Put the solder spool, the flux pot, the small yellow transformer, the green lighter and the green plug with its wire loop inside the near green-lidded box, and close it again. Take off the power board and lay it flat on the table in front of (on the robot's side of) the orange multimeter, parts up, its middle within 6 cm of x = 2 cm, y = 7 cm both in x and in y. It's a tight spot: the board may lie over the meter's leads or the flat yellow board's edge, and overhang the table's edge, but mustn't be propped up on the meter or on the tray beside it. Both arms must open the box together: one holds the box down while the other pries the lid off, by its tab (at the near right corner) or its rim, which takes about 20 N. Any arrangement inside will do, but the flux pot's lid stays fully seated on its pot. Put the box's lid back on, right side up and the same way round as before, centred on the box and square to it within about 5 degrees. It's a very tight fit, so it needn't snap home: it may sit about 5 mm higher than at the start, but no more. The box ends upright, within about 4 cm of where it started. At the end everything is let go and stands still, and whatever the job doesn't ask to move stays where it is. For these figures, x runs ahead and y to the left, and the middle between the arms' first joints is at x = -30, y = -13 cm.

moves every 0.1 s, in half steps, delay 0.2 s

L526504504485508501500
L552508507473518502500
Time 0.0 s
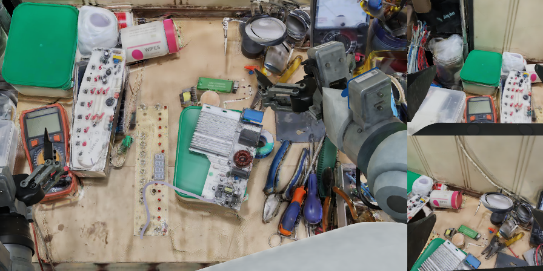C572 R528698346463555575590504542101e631665239 L428702318484526595599499516102e453679157

L564492514473522502500
L565492512471522502500e426522549
L567492513471522500500e327490571
L564492514473522502500
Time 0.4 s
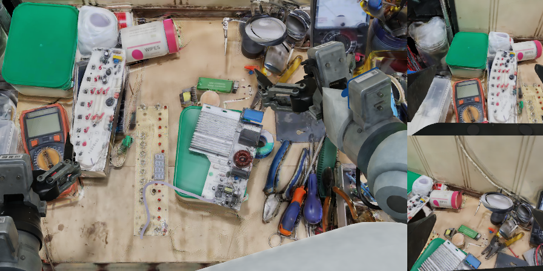C572 R528698346463555575590504542101e631665239 L439706319497548588600501503102e437679165

L565502510470526508500
L566508508468526507500e289390679
L562512507468526507500e349396682
L556514508470524508500
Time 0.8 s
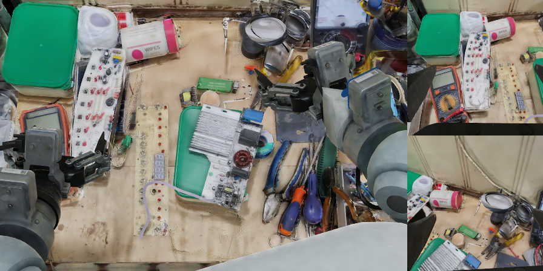C572 R528698346463555575590504542101e631665239 L453707320510566575599499488102e401669188

L557518510478516507495
L559522511486508507495e496496612
L569528505487506503500
L540516503493504503500
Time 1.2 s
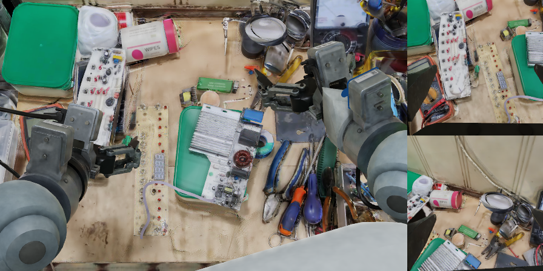C572 R528698346463555575590504542101e631665239 L465711321515578560597499477098e386658216

L539520500493502503494
L549532499491502504494e520510568
L566538498489504502500e528512580
L537526500493502503500
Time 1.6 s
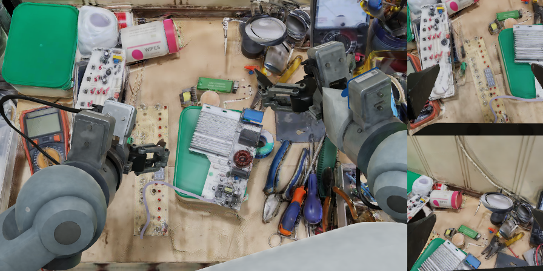C572 R528698346463555575590504542101e631665239 L476716320515582555597499475093e390662229

L539528498493502503494
L549536499491502504494e531508564
L562540495489502502500e535502575
L536526502493502503500
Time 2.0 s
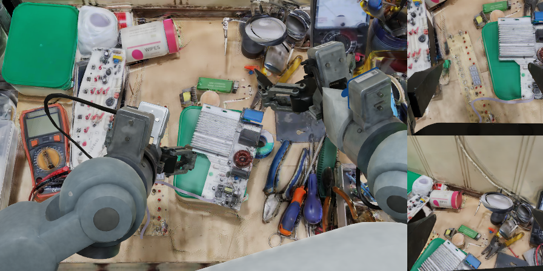C572 R528698346463555575590504542101e631665239 L486723319515586549596499474087e395665240

L531524499493502503495
L527522500495500503495e520488547
L531522499495502503500e515478552
L520516502495502503500
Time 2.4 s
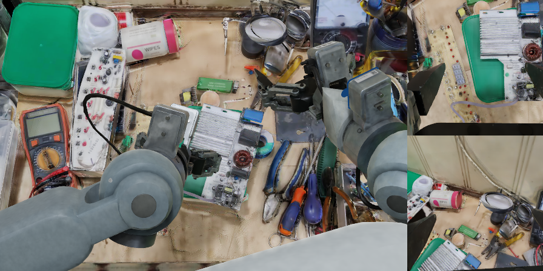C572 R528698346463555575590504542101e631665239 L494728319514588545596498473083e400665250

L516514501
L512510501e506474536
L513510499498500502500e505464544
L510506502
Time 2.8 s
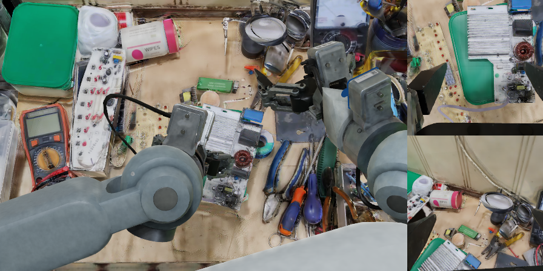C572 R528698346463555575590504542101e631665239 L497731319514589543596499472082e403663256

L512508503
L512510501498500502500e509476533
L508506500e504466536
L499500506
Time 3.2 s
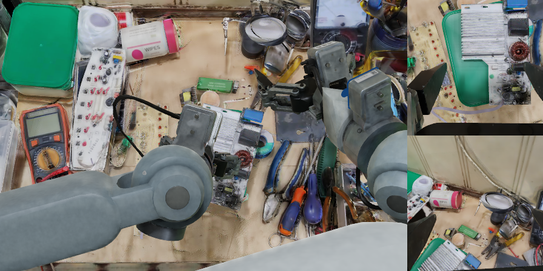C572 R528698346463555575590504542101e631665239 L500733318513590541596498472082e404659262

hold
hold
hold
hold
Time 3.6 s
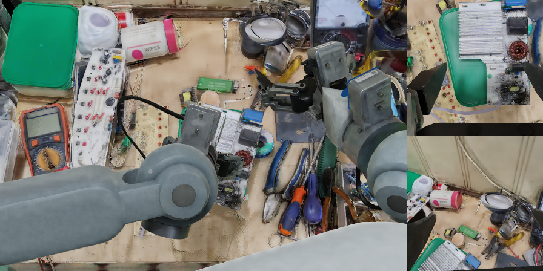C572 R528698346463555575590504542101e631665239 L500733319512590541596499472082e405656266

L504524517
L507546532500496500500
L501554531500494502500
L501550523e517504514
L502542517e513498515
L500532516
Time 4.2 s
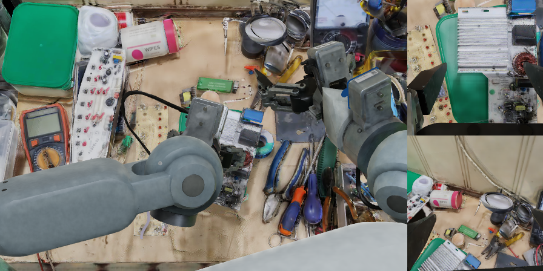C572 R528698346463555575590504542101e631665239 L502742324512590541597499474082e408658268

L499524514
L500520508
L501518504
L503516503
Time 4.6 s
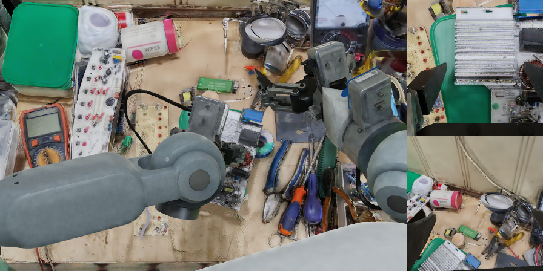C572 R528698346463555575590504542101e631665239 L502746327511590542597500474082e410658269

L503516505
L501516504e506496510
L501516504e506494510
L499508504
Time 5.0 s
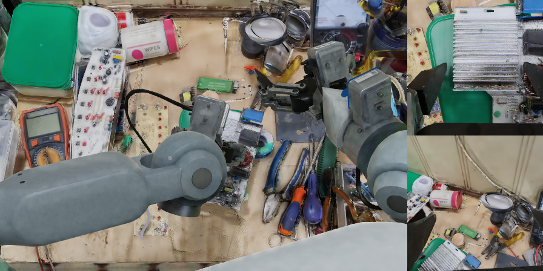C572 R528698346463555575590504542101e631665239 L503750328512590542597499474082e411659270

hold
L500500500500500500474
L502500500500500500474
L502500500500500500481
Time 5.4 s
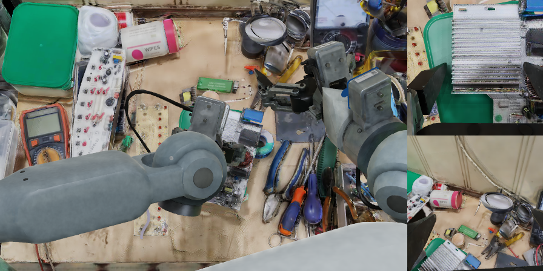C572 R528698346463555575590504542101e631665239 L503751329511590541597500474075e412658271

L500500500500500500485
L500500500500500500485
L500500500500500500485
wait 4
R506508491510490492490 L500482500
R514516483518480483490 L500464500
R518532473519476480483e557400519 L496450499
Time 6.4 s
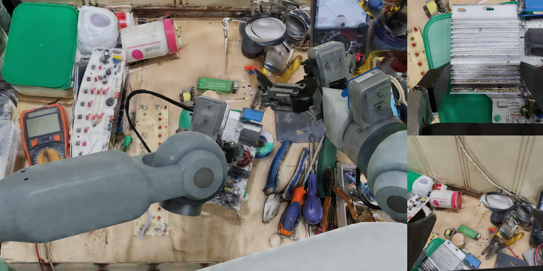C572 R528697347462552576589501545099e634661240 L502750328511591541597500475072e411657271

R520530476519478480488e548406525 L492450498
R520534474519478478483 L478466487500510498490
R518532473519476480488 L470476479500520498490
R520534474519476480483 L453490471500524500490
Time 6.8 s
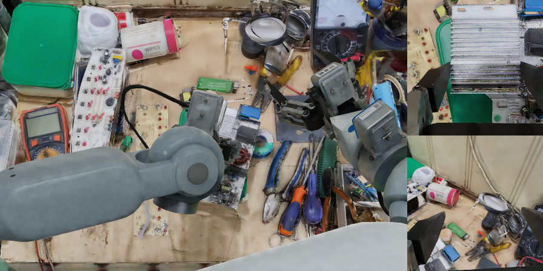C572 R531701342456546577580480557080e642645243 L501742327513590541596499472072e406653269

R522532476519478478488 L452494467500526500490e442442473
R522532476519478480482 L447498464500524500490e444436473
R522530476519478480488 L446496466502524502490
R524532477519478478483 L447498464502524502490
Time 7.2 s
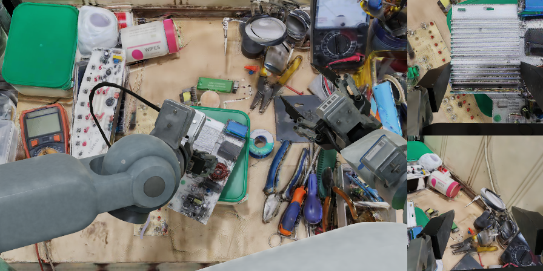C572 R534705338449541576565460565061e646633247 L491742321520590538590499456072e396644263

R520530476521478480488 L451500463500524500490
R520530476521478480482 L448502464500524500490e462436469
R519530478519478480488 L446504466500524500490e469432475
R517528479519478480483 L441506469500524500490
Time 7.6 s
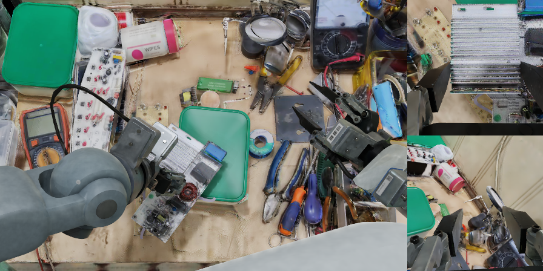C572 R537710333442536573546441566041e647626251 L480742313526590534580499440072e386634255

R515528479521478478488 L437510468500522502490
R513530476521478478482 L435514469500520502490
R511528478521478480488 L437516470500520500490
R508530475520478482488 L435518471500520500490e485462468
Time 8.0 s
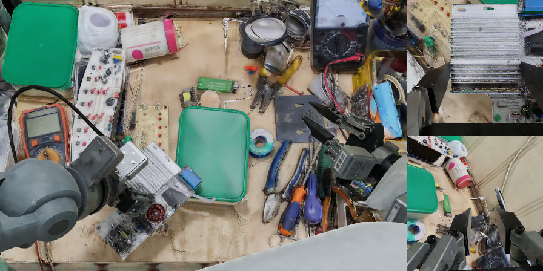C572 R539715328435534568525425561022e647624253 L469744306532590529569499427072e381624248

R506534473520476484493 L435520471500522500490e488464473
R501540466519474486500 L432520475500522502490
R498544463519474486500 L430522474500520502490
R490546461519474486500 L434522475500520500490
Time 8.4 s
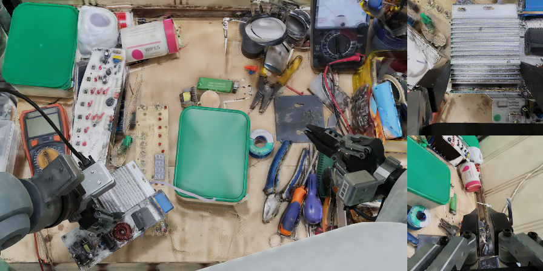C572 R538720322427532560505414551010e647627252 L456748300536590523555499417072e378618241

R486546462519474486500 L434524473500520500490
R482544461519474486500 L441528479500518502490
R480544461519474486500 L450530485500516502490e497508487
R478544460521474488500 L469536493500508500490e500520498
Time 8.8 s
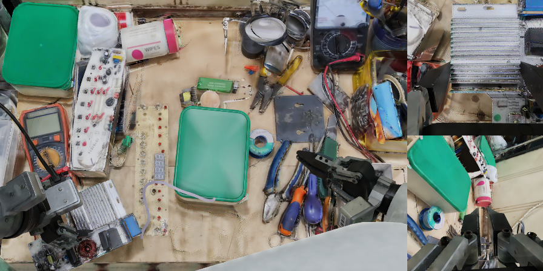C572 R535729313419531550487408537010e646634248 L445753294539590517542499409072e376616237

R478544460521474488500 L480542498
R477544464517476487500 L494542501
R479536473515480489500 L497538503
R483526482512486492500 L499528504
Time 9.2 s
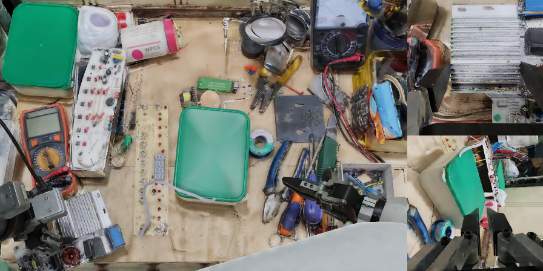C572 R530737304413533538473406519010e644641245 L440761294540590516539499408072e377619238

R486524489505494497500 L500520502
R487522493 L501512504
R488520491 L501510504
R493514494 L501504506
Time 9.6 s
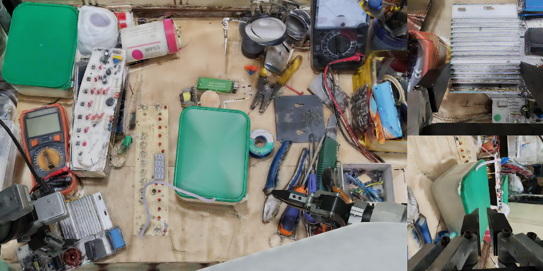C572 R526742301412533534469406513010e642646244 L440765293540590515539499408072e378622241

R495512497 L498504508
R494512499 L498504508
R493514496 L498504508
R493514496 L498504508
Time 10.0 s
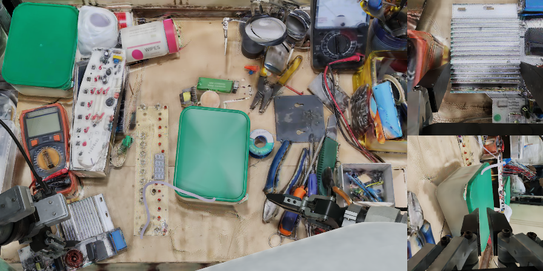C572 R525744301412533534469406513010e641649243 L440767293540590515538498408072e378623241

R491514496 L498506510
R494510499 L498504510
R498504500 L498500508
L500498508
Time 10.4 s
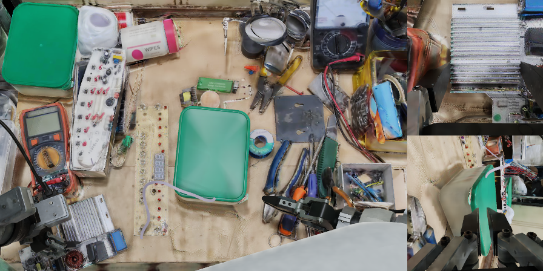C572 R523746300412533534469406513010e640652242 L440768293540590515538498408072e378623242

L500498508502500500514
L500498508502500500509
L500498508502500500507
L499498504
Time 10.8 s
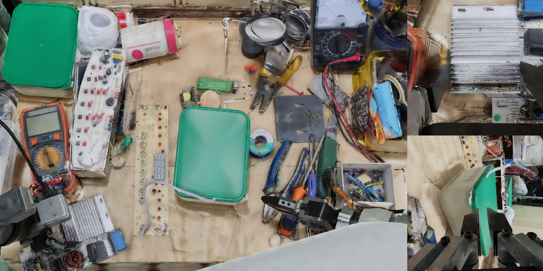C572 R523746300412534534469406513010e639652242 L440768293540590515538499408080e378624242

hold
hold
hold
hold
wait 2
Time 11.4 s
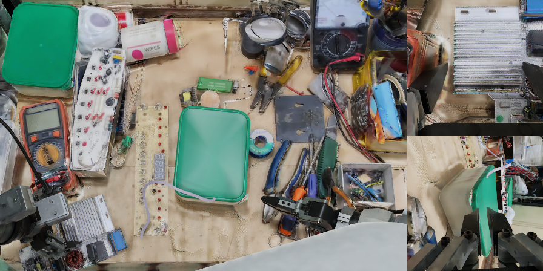C572 R523746300412534534469406513010e639652242 L440767294540590516538499408080e378623242

hold
L500454500
L500408500
L526400504500494498500
L549414502500486498500
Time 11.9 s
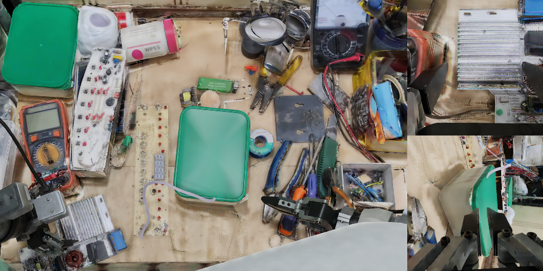C572 R523747300412534534469406513010e639652242 L439759295539591516539500408080e377620238

L567440502501476496500e492504461
L573458504503468497500e496520472
L579472497499466496506
L583474496499468496506
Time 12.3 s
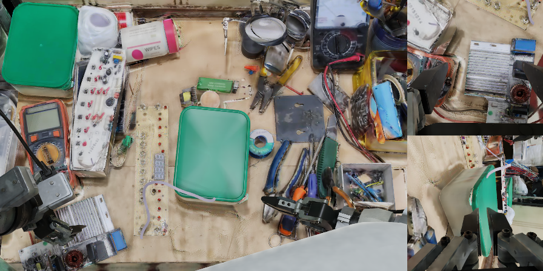C572 R523747300412534534469406513010e639652242 L448746298535590525555502417080e375617231

L561484495499482496500
L563486491499482496500
L563484502500470498500
L563486493499482496500
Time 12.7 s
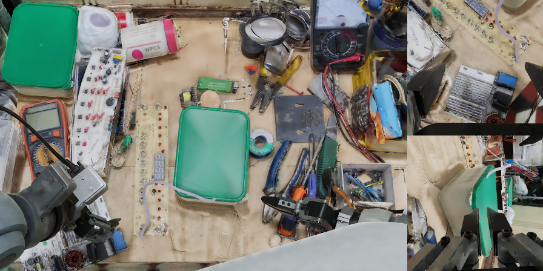C572 R523747300412534534469406513010e639652242 L458741300529590533571502430085e376622233

L561486493499482496505
L563484502498470498505e524532560
L563486493499480496500e522522556
L558486496498482498500
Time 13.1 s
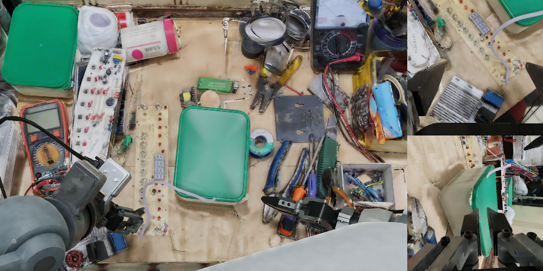C572 R523747300412534534469406513010e639652242 L470737302523589539584502446089e379628240

L561486501498472498500
L562484497501482496500
L558486496499480496505
L563484502498470498505
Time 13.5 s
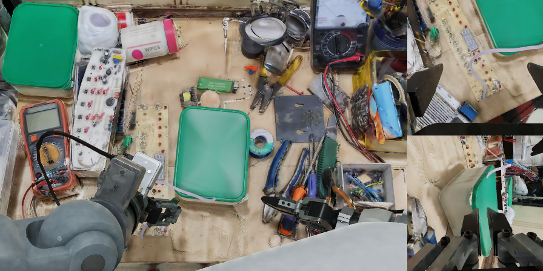C572 R523747300412534534469406513010e639652242 L480734304518588544591502459090e385635253

L560486499501480496500
L558488498499480496500e553556540
L559486503498470498500
L557488500499480496500
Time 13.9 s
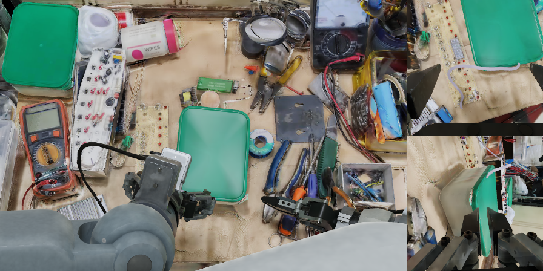C572 R523747300412534534469406513010e639652242 L489730305509588547597502478094e395644263

L551492499498480498505
L547490502500476500505e575518559
L557488500500480498500e581482579
L526494504500488500500
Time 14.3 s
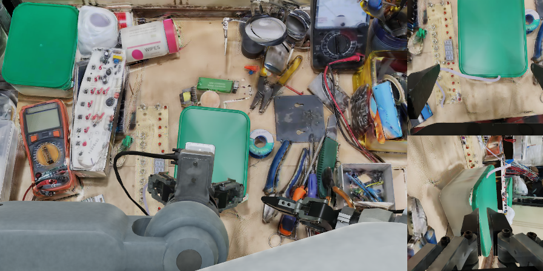C572 R523747300412534534469406513010e639652242 L501727306502587548600500495098e408651272

L519496506500492500500
L520498500498488500500e551440558
L526494504502490500500e558436562
L517494508503494503500
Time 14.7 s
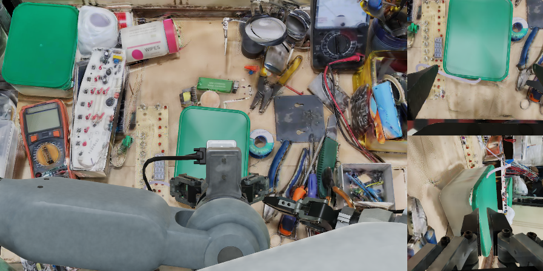C572 R523747300412534534469406513010e639652242 L506725307498588548600499506098e419646283

L512500501500494502500
L513500499498492500500e534470524
L514498501500494500500e534468524
L514496503502494500500
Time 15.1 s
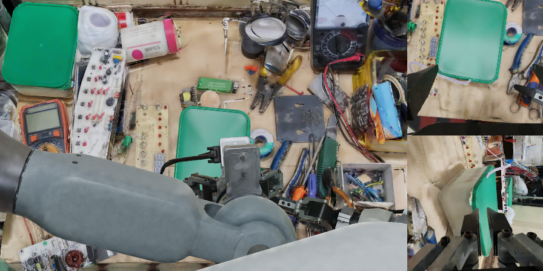C572 R523747300412534534469406513010e639652242 L509724307495588548599499511098e427638291

L510500500
L504504499
L500504498e507488506
L501504496e505488505
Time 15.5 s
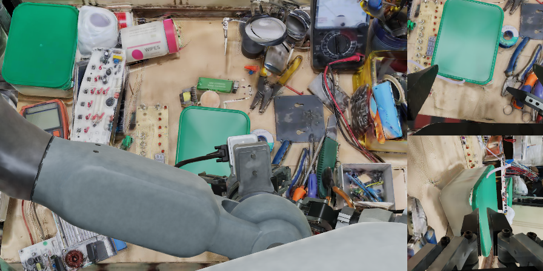C572 R523747300412534534469406513010e639652242 L511723309494587549599499514098e432634294

hold
L501504496
L501504496
L501504496
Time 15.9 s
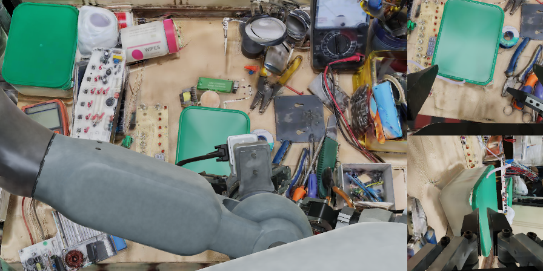C572 R523747300412534534469406513010e639652242 L511723308494587549599499514098e432633294

L501502496
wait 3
R488514499501500504500
R478526499505502507500
R482524498503504507500
R487520501
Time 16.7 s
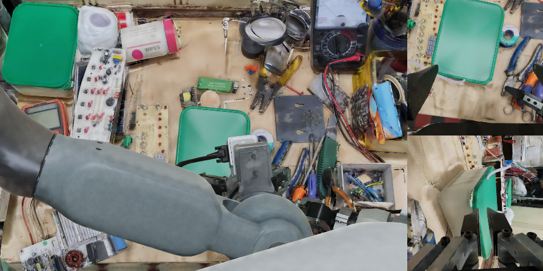C572 R521749300411531535471405511010e638655241 L511723308494587549599499514098e432633294

R487516503501502504500
R485514503
R492512500
R491506504
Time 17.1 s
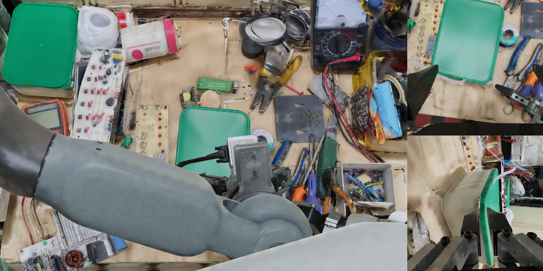C572 R518752300411528536474404511010e634661240 L511723308494587549599499514098e432633294

R489506504
R487504505
R487504505
R489504504
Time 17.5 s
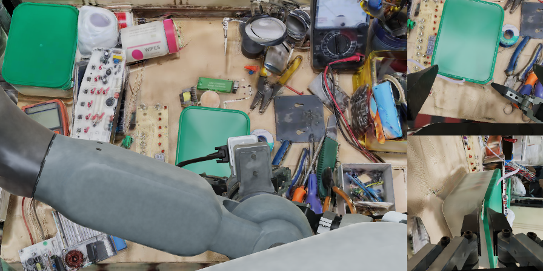C572 R516753301411528536474404511010e633663239 L511723308494587549599499514098e432633294

R494502501
R496502499
hold
R498500502502500502490
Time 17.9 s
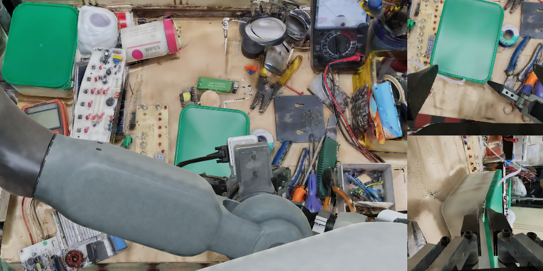C572 R515753301411528536474404511010e632664239 L511723308494587549599499514098e432633294

R498500502502500502490
hold
hold
hold
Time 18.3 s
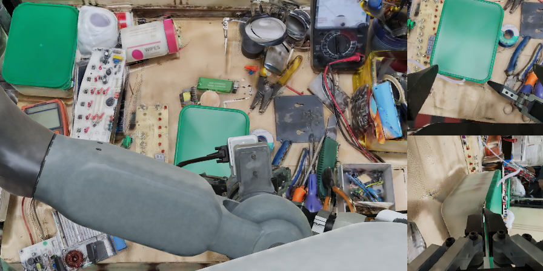C572 R515753301411527536475404510003e632665239 L511723308494587549599499514098e432634294

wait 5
R494492499500502498497 L499518494497486493500
R488484497498504498497 L496536489495474487500
R484478497 L492544488495470485500
R484474499500504498497 L492542488495470485500
R483472502 L493542486495470485500
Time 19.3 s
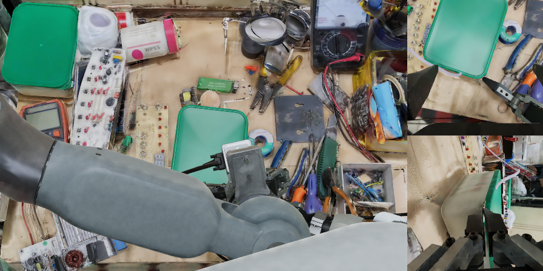C572 R513752301412529537474404512003e632664239 L511729306494589546596492528098e431639292

R484468500498504500497 L492542488495468485500
R492470498 L494544490495468485500
R497470493500504500498 L493544492495470485500e474572451
R508480492 L492542498496480491500e478568450
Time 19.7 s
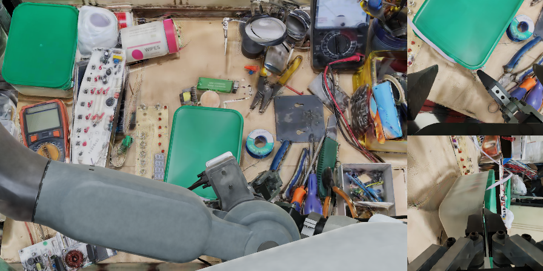C572 R510748300413531539472405513002e634662238 L510738303495591541586483549098e428649286

R515484489 L492542498497488495500
R513490497 L497524505
R504494501 L494520509
R499494504 L497522514e494534472
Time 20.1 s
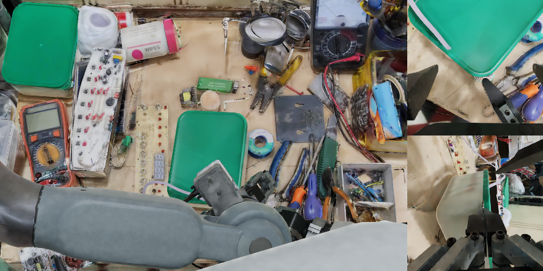C572 R512746298414531540472405514002e635659237 L510745302495592539580480557098e425659279

R499494504 L493524513e493540466
R499494504 L493516503
R499494504 L497512505
R499494504 L496512509
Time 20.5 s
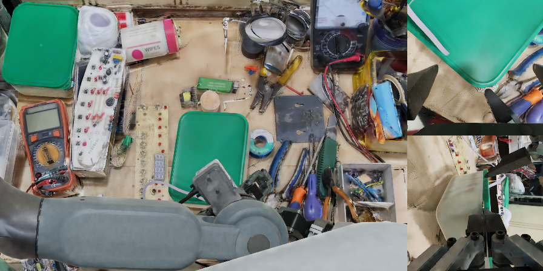C572 R512746298414531540472405514002e636659237 L509748304495592539580480557098e424663276

R500496502 L496514509e496524479
L496514509e497528475
L495516505
L494510507
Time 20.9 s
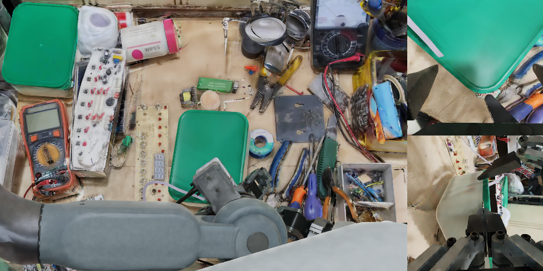C572 R512745298414531541472405514002e636659237 L510751305496592539580479557098e424666273

L495504505
L497502505e498508491
L497502505e498508491
L494502501
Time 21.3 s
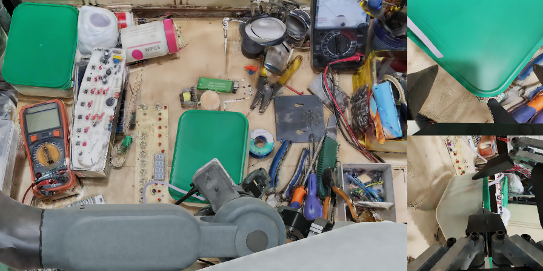C572 R512745298414531541472405514002e636659237 L510752306496592540580479557098e424668272

L496500501
hold
hold
hold
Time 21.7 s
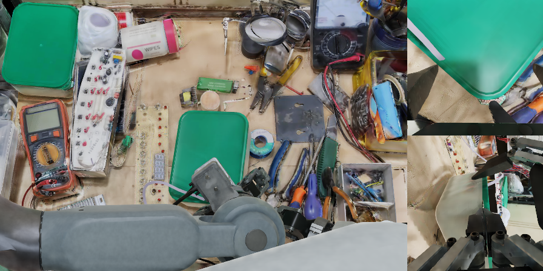C572 R512745298414531541473405513002e636658237 L509752306495592540580480557098e424668271

hold
L500500500500500500492
L498500502500500500492
L498500502500500500490
L498500502500500500494
L497500503500500500489e497512485
L495500505500500500491e494514482
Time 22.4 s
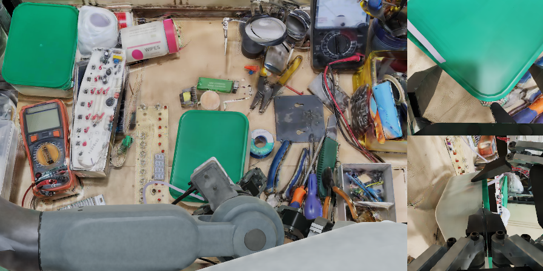C572 R513745298414531541472405513002e636658237 L508752306495592539580480557088e423669270

L495500505500498500488
L490500508500498500489
L488500510500498500485
L483500511502498500486
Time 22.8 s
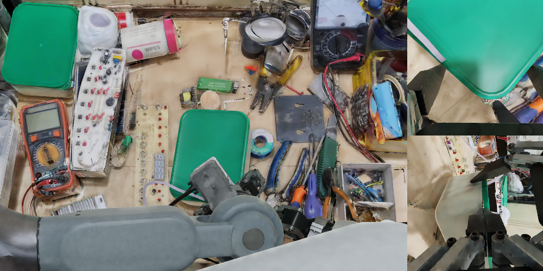C572 R513745299414531541472405513002e636658237 L509752305496592538580480557083e423670268

L483502511502498502487
L485502511502498502488
R500502498 L483506513502498502488
R500500498 L483510513
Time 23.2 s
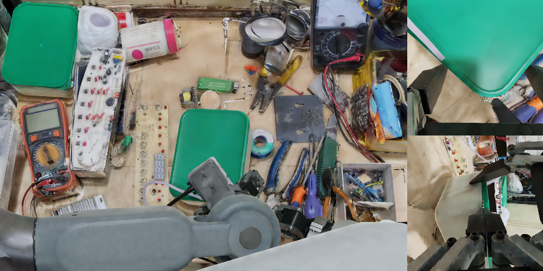C572 R512745299414530541473405513002e636659237 L509752305497592538580479556080e422670268

L483512513
R501498496 L481514510
R499496496 L481516512501496504490e499512485
R497494495 L479518512501496504490e498514483
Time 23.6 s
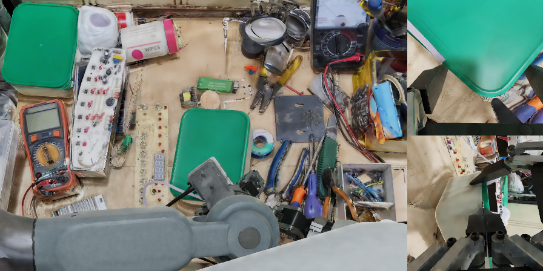C572 R513745299414531541472405513002e636658237 L509752305498592539580478556079e422671267

R495492495 L477520509501496504490
R495490495 L475522511501496504490
R493488496 L473524510501496506490
R491486496 L471524510501496506490
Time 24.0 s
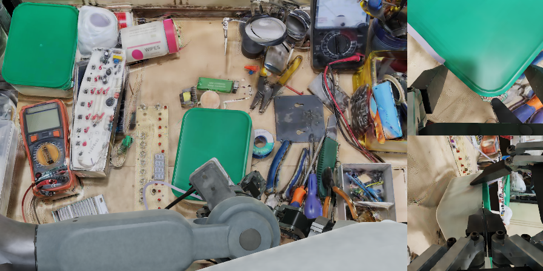C572 R513746299415532541471405514002e636658237 L510753305499592539580478556078e422672266

R491486496 L469524512501496506490
R489486495 L469526512501494506490
R488486497 L467526511501494506491
R488486497 L464528513501494506490e495510485
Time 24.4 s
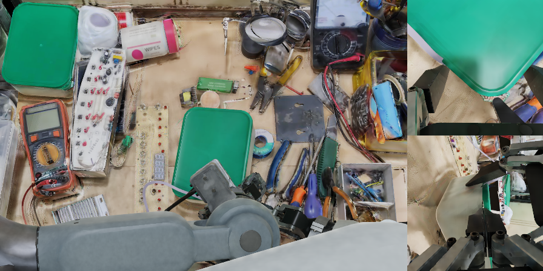C572 R513746299415532541471405514002e636658237 L511754305499592539580477555075e422673265

R488486497 L465524511501494506490e495508487
R489486495 L465520511498494508490
R489486495 L465518511498494508504
R489486495 L467516511500494508500
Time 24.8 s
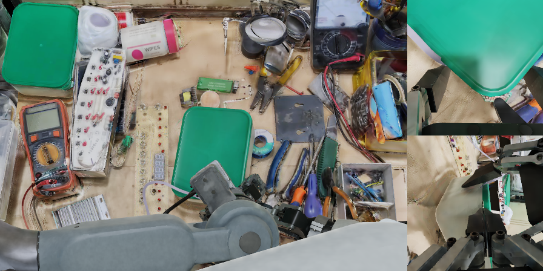C572 R513746299415532541471405514002e636658237 L511756305499592539580477555072e422674264

R491486496 L467514511501494506500
R497496497 L475510511501496504500
R501502496 L481506510
R503504497 L481504510
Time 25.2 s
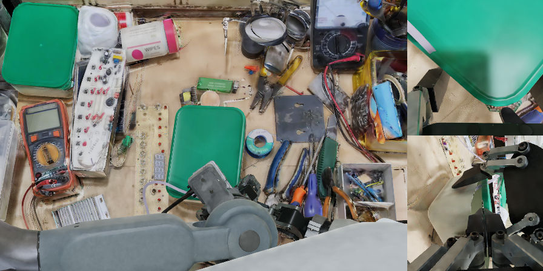C572 R511743299414530541473405513002e636658237 L509757305497592539580479556071e422674263

R503504497 L483504511
R503506497 L483504511
R503506497 L483504511
R505506497 L483504511
R505506497 L483504511
R505506497 L483504511
R505506497 L483504511
R505506497 L483504511
R505506497 L483504511
R507512495 L490508508
R510518494 L495514503
R512522492 L498516502
R511520494 L500514502
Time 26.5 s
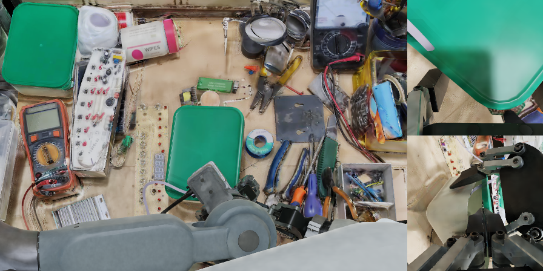C572 R511744299414530541473405513002e636659237 L509758305497592539580479556071e423675263

R509518496 L499510504
R509518496 L500510502e509514488
R509518496 L502510500e510518484
R510518494 L504512499
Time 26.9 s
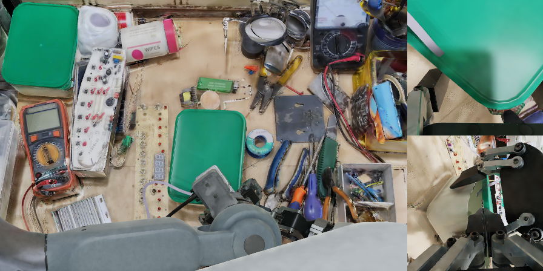C572 R513746298414530541473405513002e635659237 L510760304496592539580479557071e425676263

R507512495 L500508502500498502530
R505510497 L497504503500498502531
R502506498 L499500504500500500523
R502506498 L503498503500500498507
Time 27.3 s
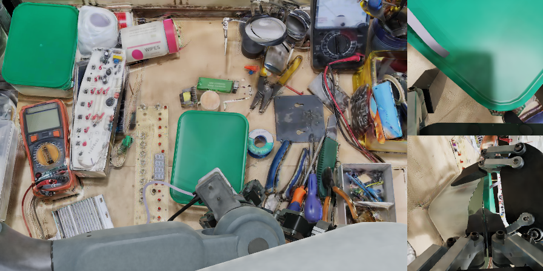C572 R513747297414530541473405513002e635659237 L510762304495592539580480557094e426678261

R502506498
R502506500
R502504500
R502504500
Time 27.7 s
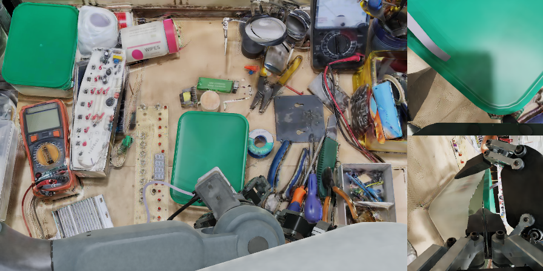C572 R514748297414530541473405513002e635659237 L510762304495592539579480557100e426678261

hold
hold
hold
hold
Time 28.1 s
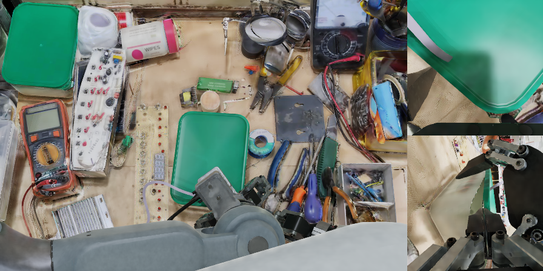C572 R514748297414531541473405513002e635660237 L510762304495592539579480557100e425678261

L501472494500500498500
L503446486501500496500
L509430488504502493500
L509430488504502493500e482498488
L502428500e488494497
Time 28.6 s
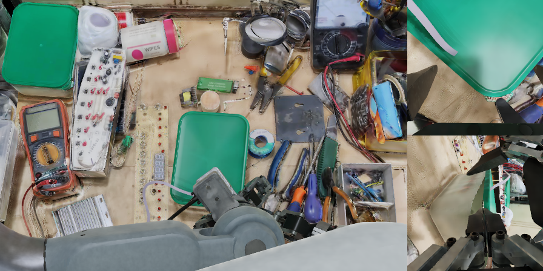C572 R514748297414531541473405514002e635660237 L511753302498592539579477557100e423676262

L500428508
L497424522
L498448520
R500484500503500505498 L486458519503510503500
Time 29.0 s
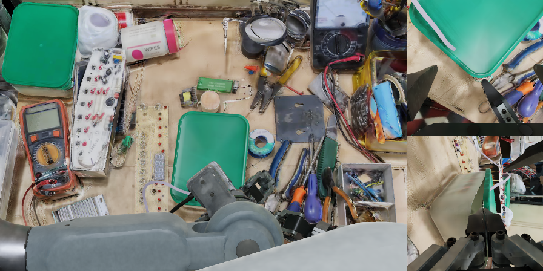C572 R514748297414531541473405514002e635659237 L510739303499592539578476558100e420669267

R498468502506500511498 L472456516499514504500
R500456502507502514498 L473460523499524504500
R505454505507502514498 L482476515499534506500
R529460517506504511498 L484490509499532506500
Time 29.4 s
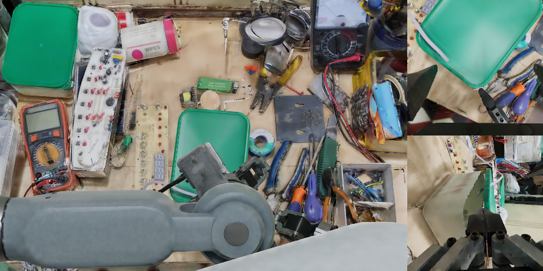C572 R514744297413525542478403511002e636658237 L507731307502592539584477549100e416658274

R553468528503508507498 L486494507501528506500e475438521
R565474531502510502498 L485496505499524506500e480432526
R537482516502506502498 L486496507501516506500
R535478516503504505498 L486498507501516504495
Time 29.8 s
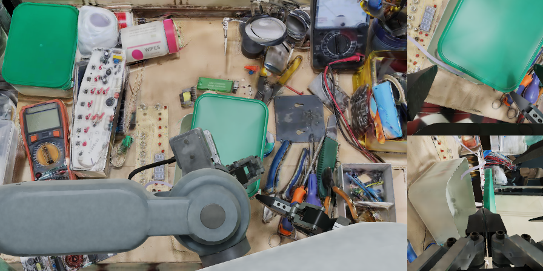C572 R523739302414520547482402510002e638654237 L504730308507593537594481530100e410650275

R552474524503506505498 L487500503499522504495e484456509
R567476529503508503498 L481500504499524506500e483446511
R539482517 L487498505501514506500
R540484515502512502498 L485500503499516506500
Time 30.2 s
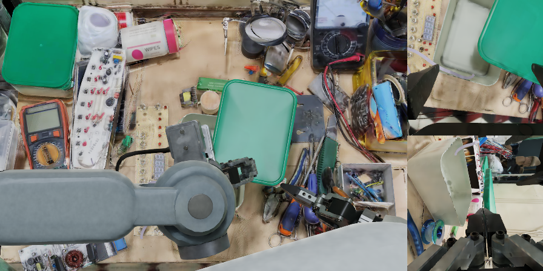C572 R533735306416518551485402509002e641648238 L502729309509593536597484516096e407642276

R555478522503522505498 L485502503497526505500
R553478518505522505498 L480500508499524506500
R554478516505522505498 L478502507499522506500e486462499
R561478520505526505498 L478502507499526506500e484462499
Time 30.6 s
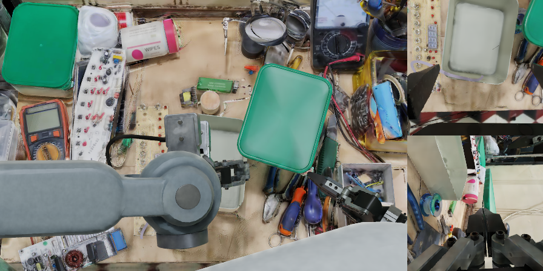C572 R543733309422515561488401509002e643643237 L499729309511594533599487502096e404635276

R556480516503524505498 L476502509500524508500
R556480514503524505498 L477500509501524506495
R562476518505526505498 L480500508499526506495
R554478516505522505498 L477502509498522508500
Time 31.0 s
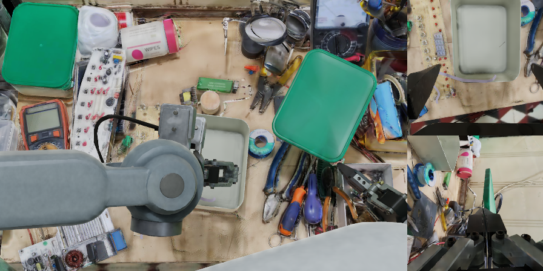C572 R556730313434512574491401509002e644641234 L496729310514594530598491484094e401629276

R554478516505522505498 L480502508499524506500
R563476520505526505498 L478502507499526506500e486484489
R556478516505524505498 L476502509500522508500e489482494
R527484508503512503498 L477500509498528508500
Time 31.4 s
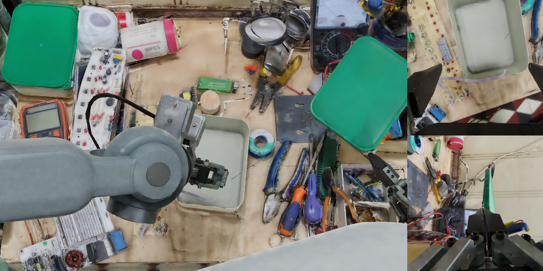C572 R569727317448509585495400508002e644639230 L492729311515595526594494466091e399624275

R503490503 L474500509498534508500
R497490503 L466502515500534508500
R497490503 L467502509498536510500e506438511
R497490503 L467502511498536510494e515428518
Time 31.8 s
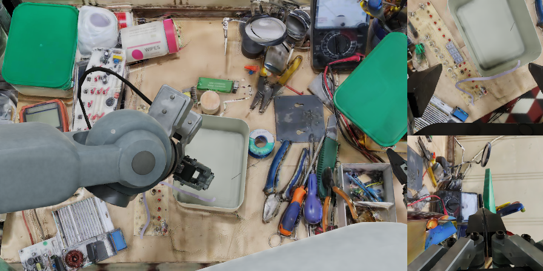C572 R573726317453508588496400507002e644639228 L488729313517596521583498445091e397618274

R495492503 L464500517499538512494
R498494502 L465504511497536512494
R498496502 L469502510498536510500
L466500513498536510500e535426520
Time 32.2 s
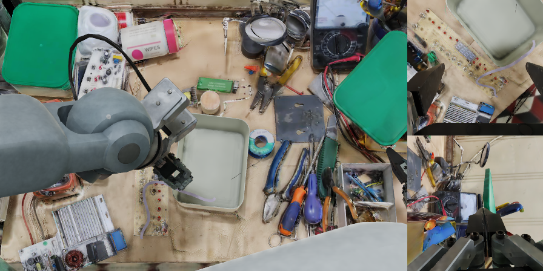C572 R573725318453507588497400507002e644638228 L483729314516598515565501424085e400607276

L463500512498536510500e536430520
L462500514500536510500
L463502512499536512500
L469502512498536510495e553442522
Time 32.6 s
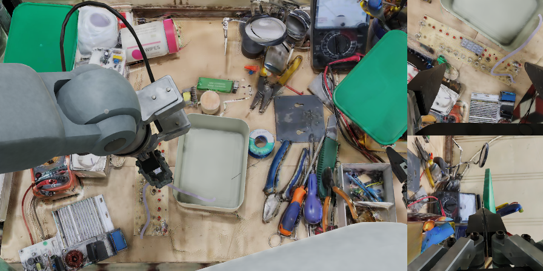C572 R572725318453507588497400506002e644639228 L478729315514599509542503409084e406595280

L470500514498536510495e561436522
L460500516499536512495
L464502515500536510500
L468504514500536510500
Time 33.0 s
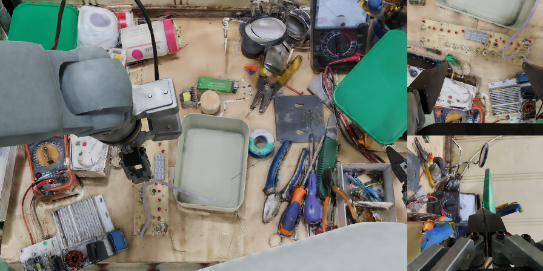C572 R572725318453507588497400506002e644639228 L473729317510599504516503401080e415586283

L471504512498536510500
L473506512498538510500
L474508515500538510500
L474516517498530508500e494522507
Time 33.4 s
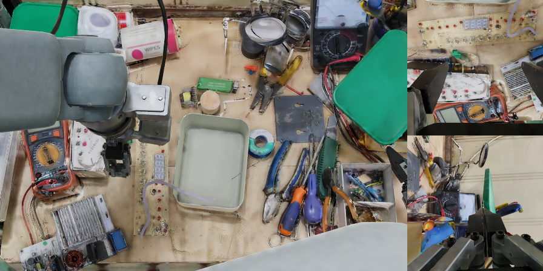C572 R572725318453507588497400506002e644639228 L468730319505600501488501401079e420582285

L471524520499524506500e478538505
L478544524500510502500
L489550520
L490548518e482558508
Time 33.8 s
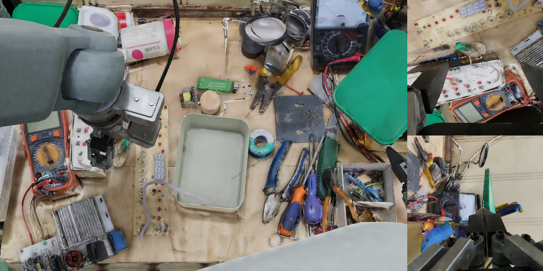C572 R572725318453507588497400506002e644639228 L463735322501600500471500404079e421587287

L493528513e474546498
L498522510
L499522512
L496524509
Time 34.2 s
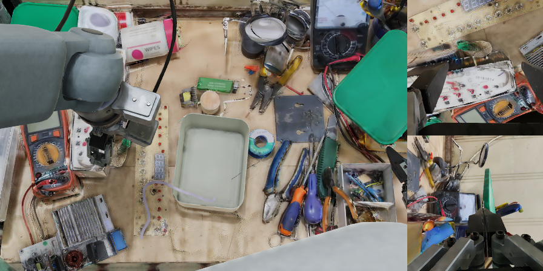C572 R572725318453507588497400506002e644639228 L462741325501600499471500404079e418595288

L496522507e482534498
L496518507e479536495
L499518506
L498516508
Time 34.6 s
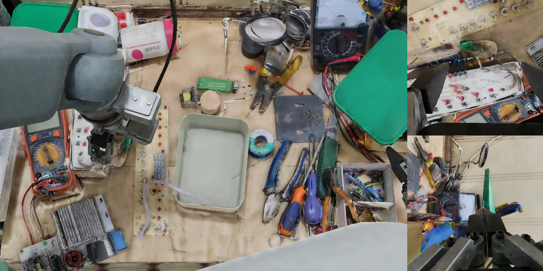C572 R572725318453507588497400506002e644639228 L461745326500600499471499404079e417599289

L497516505
L499512504e488522497
L500508502e489518495
hold
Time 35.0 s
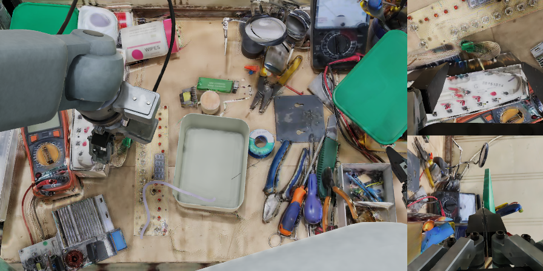C572 R572725318453507588497400506002e644639228 L461748327500600499470500405079e416603288

hold
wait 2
L498532502
L498554502
L497554495
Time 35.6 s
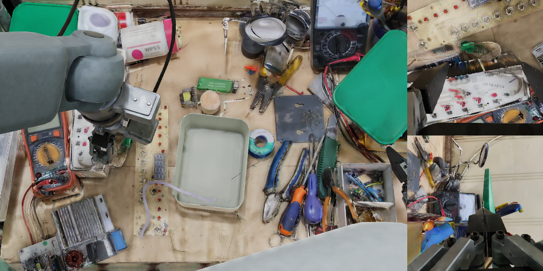C572 R572725318453507588497400506002e644639228 L461750328501600500471500404079e415607288

L498544500e493548496
L500538502e489548494
L502534498
L500526500
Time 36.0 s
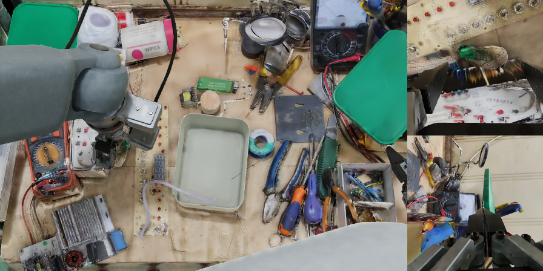C572 R572725318453507588497400506002e644639228 L461760327500600500470500404079e416614289

L500520502
L500514500
L500514500e491522494
L500516500e490526492
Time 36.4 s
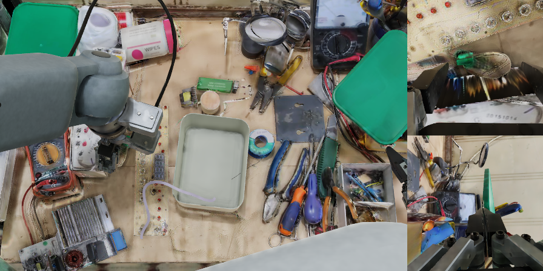C572 R572725318453507588497400506002e644639228 L461764327501600499471500404079e416619289

L498518498
L498514500
L500508502500500500474
L500504502500500500474
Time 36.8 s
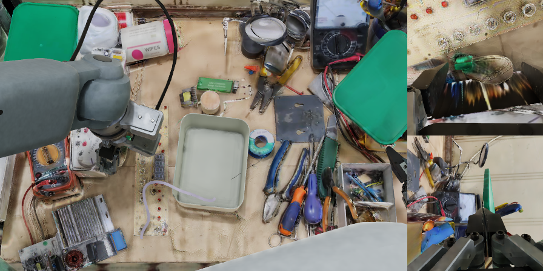C572 R572725318453507588497400506002e644639228 L461767327501600499471499404079e415623288

L500502502500500500482
L500500500500500500491
L500500500500500500491
L500500498500500500491
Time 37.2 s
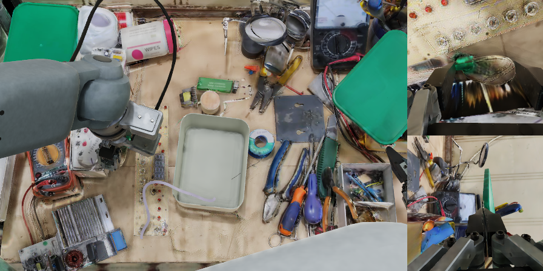C572 R572725318453507588497400506002e644639228 L461767327500600499471500404062e414621288

L500500498
hold
L500500500
hold
L500462500
L500422500
L509400504
L518400502e475444484
L543434493500496498490e491474494
L565466492502490498490
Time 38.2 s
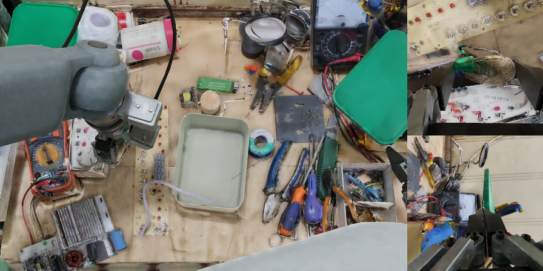C572 R572725318453507588497400506002e644639228 L462750327500600499471499404062e413614287

L569482486500490500490
L571490485500490498490
L572496487500490498490
L573500483498490500490
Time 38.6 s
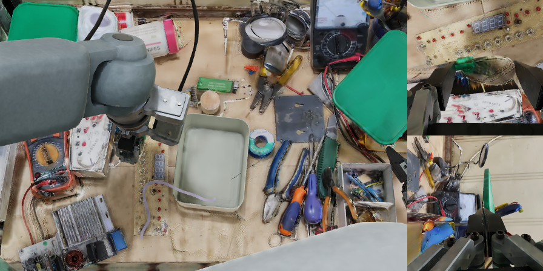C572 R572725318453507588497400506002e644639228 L474745325500600500479500402062e415613288

L573504485500490500490
L572508487500488498490
L569508486500488498490
L541530499502494502490e567490529
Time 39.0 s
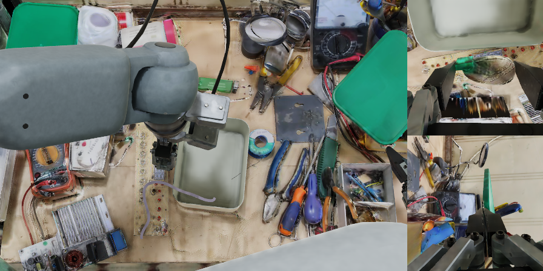C572 R572725318453507588497400506002e644639228 L490747320502600499488499401062e422617292

L521550505
L515550499
L508542500
L502538502
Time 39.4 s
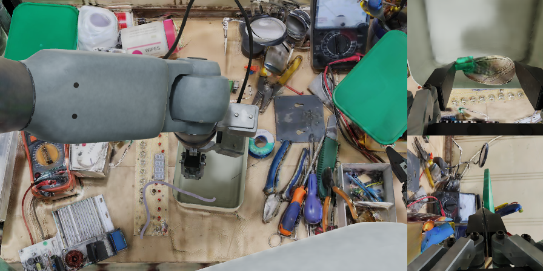C572 R572725318453507588497400506002e644639228 L496754320501600499490499400062e432618296

L498536502
L502528502
L501522504
L499518504
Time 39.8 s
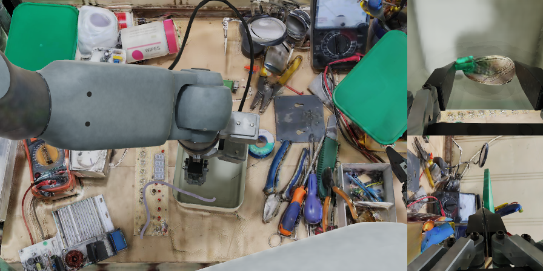C572 R572725318453507588497400506002e644639228 L497761320501600499490499400062e434623297

L500516502
L500514502
L500514502
L499516504
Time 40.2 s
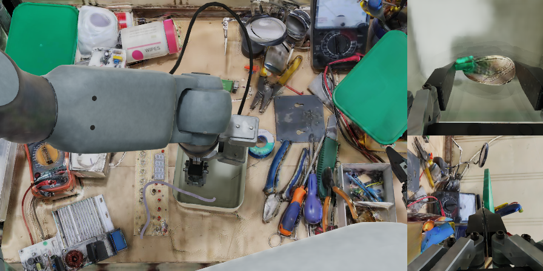C572 R572725318453507588497400506002e644639228 L497764320501600499490499400062e435626297

L502510502
L502504502
hold
L500500502500498500514
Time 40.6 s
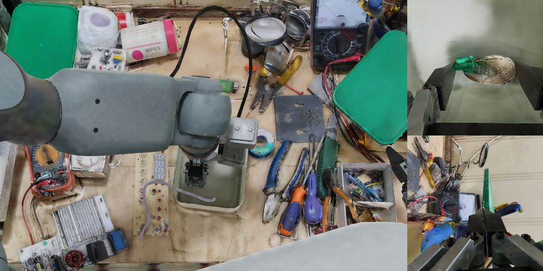C572 R572725318453507588497400506002e644639228 L497766320501600499490499400062e436627296

L500500502500498500513
L500500502500500500510
hold
hold
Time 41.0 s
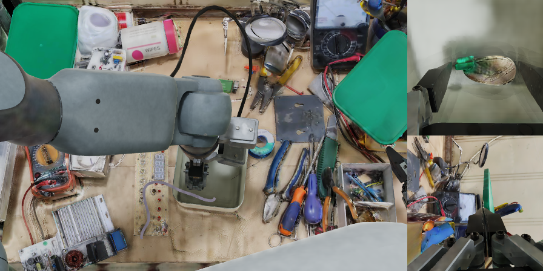C572 R572725318453507588497400506002e644639228 L497766320501600499491499400074e436627297

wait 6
L500456500
L500412500
L499394514501498496500
L496402518499496494500
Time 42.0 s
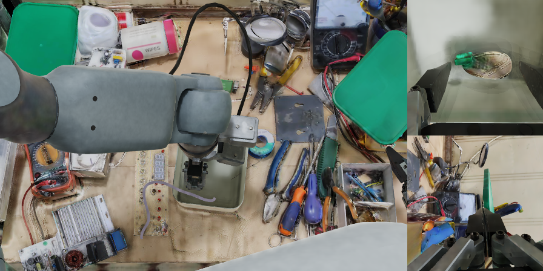C572 R572725318453507588497400506002e644639228 L496758320500600499491499400074e434622296

L485442542497490485494
L480478561497484477494
L474498552497486485500
L479502549495486485493
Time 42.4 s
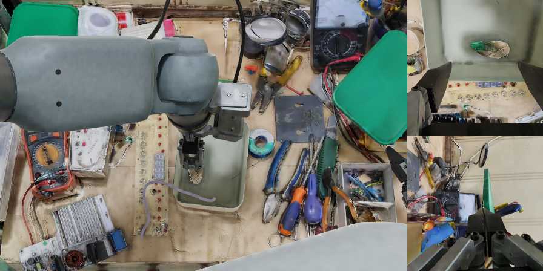C572 R572725318453507588497400506002e644639228 L494746327511599498496498400069e427613294

L482504555495486478494
L471506559498484483500
L473506558496484483494
L482504553494486480494
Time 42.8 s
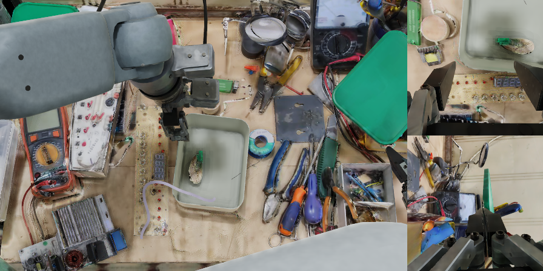C572 R572725318453507588497400506002e644639228 L490746338523597497505495400063e421616292

L471506559498484483500
L484504535498490489500e486534489
L489504524498492491494e488534489
L494502525496492489494
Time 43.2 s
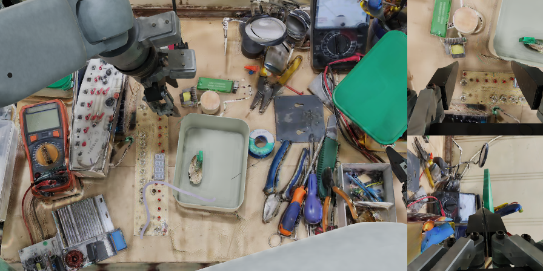C572 R572725318453507588497400506002e644639228 L486747347534594496511491401058e419621290

L488502528498492491500
L489504524499492494500
L497502516499494494500
L497502514497496493500
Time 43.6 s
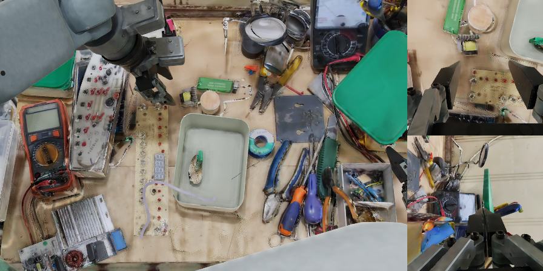C572 R572725318453507588497400506002e644639228 L485747351540592496515489402053e418626289

L495502515497496493500e497526493
L494502517499496496500e497526493
L495502513499494496500
L496502507
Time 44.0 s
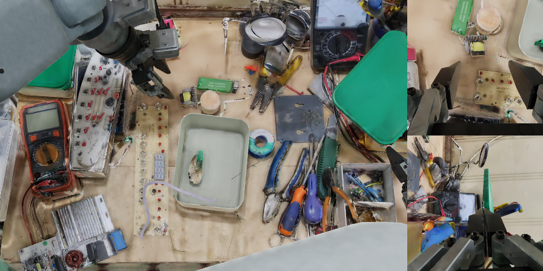C572 R572725318453507588497400506002e644639228 L484747354543590496517487402053e418629289

hold
hold
hold
hold
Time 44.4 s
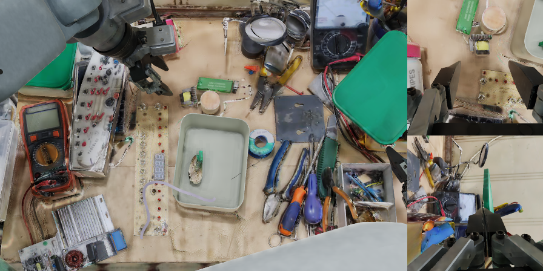C572 R572725318453507588497400506002e644639228 L483747355544590496518487403053e420632289

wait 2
L514526503500508500500
L524550503500514500500
L524554501500514500500
L512546501
L507538504
L511534498e518538494
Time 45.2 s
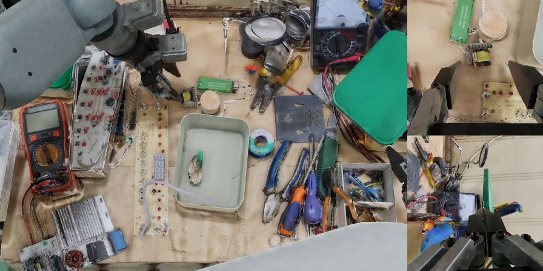C572 R572725318453507588497400506002e644639228 L488756355545589493510487401053e427638290

L511526498e514534493
L513518499
L508514500
L508514500
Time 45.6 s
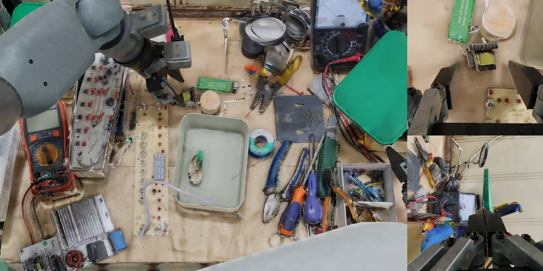C572 R572725318453507588497400506002e644639228 L490762355544589493510487401053e430643290

L506514499
L508514500
L506514499
L504510501e505518495
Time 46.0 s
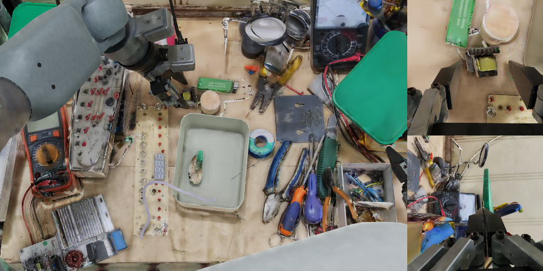C572 R572725318453507588497400506002e644639228 L492764355545589493510487401053e432645290

L500506500500500502476e501514494
L504500501498498500476
L500500500500500500484
L500500500500500500493
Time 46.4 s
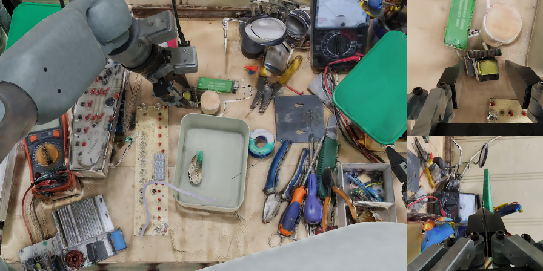C572 R572725318453507588497400506002e644639228 L492765355544589493511487401036e432647289

L500500500500500500493
L500500500500500500493
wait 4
L500458500
L500416500
L507392497
L516398485502498498490
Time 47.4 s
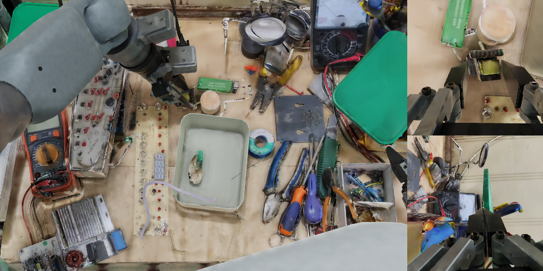C572 R572725318453507588497400506002e644639228 L491758354544590492512486402036e428644288

L521436472500484498490e433482469
L521464468500470498504e433508459
L526486455498464498500
L530490447498466498500
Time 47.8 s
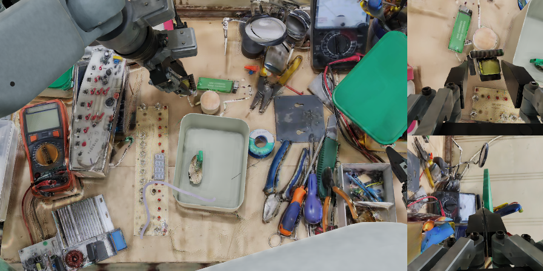C572 R572725318453507588497400506002e644639228 L492745352544590500525487404036e415638284

L530492445501468496500
L528494445500466498500
L528496445498466498500e471484481
L525496444500468500500
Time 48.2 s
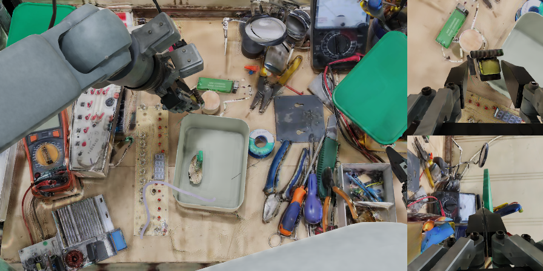C572 R572725318453507588497400506002e644639228 L496744343543590512551487415036e405642275

L515498450500466500500
L523498444498466498500
L525498444498466498500e489524475
L527498444498466498500e495518485
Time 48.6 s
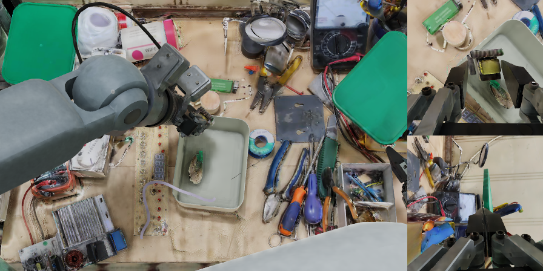C572 R572725318453507588497400506002e644639228 L499744334538590523571488431036e401644270

L522498447500466500500
L522500445500466500500
L524498446498464498500e511528494
L526498448498464498500e516528500
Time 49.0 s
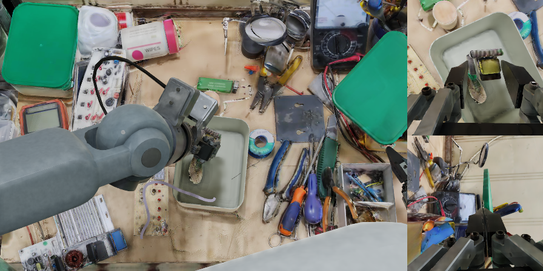C572 R572725318453507588497400506002e644639228 L502744325530589533587488452036e401650266

L520504453500466500500
L520512455498466500500
L519534459498476498500
L518550465498486498500
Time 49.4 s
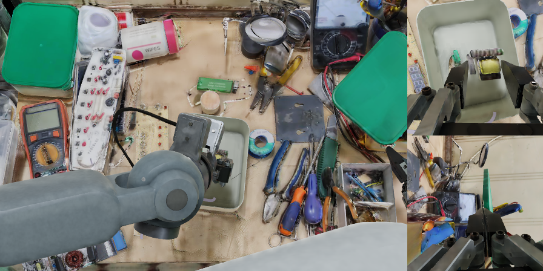C572 R572725318453507588497400506002e644639228 L505745317520589540597488478036e404657264

L506542475498492502500
L502536490e511526486
L500538500e507522485
L497542497
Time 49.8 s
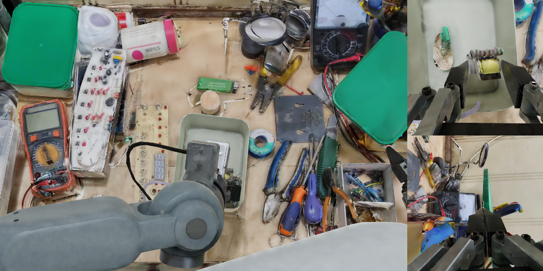C572 R572725318453507588497400506002e644639228 L508752312519589541598487484036e408664262

L498534500
L500528500
L500522498
L500518498
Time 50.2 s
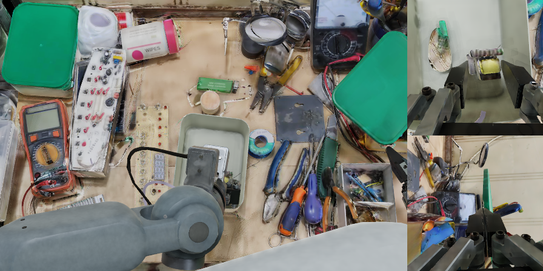C572 R572725318453507588497400506002e644639228 L507760312518589541598487484036e409667260

L500516498
L500516500
L500516500
L500514500
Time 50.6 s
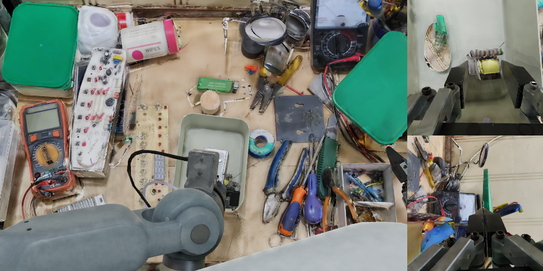C572 R572725318453507588497400506002e644639228 L507763312518589541598487484036e410668260

L498508498
hold
L500500500500500500514
L500500500500500500511
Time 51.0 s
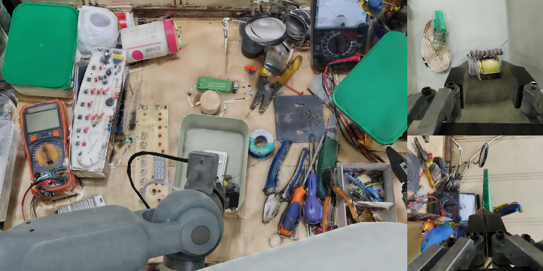C572 R572725318453507588497400506002e644639228 L507764312518589541598487484036e410669260

L500500500500500500508
hold
hold
hold
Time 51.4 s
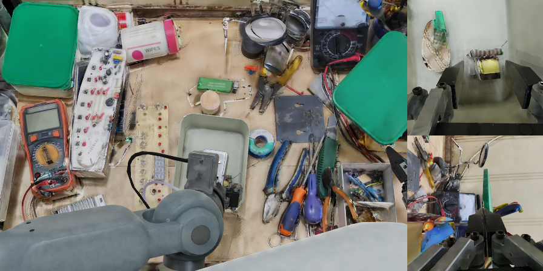C572 R572725318453507588497400506002e644639228 L507764312518589541598487484046e410668260

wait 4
L500458500
L500416500
L504396519
L501404533500500500500e493480513
L491444558497498505500e510490521
L490482572496498507500
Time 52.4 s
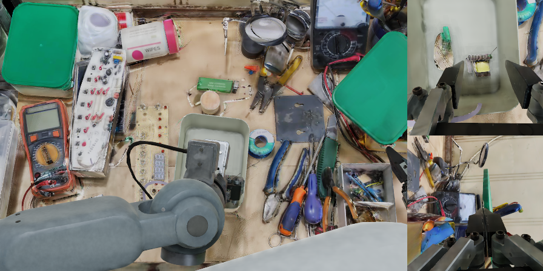C572 R572725318453507588497400506002e644639228 L507748314517590540598488485046e409664263

L486500575498496508500
L484504574496494509500
L486504573496496509500
L484502572498496508500
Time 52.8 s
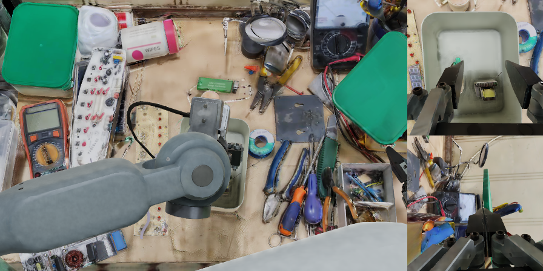C572 R572725318453507588497400506002e644639228 L505746327512592536599492487046e412662268

L486504544497496505500
L490502535
L492502535497500503500
L490502537499498506500e514478528
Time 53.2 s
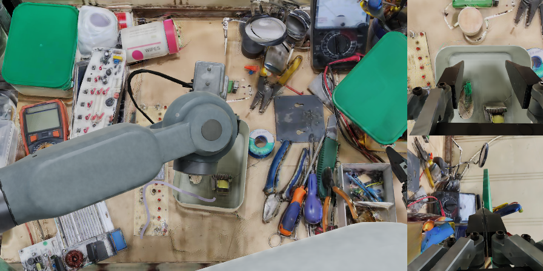C572 R572725318453507588497400506002e644639228 L504747336508593535599495488046e417660274

L496500530e514476528
L495502523
L494502519498498502500
L495502515
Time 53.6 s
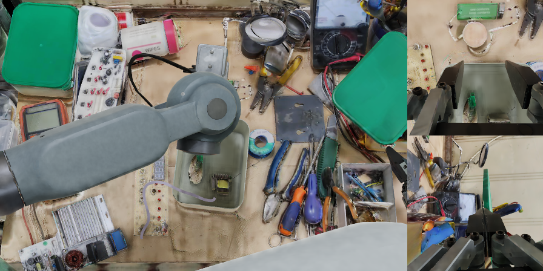C572 R572725318453507588497400506002e644639228 L503747342506594534599498489046e420657277

L496498518499500504500
L494500517e508480518
L497500514e506478518
L494500511
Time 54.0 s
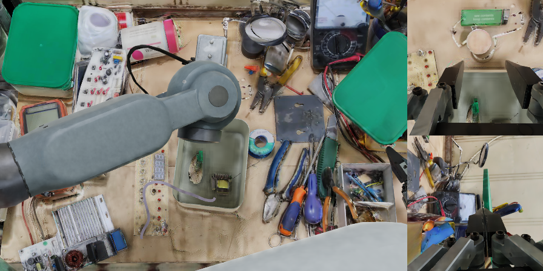C572 R572725318453507588497400506002e644639228 L503747345505594533599499489046e421656279

hold
hold
hold
hold
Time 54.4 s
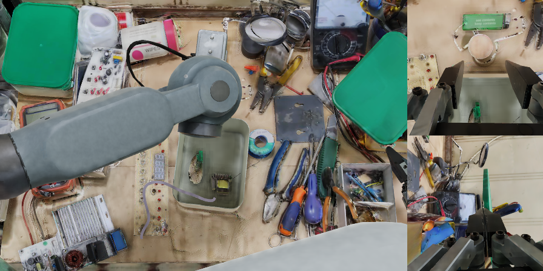C572 R572725318453507588497400506002e644639228 L502747346504594533599499490046e422654281

L500528510
L498552520
L493556515
L494546511
L498538510
L496534507
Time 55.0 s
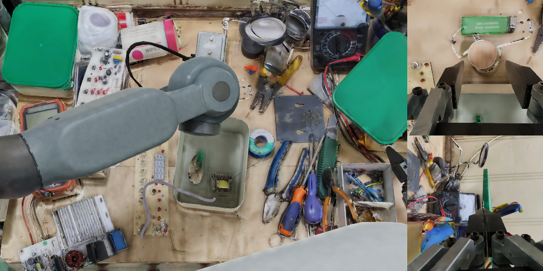C572 R572725318453507588497400506002e644639228 L502756350505594534599499490046e425656281

L497528505
L499524504
L500518502e511496506
L498516502e508494508
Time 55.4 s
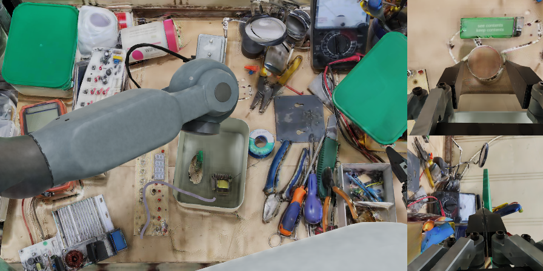C572 R572725318453507588497400506002e644639228 L502761352504594533599499490046e427658281

L496512507
L498514508
L499516506
L500512500500498502483
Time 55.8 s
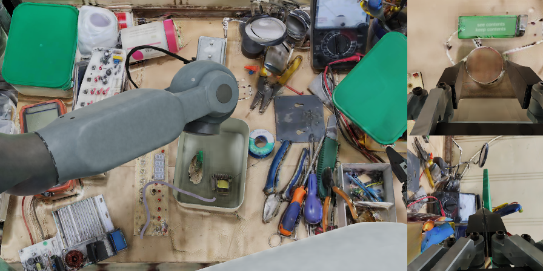C572 R572725318453507588497400506002e644639228 L502764353504594533599499490046e429657282

L498506498500498502483
L500502498498500500488
L498502498498500500493
L500502498500500500493
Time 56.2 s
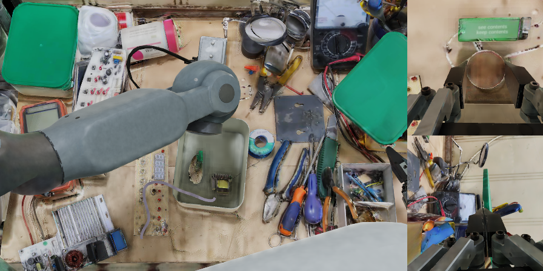C572 R572725318453507588497400506002e644639228 L502765353503594533600500490037e430658283

L500502498500500500493
hold
hold
hold
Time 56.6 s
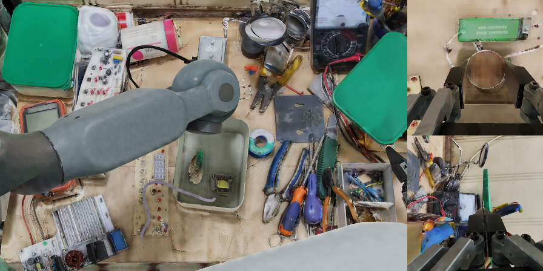C572 R572725318453507588497400506002e644639228 L502765353504594533600500490037e429657283

hold
L498458498
L498416498
L505386507
L507384504
L500420473502488498490
L494452452502472498490
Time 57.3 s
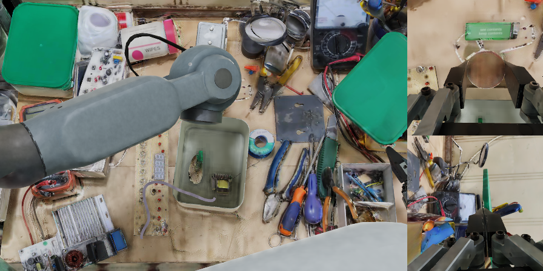C572 R572725318453507588497400506002e644639228 L501750351503595532600500491037e425653283

L501482457500482498490
L502498455500482498490
L487506446502468500490
L496508454500480498490
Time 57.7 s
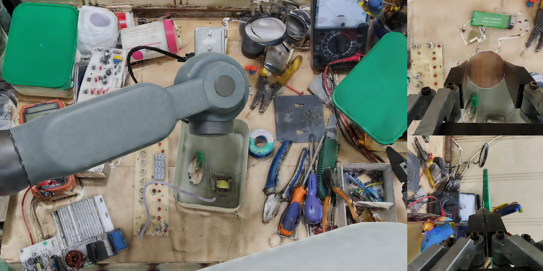C572 R572725318453507588497400506002e644639228 L499742343498594533600500507037e421653281

L506528475500494498490
L496552489e503508497
L496554483e504506499
L495544495
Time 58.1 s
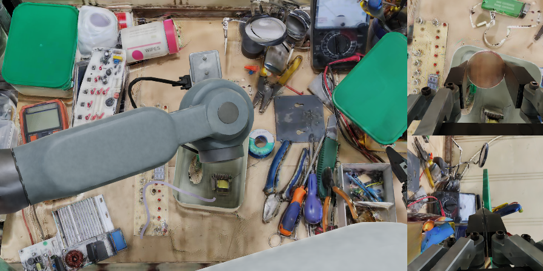C572 R572725318453507588497400506002e644639228 L499749336495594533599499517037e421657278

L499540504
L498540502
L497530503
L499524504
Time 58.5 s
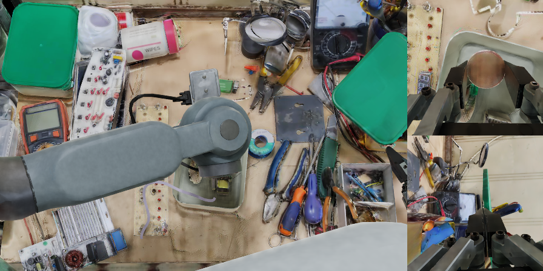C572 R572725318453507588497400506002e644639228 L498757334495594533599500517037e422659278

L501518504
L499516504
L499514504
L499514504
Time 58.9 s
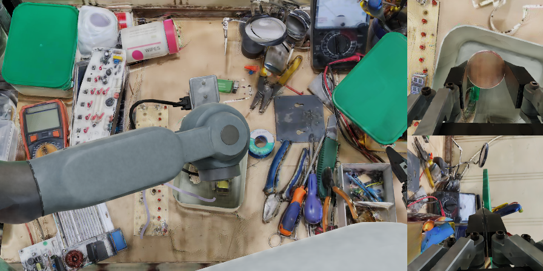C572 R572725318453507588497400506002e644639228 L498762334495594532599500517037e424661277

L501512504
L501510504
L501504504
L501500504
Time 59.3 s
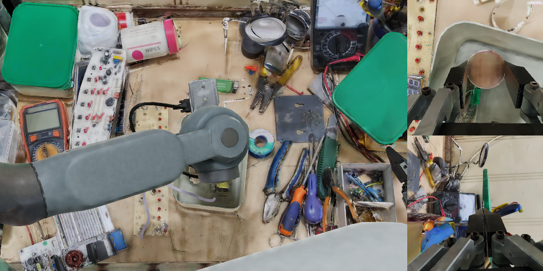C572 R572725318453507588497400506002e644639228 L498764334495594532599500517037e424662277

L501500504500498500514
L501500504500498500508
L500498502500498500505
hold
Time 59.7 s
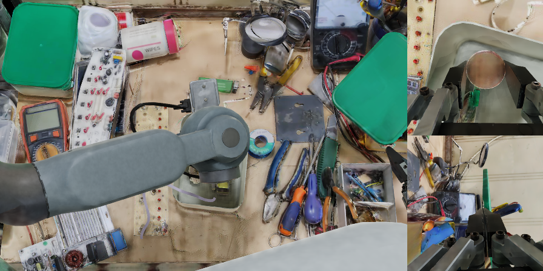C572 R572725318453507588497400506002e644639228 L498765335494594532598500517042e425662277

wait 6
L500454502
L500408502
L513400507502508498500
L522420501502516498500
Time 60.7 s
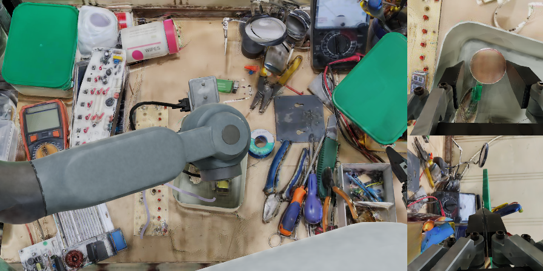C572 R572725318453507588497400506002e644639228 L497756334493595532598501519044e423659278

L519456496500526500500
L514480501500534502500
L508496500498536502500
L510498500498538502500
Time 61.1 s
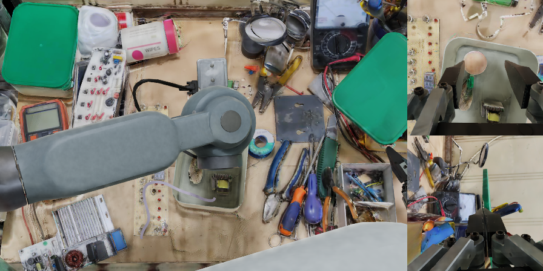C572 R572725318453507588497400506002e644639228 L502746334499595532600500501044e420653280

L510498500499538504505
L513500499499536504505
L515502497498536502506
L516502500498538502500
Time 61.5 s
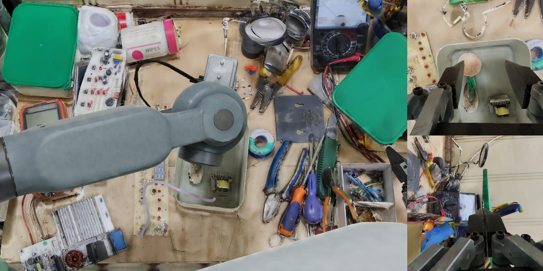C572 R572725318453507588497400506002e644639228 L505745334507595530597501474048e419648282

L514502501499536504500
L515502499499536504500e512442531
L515504497498538502500e517432534
L505502505501538504500
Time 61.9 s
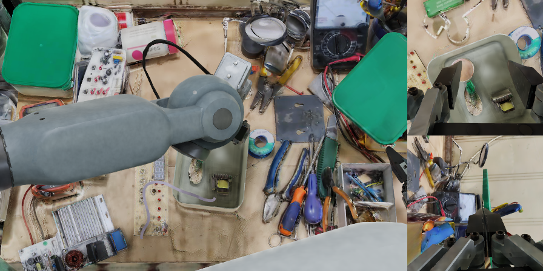C572 R572725318453507588497400506002e644639228 L510746333515596525586500450051e419642285

L505504503499536506506
L515504497497536503506e529448527
L514502503500536502506e534436530
L505502505501536504500
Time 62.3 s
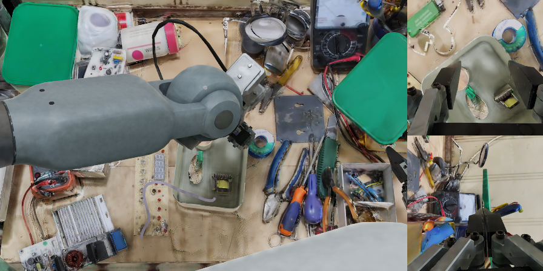C572 R572725318453507588497400506002e644639228 L514746332520596519569500428055e423632290

L505504503499536506500
L510504500497536503500e546448524
L512502503499536504500e552444524
L505502507501538506500
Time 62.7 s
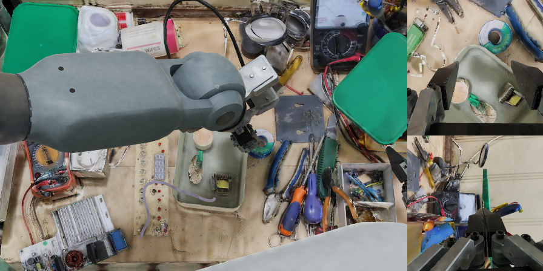C572 R572725318453507588497400506002e644639228 L518746331524596512547499412058e430623295

L507504504499534504506
L507504506500528502506
L503502505500522502500
L507502504500522502500
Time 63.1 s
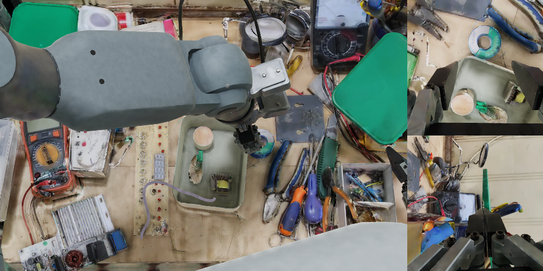C572 R572725318453507588497400506002e644639228 L520747331524597506524500403062e438617298

L513504499500526502500
L513504497498522502500
L507502497498510500500
hold
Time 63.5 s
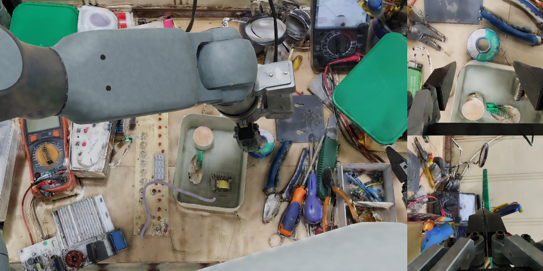C572 R572725318453507588497400506002e644639228 L522747331523597501506500400063e439619298

hold
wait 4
L506530501
L512552503
L511552496
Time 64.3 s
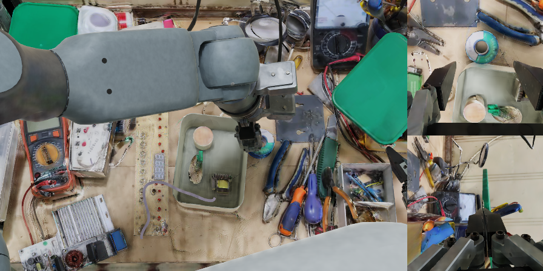C572 R572725318453507588497400506002e644639228 L523749332523597502505501400063e439624298

L513540499
L510534502
L509532498
L508524500
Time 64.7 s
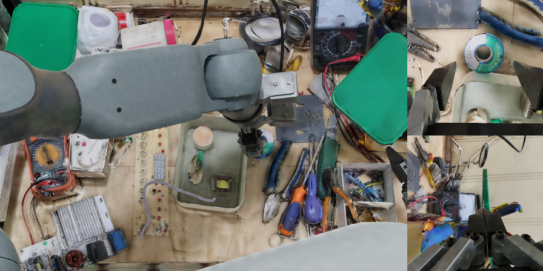C572 R572725318453507588497400506002e644639228 L525758332523597501505500400063e439635296

L506520499
L506514501
L504512499
L504512499
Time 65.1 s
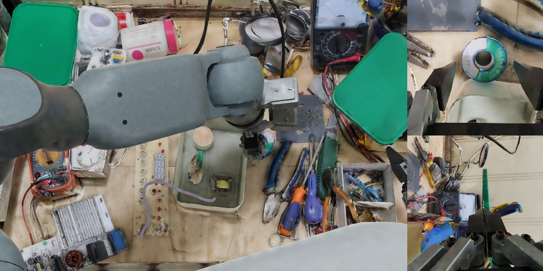C572 R572725318453507588497400506002e644639228 L525762332523597501505500400063e440641294

L504514499
L504514501
L504508501500498500478
L502502500500498500478
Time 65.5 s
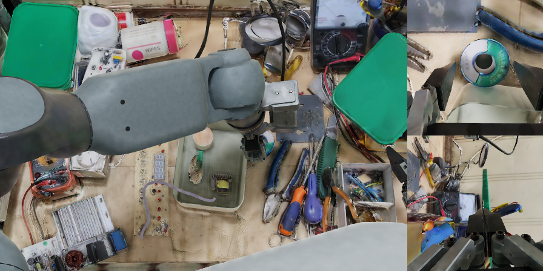C572 R572725318453507588497400506002e644639228 L526764332523597501505500400063e440644293

L502500500500500500484
L502500500500500500489
L502500500500500500489
L502500500500500500489
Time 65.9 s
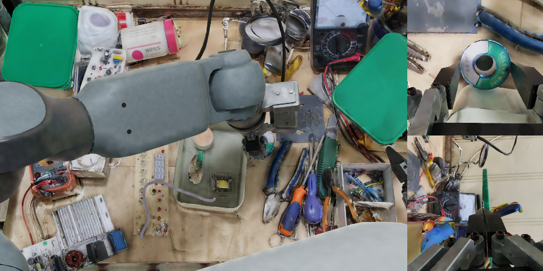C572 R572725318453507588497400506002e644639228 L527765332523597501506500400052e440644293

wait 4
L506462499
L513426499
L518400502
L512402503
L475434494
L443464488
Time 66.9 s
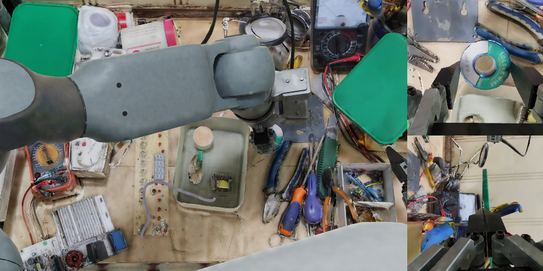C572 R572725318453507588497400506002e644639228 L530749331525597501507499400052e438634295

L437484486e458456495
L444494486e463462492
L436506484
L432512485
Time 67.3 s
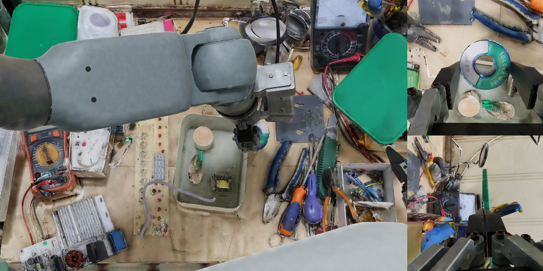C572 R572725318453507588497400506002e644639228 L521744329524597501506500400052e432624296

L459534491
L482552496
L487554493e514518503
L492544498e517514506
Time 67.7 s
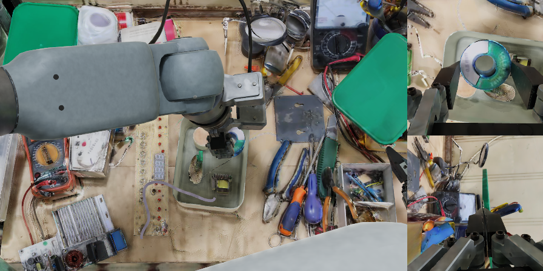C572 R572725318453507588497400506002e644639228 L510750327524597501506500400052e427623294

L495536503
L497534503
L500528500
L500522502
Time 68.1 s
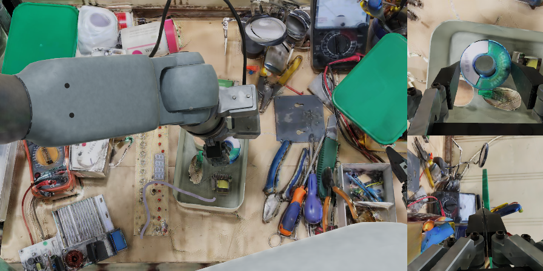C572 R572725318453507588497400506002e644639228 L510758326523597501506500400052e429627294

L498516502
L498514502
L500514502
L500516502
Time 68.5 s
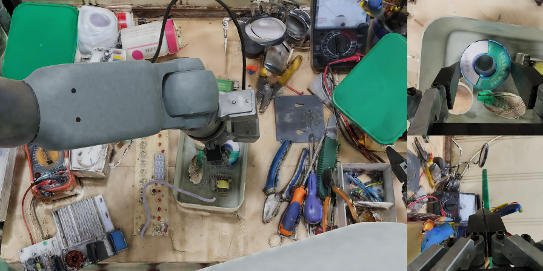C572 R572725318453507588497400506002e644639228 L510761326523597501506500400052e430630294

L500516502
L498510502
L498504502
hold
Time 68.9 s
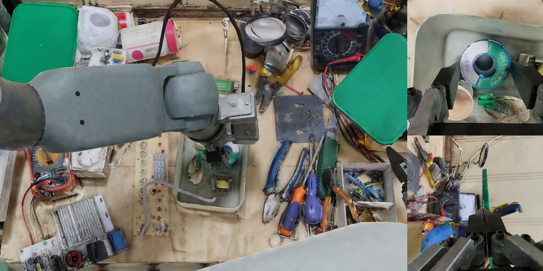C572 R572725318453507588497400506002e644639228 L510764326523597501506499400052e431631294

L500500502500500500514
L500500502500500500508
L500500500500500500506
hold
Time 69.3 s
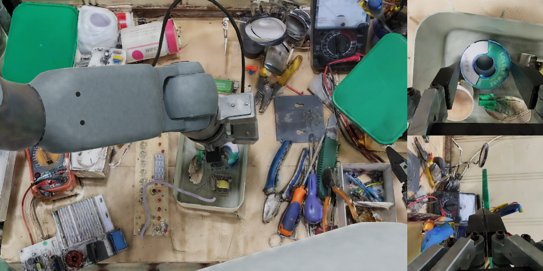C572 R572725318453507588497400506002e644639228 L509764327523597501506500400060e431631294

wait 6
L500456500
L500414500
L496400526503502497500
L489412539504504493500
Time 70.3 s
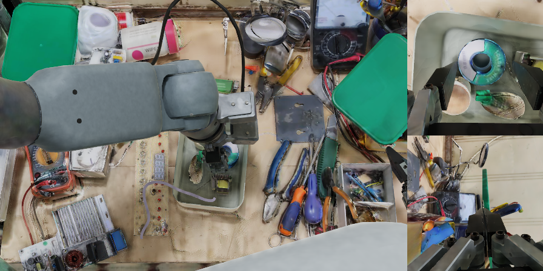C572 R572725318453507588497400506002e644639228 L509757326523597501506499400061e429627294

L477454560504502491489
L474488572505502489489
L468506571504502491492
L466508572504502491491
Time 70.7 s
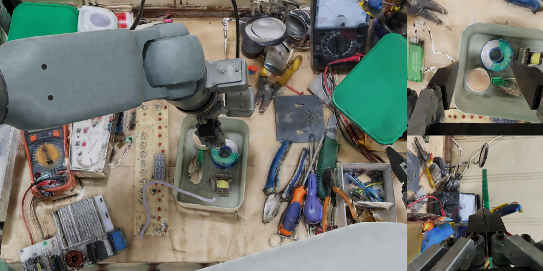C572 R572725318453507588497400506002e644639228 L507746336530595502503501400052e425619293

L468508571504502491492e488538491
L469508569504502491495e488544489
L484506544502498492500
L486504538503498495492
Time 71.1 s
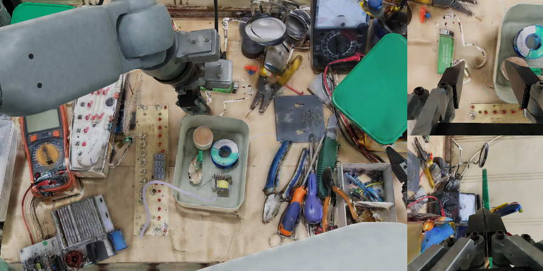C572 R572725318453507588497400506002e644639228 L501747348537593503500503400043e424623292

L489502532501502494492
L484504533501500496494
L487504530503500497500e497528493
L491504523e494530490
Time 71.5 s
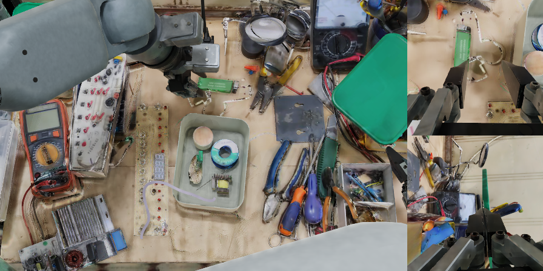C572 R572725318453507588497400506002e644639228 L499748355540592504500504400036e424627292

L494502517501500496500
L494500517
L494502517501500496500
L497502516
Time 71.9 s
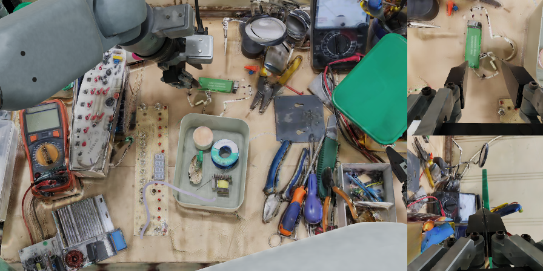C572 R572725318453507588497400506002e644639228 L497748359541591504499505400036e424631291

L493502515
L498500510e499516496
Le495514495
hold
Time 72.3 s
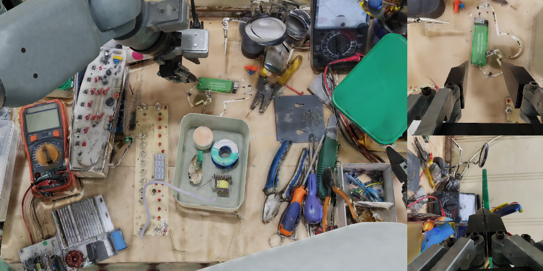C572 R572725318453507588497400506002e644639228 L496748361542591505498506400036e424632291

hold
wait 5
L510528502500498500500
L520554504500496500500
L523558499
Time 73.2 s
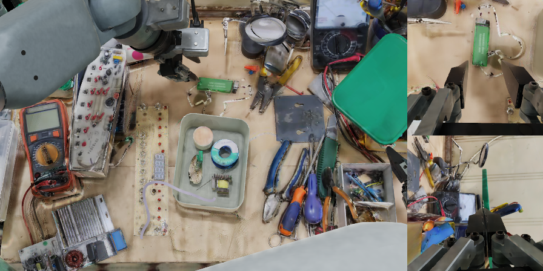C572 R572725318453507588497400506002e644639228 L497749362543590505499506400036e425634291

L518548502e526546495
L513540507e524544493
L520532502
L518526502
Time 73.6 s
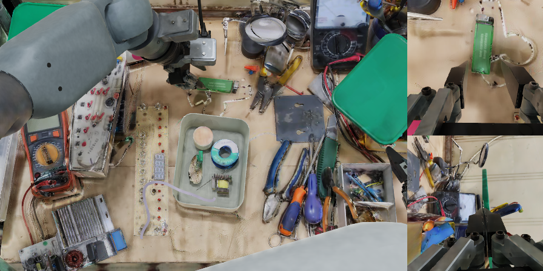C572 R572725318453507588497400506002e644639228 L500760362542590505501506400036e431643291

L511520505
L510516502
L506514501
L508514502e508520493
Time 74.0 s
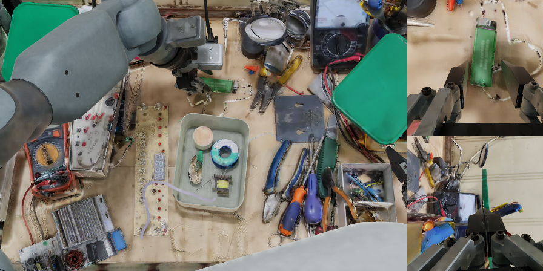C572 R572725318453507588497400506002e644639228 L503765362543590505501505400036e435647290

L508514502e510522492
L512512501
L510510500
L506504501500498498479
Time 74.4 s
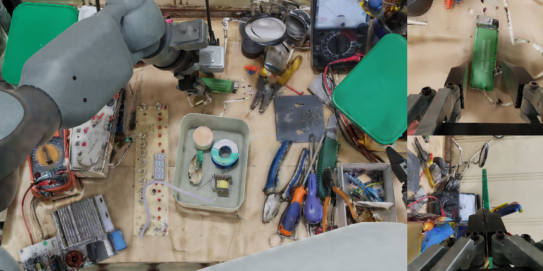C572 R572725318453507588497400506002e644639228 L504768363542590505501506400036e437650289

L504500501500500498479
L502500500500500500485
L502500500500500500489
L504500499500500500489
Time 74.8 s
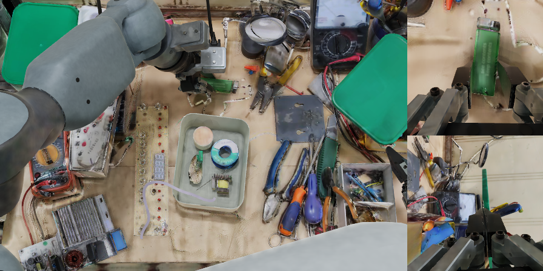C572 R572725318453507588497400506002e643639228 L504768363543590506502506400026e437650289

L502500498500500500489
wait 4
L500458500
L500416500
L502392498
L509398486502500498490
L512436474502484498490e436490476
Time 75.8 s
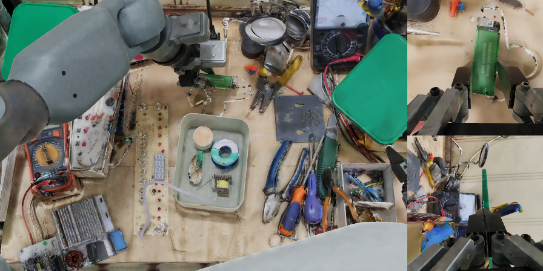C572 R572725318453507588497400506002e643639228 L504756362542590506503505400026e430646289

L512464474502470498490e442516465
L514486462499466496490
L517488461499466496490
L513492458500466498490
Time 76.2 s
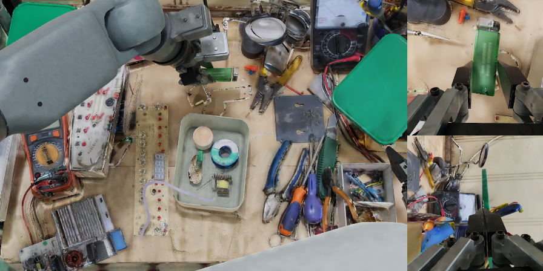C572 R572725318453507588497400506002e643639228 L504747358540590515522506403026e419644284

L514494454500466498490
L514496454498466498490e478468499
L506498456500468500490
L498496463502468502490
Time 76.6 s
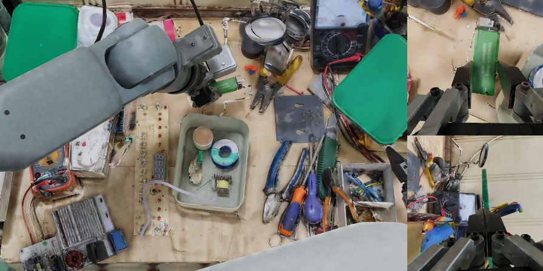C572 R572725318453507588497400506002e643639228 L506747349536590524548504412026e413647279

L501498457500466502490e491496494
L505496458502466500490e494514489
L507496459502466498490
L508500455498466498490
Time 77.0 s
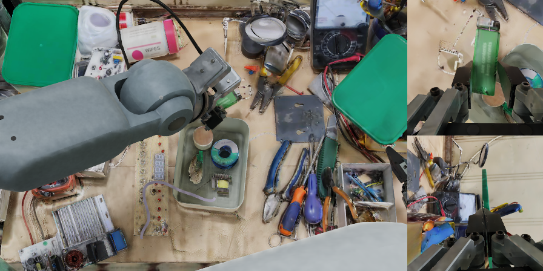C572 R572725318453507588497400506002e643639228 L505746343527590534569507428026e411646278

L511498457498464498490e508530490
L511496459500464498490e514518501
L509498459502466500490
L509500459500466500490
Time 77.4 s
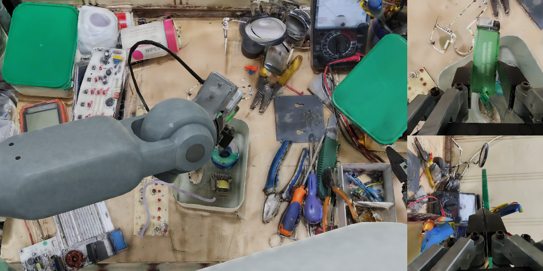C572 R572725318453507588497400506002e643639228 L506747334517590540586506449026e412653275

L511500457498464498490e524532495
L510500465500464498490e526532495
L507502467500466498490
L507508467498466498490
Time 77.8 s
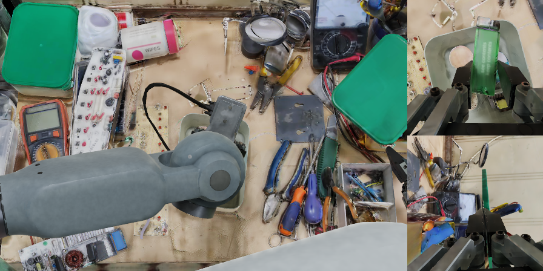C572 R572725318453507588497400506002e643639228 L506747327506590543596507473026e417659274

L507510469500466498490
L505528479500480500490
L503540488
L497538497
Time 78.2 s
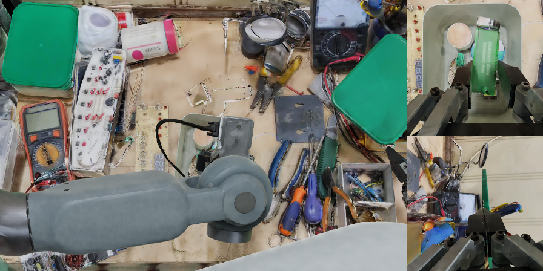C572 R572725318453507588497400506002e643639228 L508749320498590543600506493026e422666272

L498530498e502500502
L498524498e501498504
L496518501
L497514503
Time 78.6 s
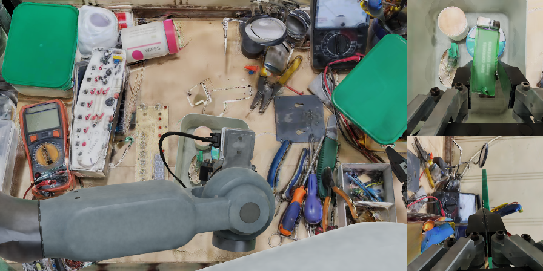C572 R572725318453507588497400506002e643639228 L508756319497590543600506494026e423668271

L499514504
L500516502
L499516504
L500512502
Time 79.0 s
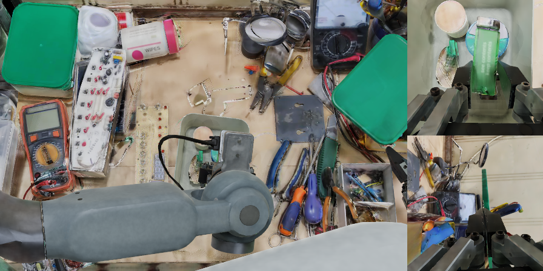C572 R572725318453507588497400506002e643639228 L507759319497590543600506494026e424668271

L499506504
hold
L500500502500500498514
L500500502500500498507
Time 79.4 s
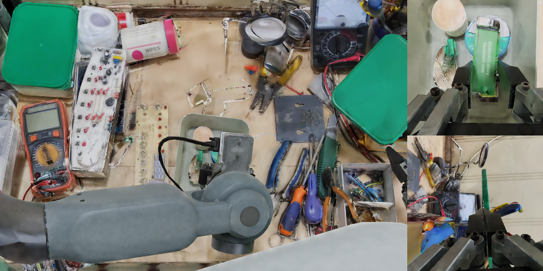C572 R572725318453507588497400506002e643639228 L507760319497590543600506494026e424669271

L497500503500500500505
hold
hold
hold
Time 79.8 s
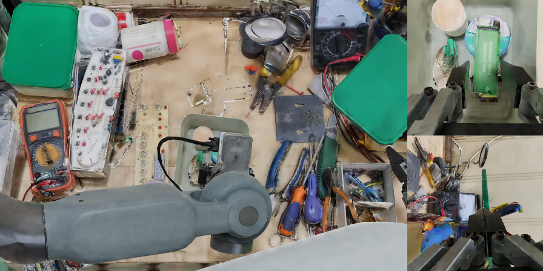C572 R572725318453507588497400506002e644638229 L507761319498590543600506493034e424668271

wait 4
R478502489500488500498 L500470500
R455506480498474498498 L500440500
R466506486498478498498 L503444503
R464506486498478498498 L500446500
R450510477498470498498 L493438496
R466506486498480498498 L498450502
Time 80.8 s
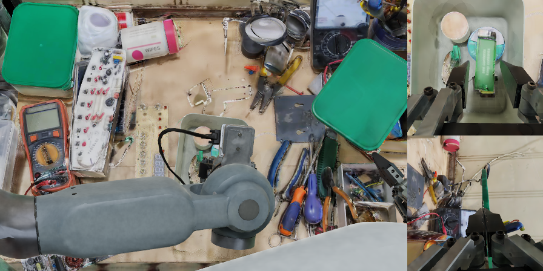C572 R564725314439508579495400506002e644638233 L507751319497591542600506494034e422665272

R468508487498480498498 L496462499505502497506
R450508477497470497498 L485464495505504497506e472466508
R444508477497466495498 L482456496505504497511e467454511
R444508477499466496498 L482456498505506497508
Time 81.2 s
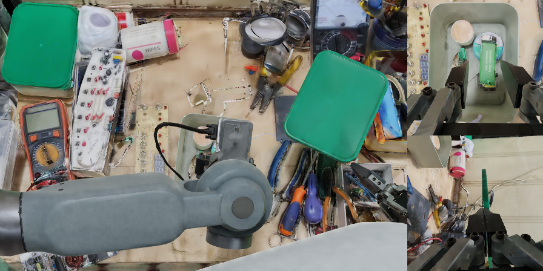C572 R554727310425510566493401507002e645638238 L505741319499590544600504493038e418661273

R444512475498466498498 L483458494503506497511
R449516479497466497498 L481460494503504497508
R450520483498478498498 L485456495505504497511e469456503
R448522485500488498498 L483458494505504497508e468448505
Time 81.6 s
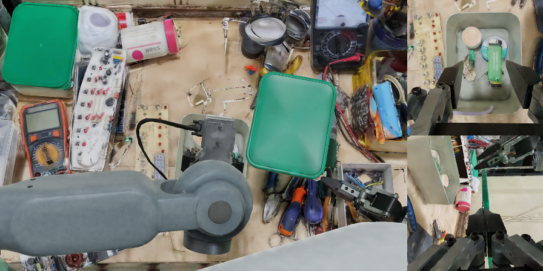C572 R543729304412513545489401507002e644640242 L502733318503589546599503490050e411654274

R449528479 L482460496505506497511
R458528485 L483468494502504498507
R468526487 L489474494500504498505
R483514494 L495484497e490468508
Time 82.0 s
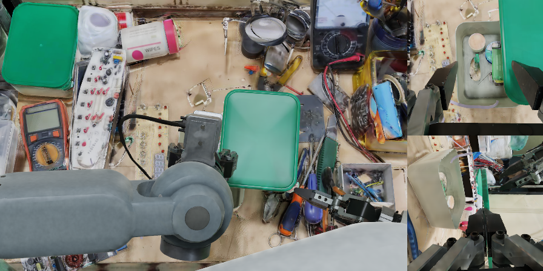C572 R533734301409513540488401506002e642646242 L498726317506587548599501487062e406646274

R487512495 L494488499502500498507e493464513
R487514495 L494488499502502500506
R485516493 L495488497
R489514495 L492490498
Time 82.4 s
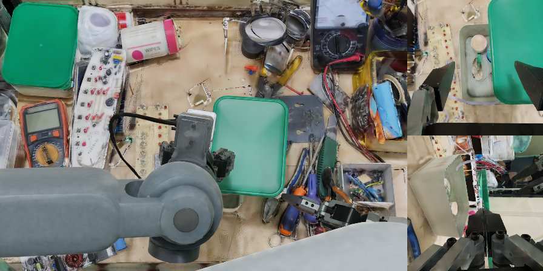C572 R529737299409513540488401506002e640651240 L497722317507587549599500485068e403641274

R489512495 L496490499502500498500e494472507
R489512495 L497490497e496466509
R489512495 L495492497
R491510496 L497492497
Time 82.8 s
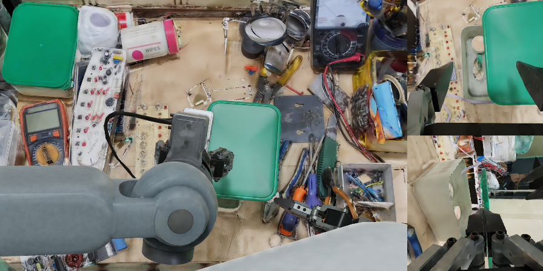C572 R527739298409513540488401506002e638654239 L496720317508586550599500485069e402638274

R497506497 L497496497
Le498488502
Le498490502
hold
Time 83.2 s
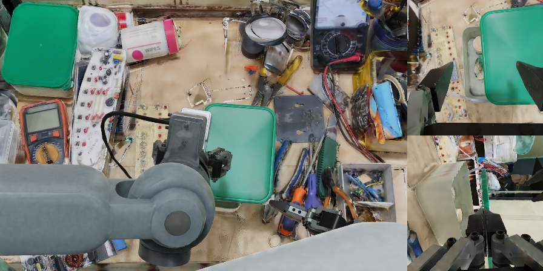C572 R525740298409513540488401506002e638655238 L495720317508586550599500485069e402635275

hold
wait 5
R478512499502500502498
R457522499
R467516499
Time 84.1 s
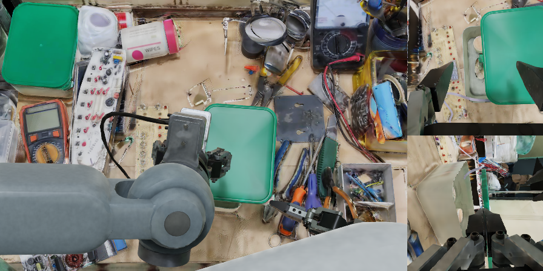C572 R524741298409513540488401505002e637657238 L495720317508586550599500485069e402634275

R475514501502500502498
R473518500
R469516499501502504498
R482512500
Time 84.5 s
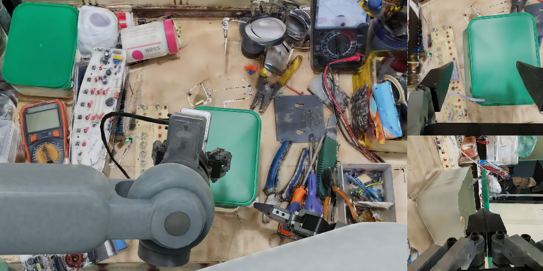C572 R517744297409511540490401504002e633663237 L495720317508586550599500485069e402634275

R492514500498500500498
R498516502497500495498
R498516500497500493498
R498512500
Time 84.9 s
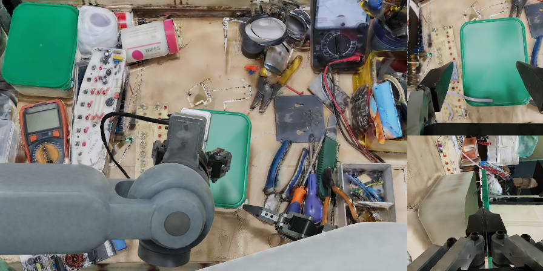C572 R515748297409512541489401505002e630666236 L495720317508586550599500485069e402634275

R498508500498500498498
R500512500497500495498
R500516498497500495498
R500510500
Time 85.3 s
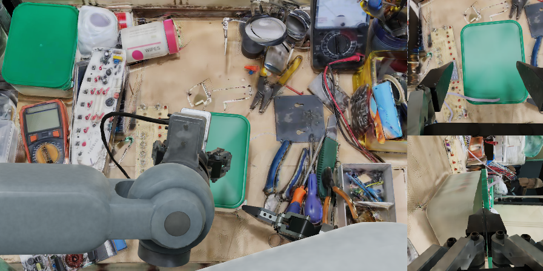C572 R514750297410515540486401506002e630667236 L495720317508586550599500485069e402634275

R500510498
R502506498
R502506498
R502506498
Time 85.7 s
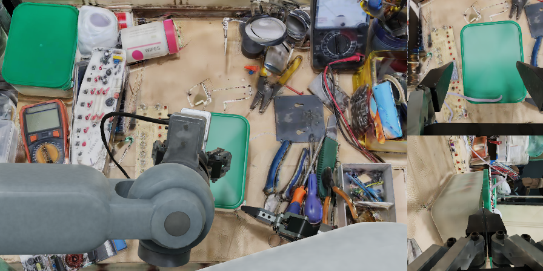C572 R514751297410516541486401506002e630667236 L495720317508586550599500485069e402635275

R502504498
R502504498
R502504498
R502504498
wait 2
L505522505498502500500
R500504498 L510542508496502499500
L508556510494498501500
L510556512493498503500
R500502500498500498514 L510554512493500503500
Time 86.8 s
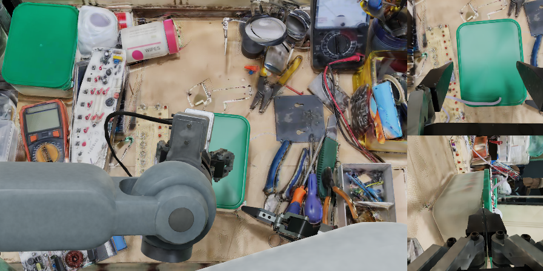C572 R514751297410516541485401507002e630667236 L497726318508587548599499485069e404637276

R500502500498500498513 L510554512
R505492497502500502510 L508556512496498501500
R509490496 L508556510494498501500
R525496489 L507554514494498501500
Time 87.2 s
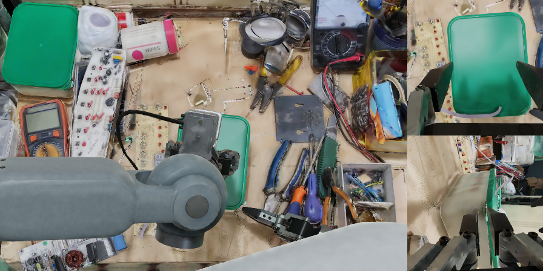C572 R515752297410517540484401507013e630666236 L500736320508589545599499484069e409642278

R536498485 L507556514493498503500
R537478498497502495500 L506550510493498503500
R535458516496504489500 L503544505
R525440524498502491500 L498534502
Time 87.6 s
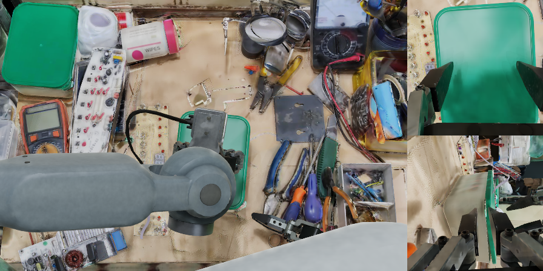C572 R522752294411520541483402509013e633661237 L502746322507591541599500485069e413646279

R518442518497500493500 L497526497e499522487
R513456513 L498516498e497520487
R508462510499500496500 L497510497
R508470510 L494506499
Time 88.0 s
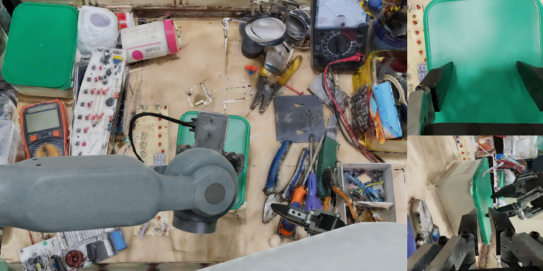C572 R528744297413526541476404511013e640650240 L502751322506591541599500485069e414649279

R506470510500502498500 L493508496
R504476509 L493508496
R503478507498500498500 L493508494
R502480509 L493508494
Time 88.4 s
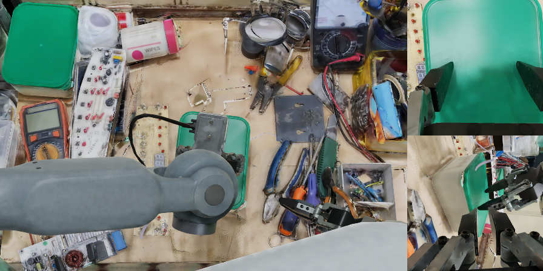C572 R530740298414529541474404513013e643644243 L502751322507591541599499485069e414650278

R500480508 L493508494
R497488505 L492512492e492512488
R497490505 L490516490e491516484
R495492505 L490516490
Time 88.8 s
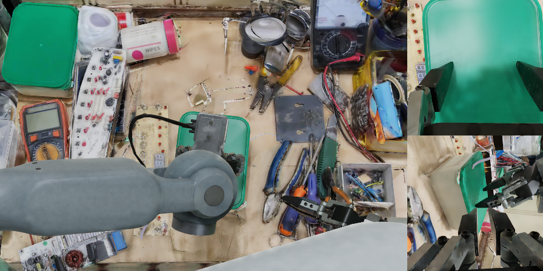C572 R531738299414531541472405514013e644641244 L502752323507591542599499485069e414651278

R495492505 L490514490
R495492505 L490514490
R495492505 L490514490
R497492505 L490514490
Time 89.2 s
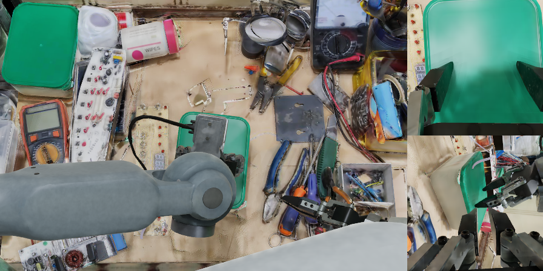C572 R531738299414531541472405514013e644641245 L502752323507590542599499485069e414652277

R497496503 L490514490
L490514490
L490514490
L490514490
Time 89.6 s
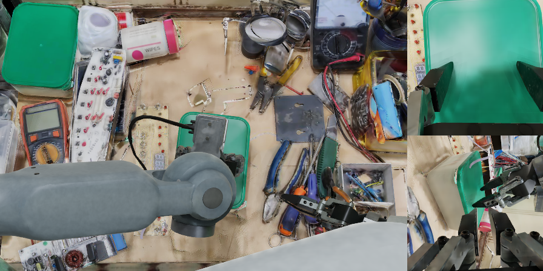C572 R531737299414530541473405514013e644641245 L502752323507590542599499485069e414652276

L490514490
L490514490
L490514490
L490514490
L488514489
L488514489
L488516487
L488516487
L487516487
L487516487
L487516487
L487516487
L487516487
L487516487
L487516487
L487516487
L487516487
L487516487
L487516487
L487516487
L487516487
L487516487
L487516487
L492504492
L497494497
L497456495
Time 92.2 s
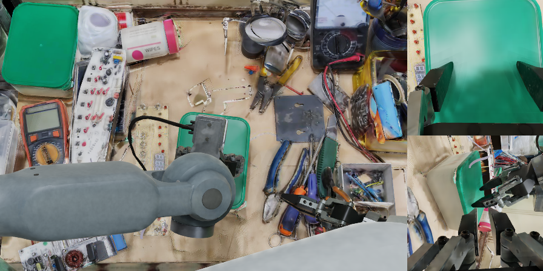C572 R531737299414530541473405513013e644641245 L502752322507590542599499485069e413651276

L498416500502500500500
L492388498511502496500e460468487
L483386484513502497500e450466477
L479386475513502497500
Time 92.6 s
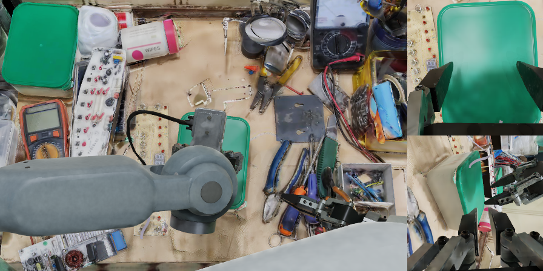C572 R531737299414530541473405513013e644641245 L500739321506590543599500486069e410647276

L482382478513502495500
L488428487509502496500
L503472497
L502496500
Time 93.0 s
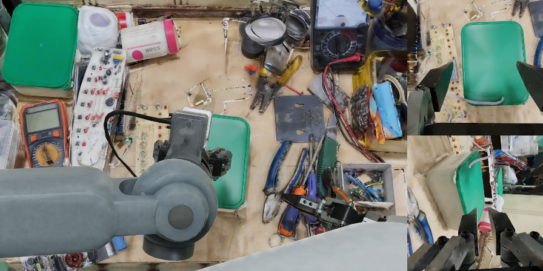C572 R531737299414530541473405513013e644641245 L495720317508586550599500486069e402641272

hold
hold
L502496502
L502496502
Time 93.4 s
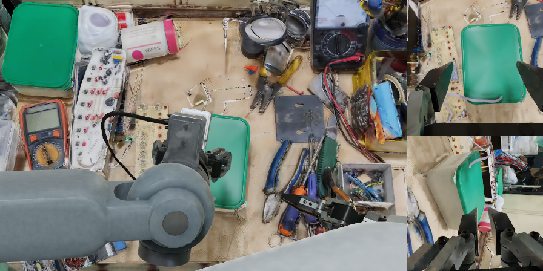C572 R531737299414530541473405513013e644641245 L496720317508586550599499485069e401640272

hold
hold
hold
hold
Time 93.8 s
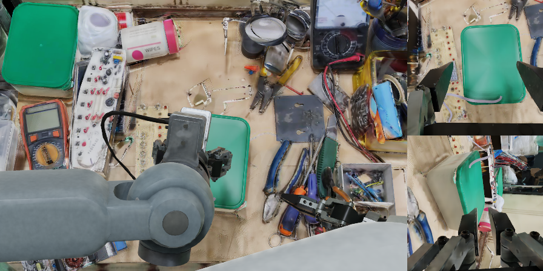C572 R531737299414530541473405513013e644641245 L496720317508586550599499485069e401640272

hold
hold
hold
hold
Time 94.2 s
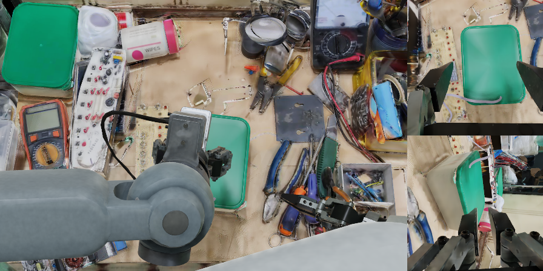C572 R531737299414530541473405513013e644641245 L496719317508586550599499485069e401640272

hold
hold
hold
hold
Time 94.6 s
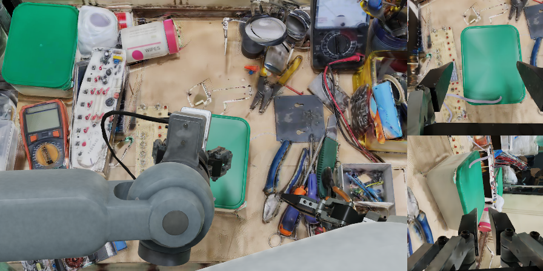C572 R531737299414530541473405513013e644641245 L496719317508586550599499485069e401640272

done
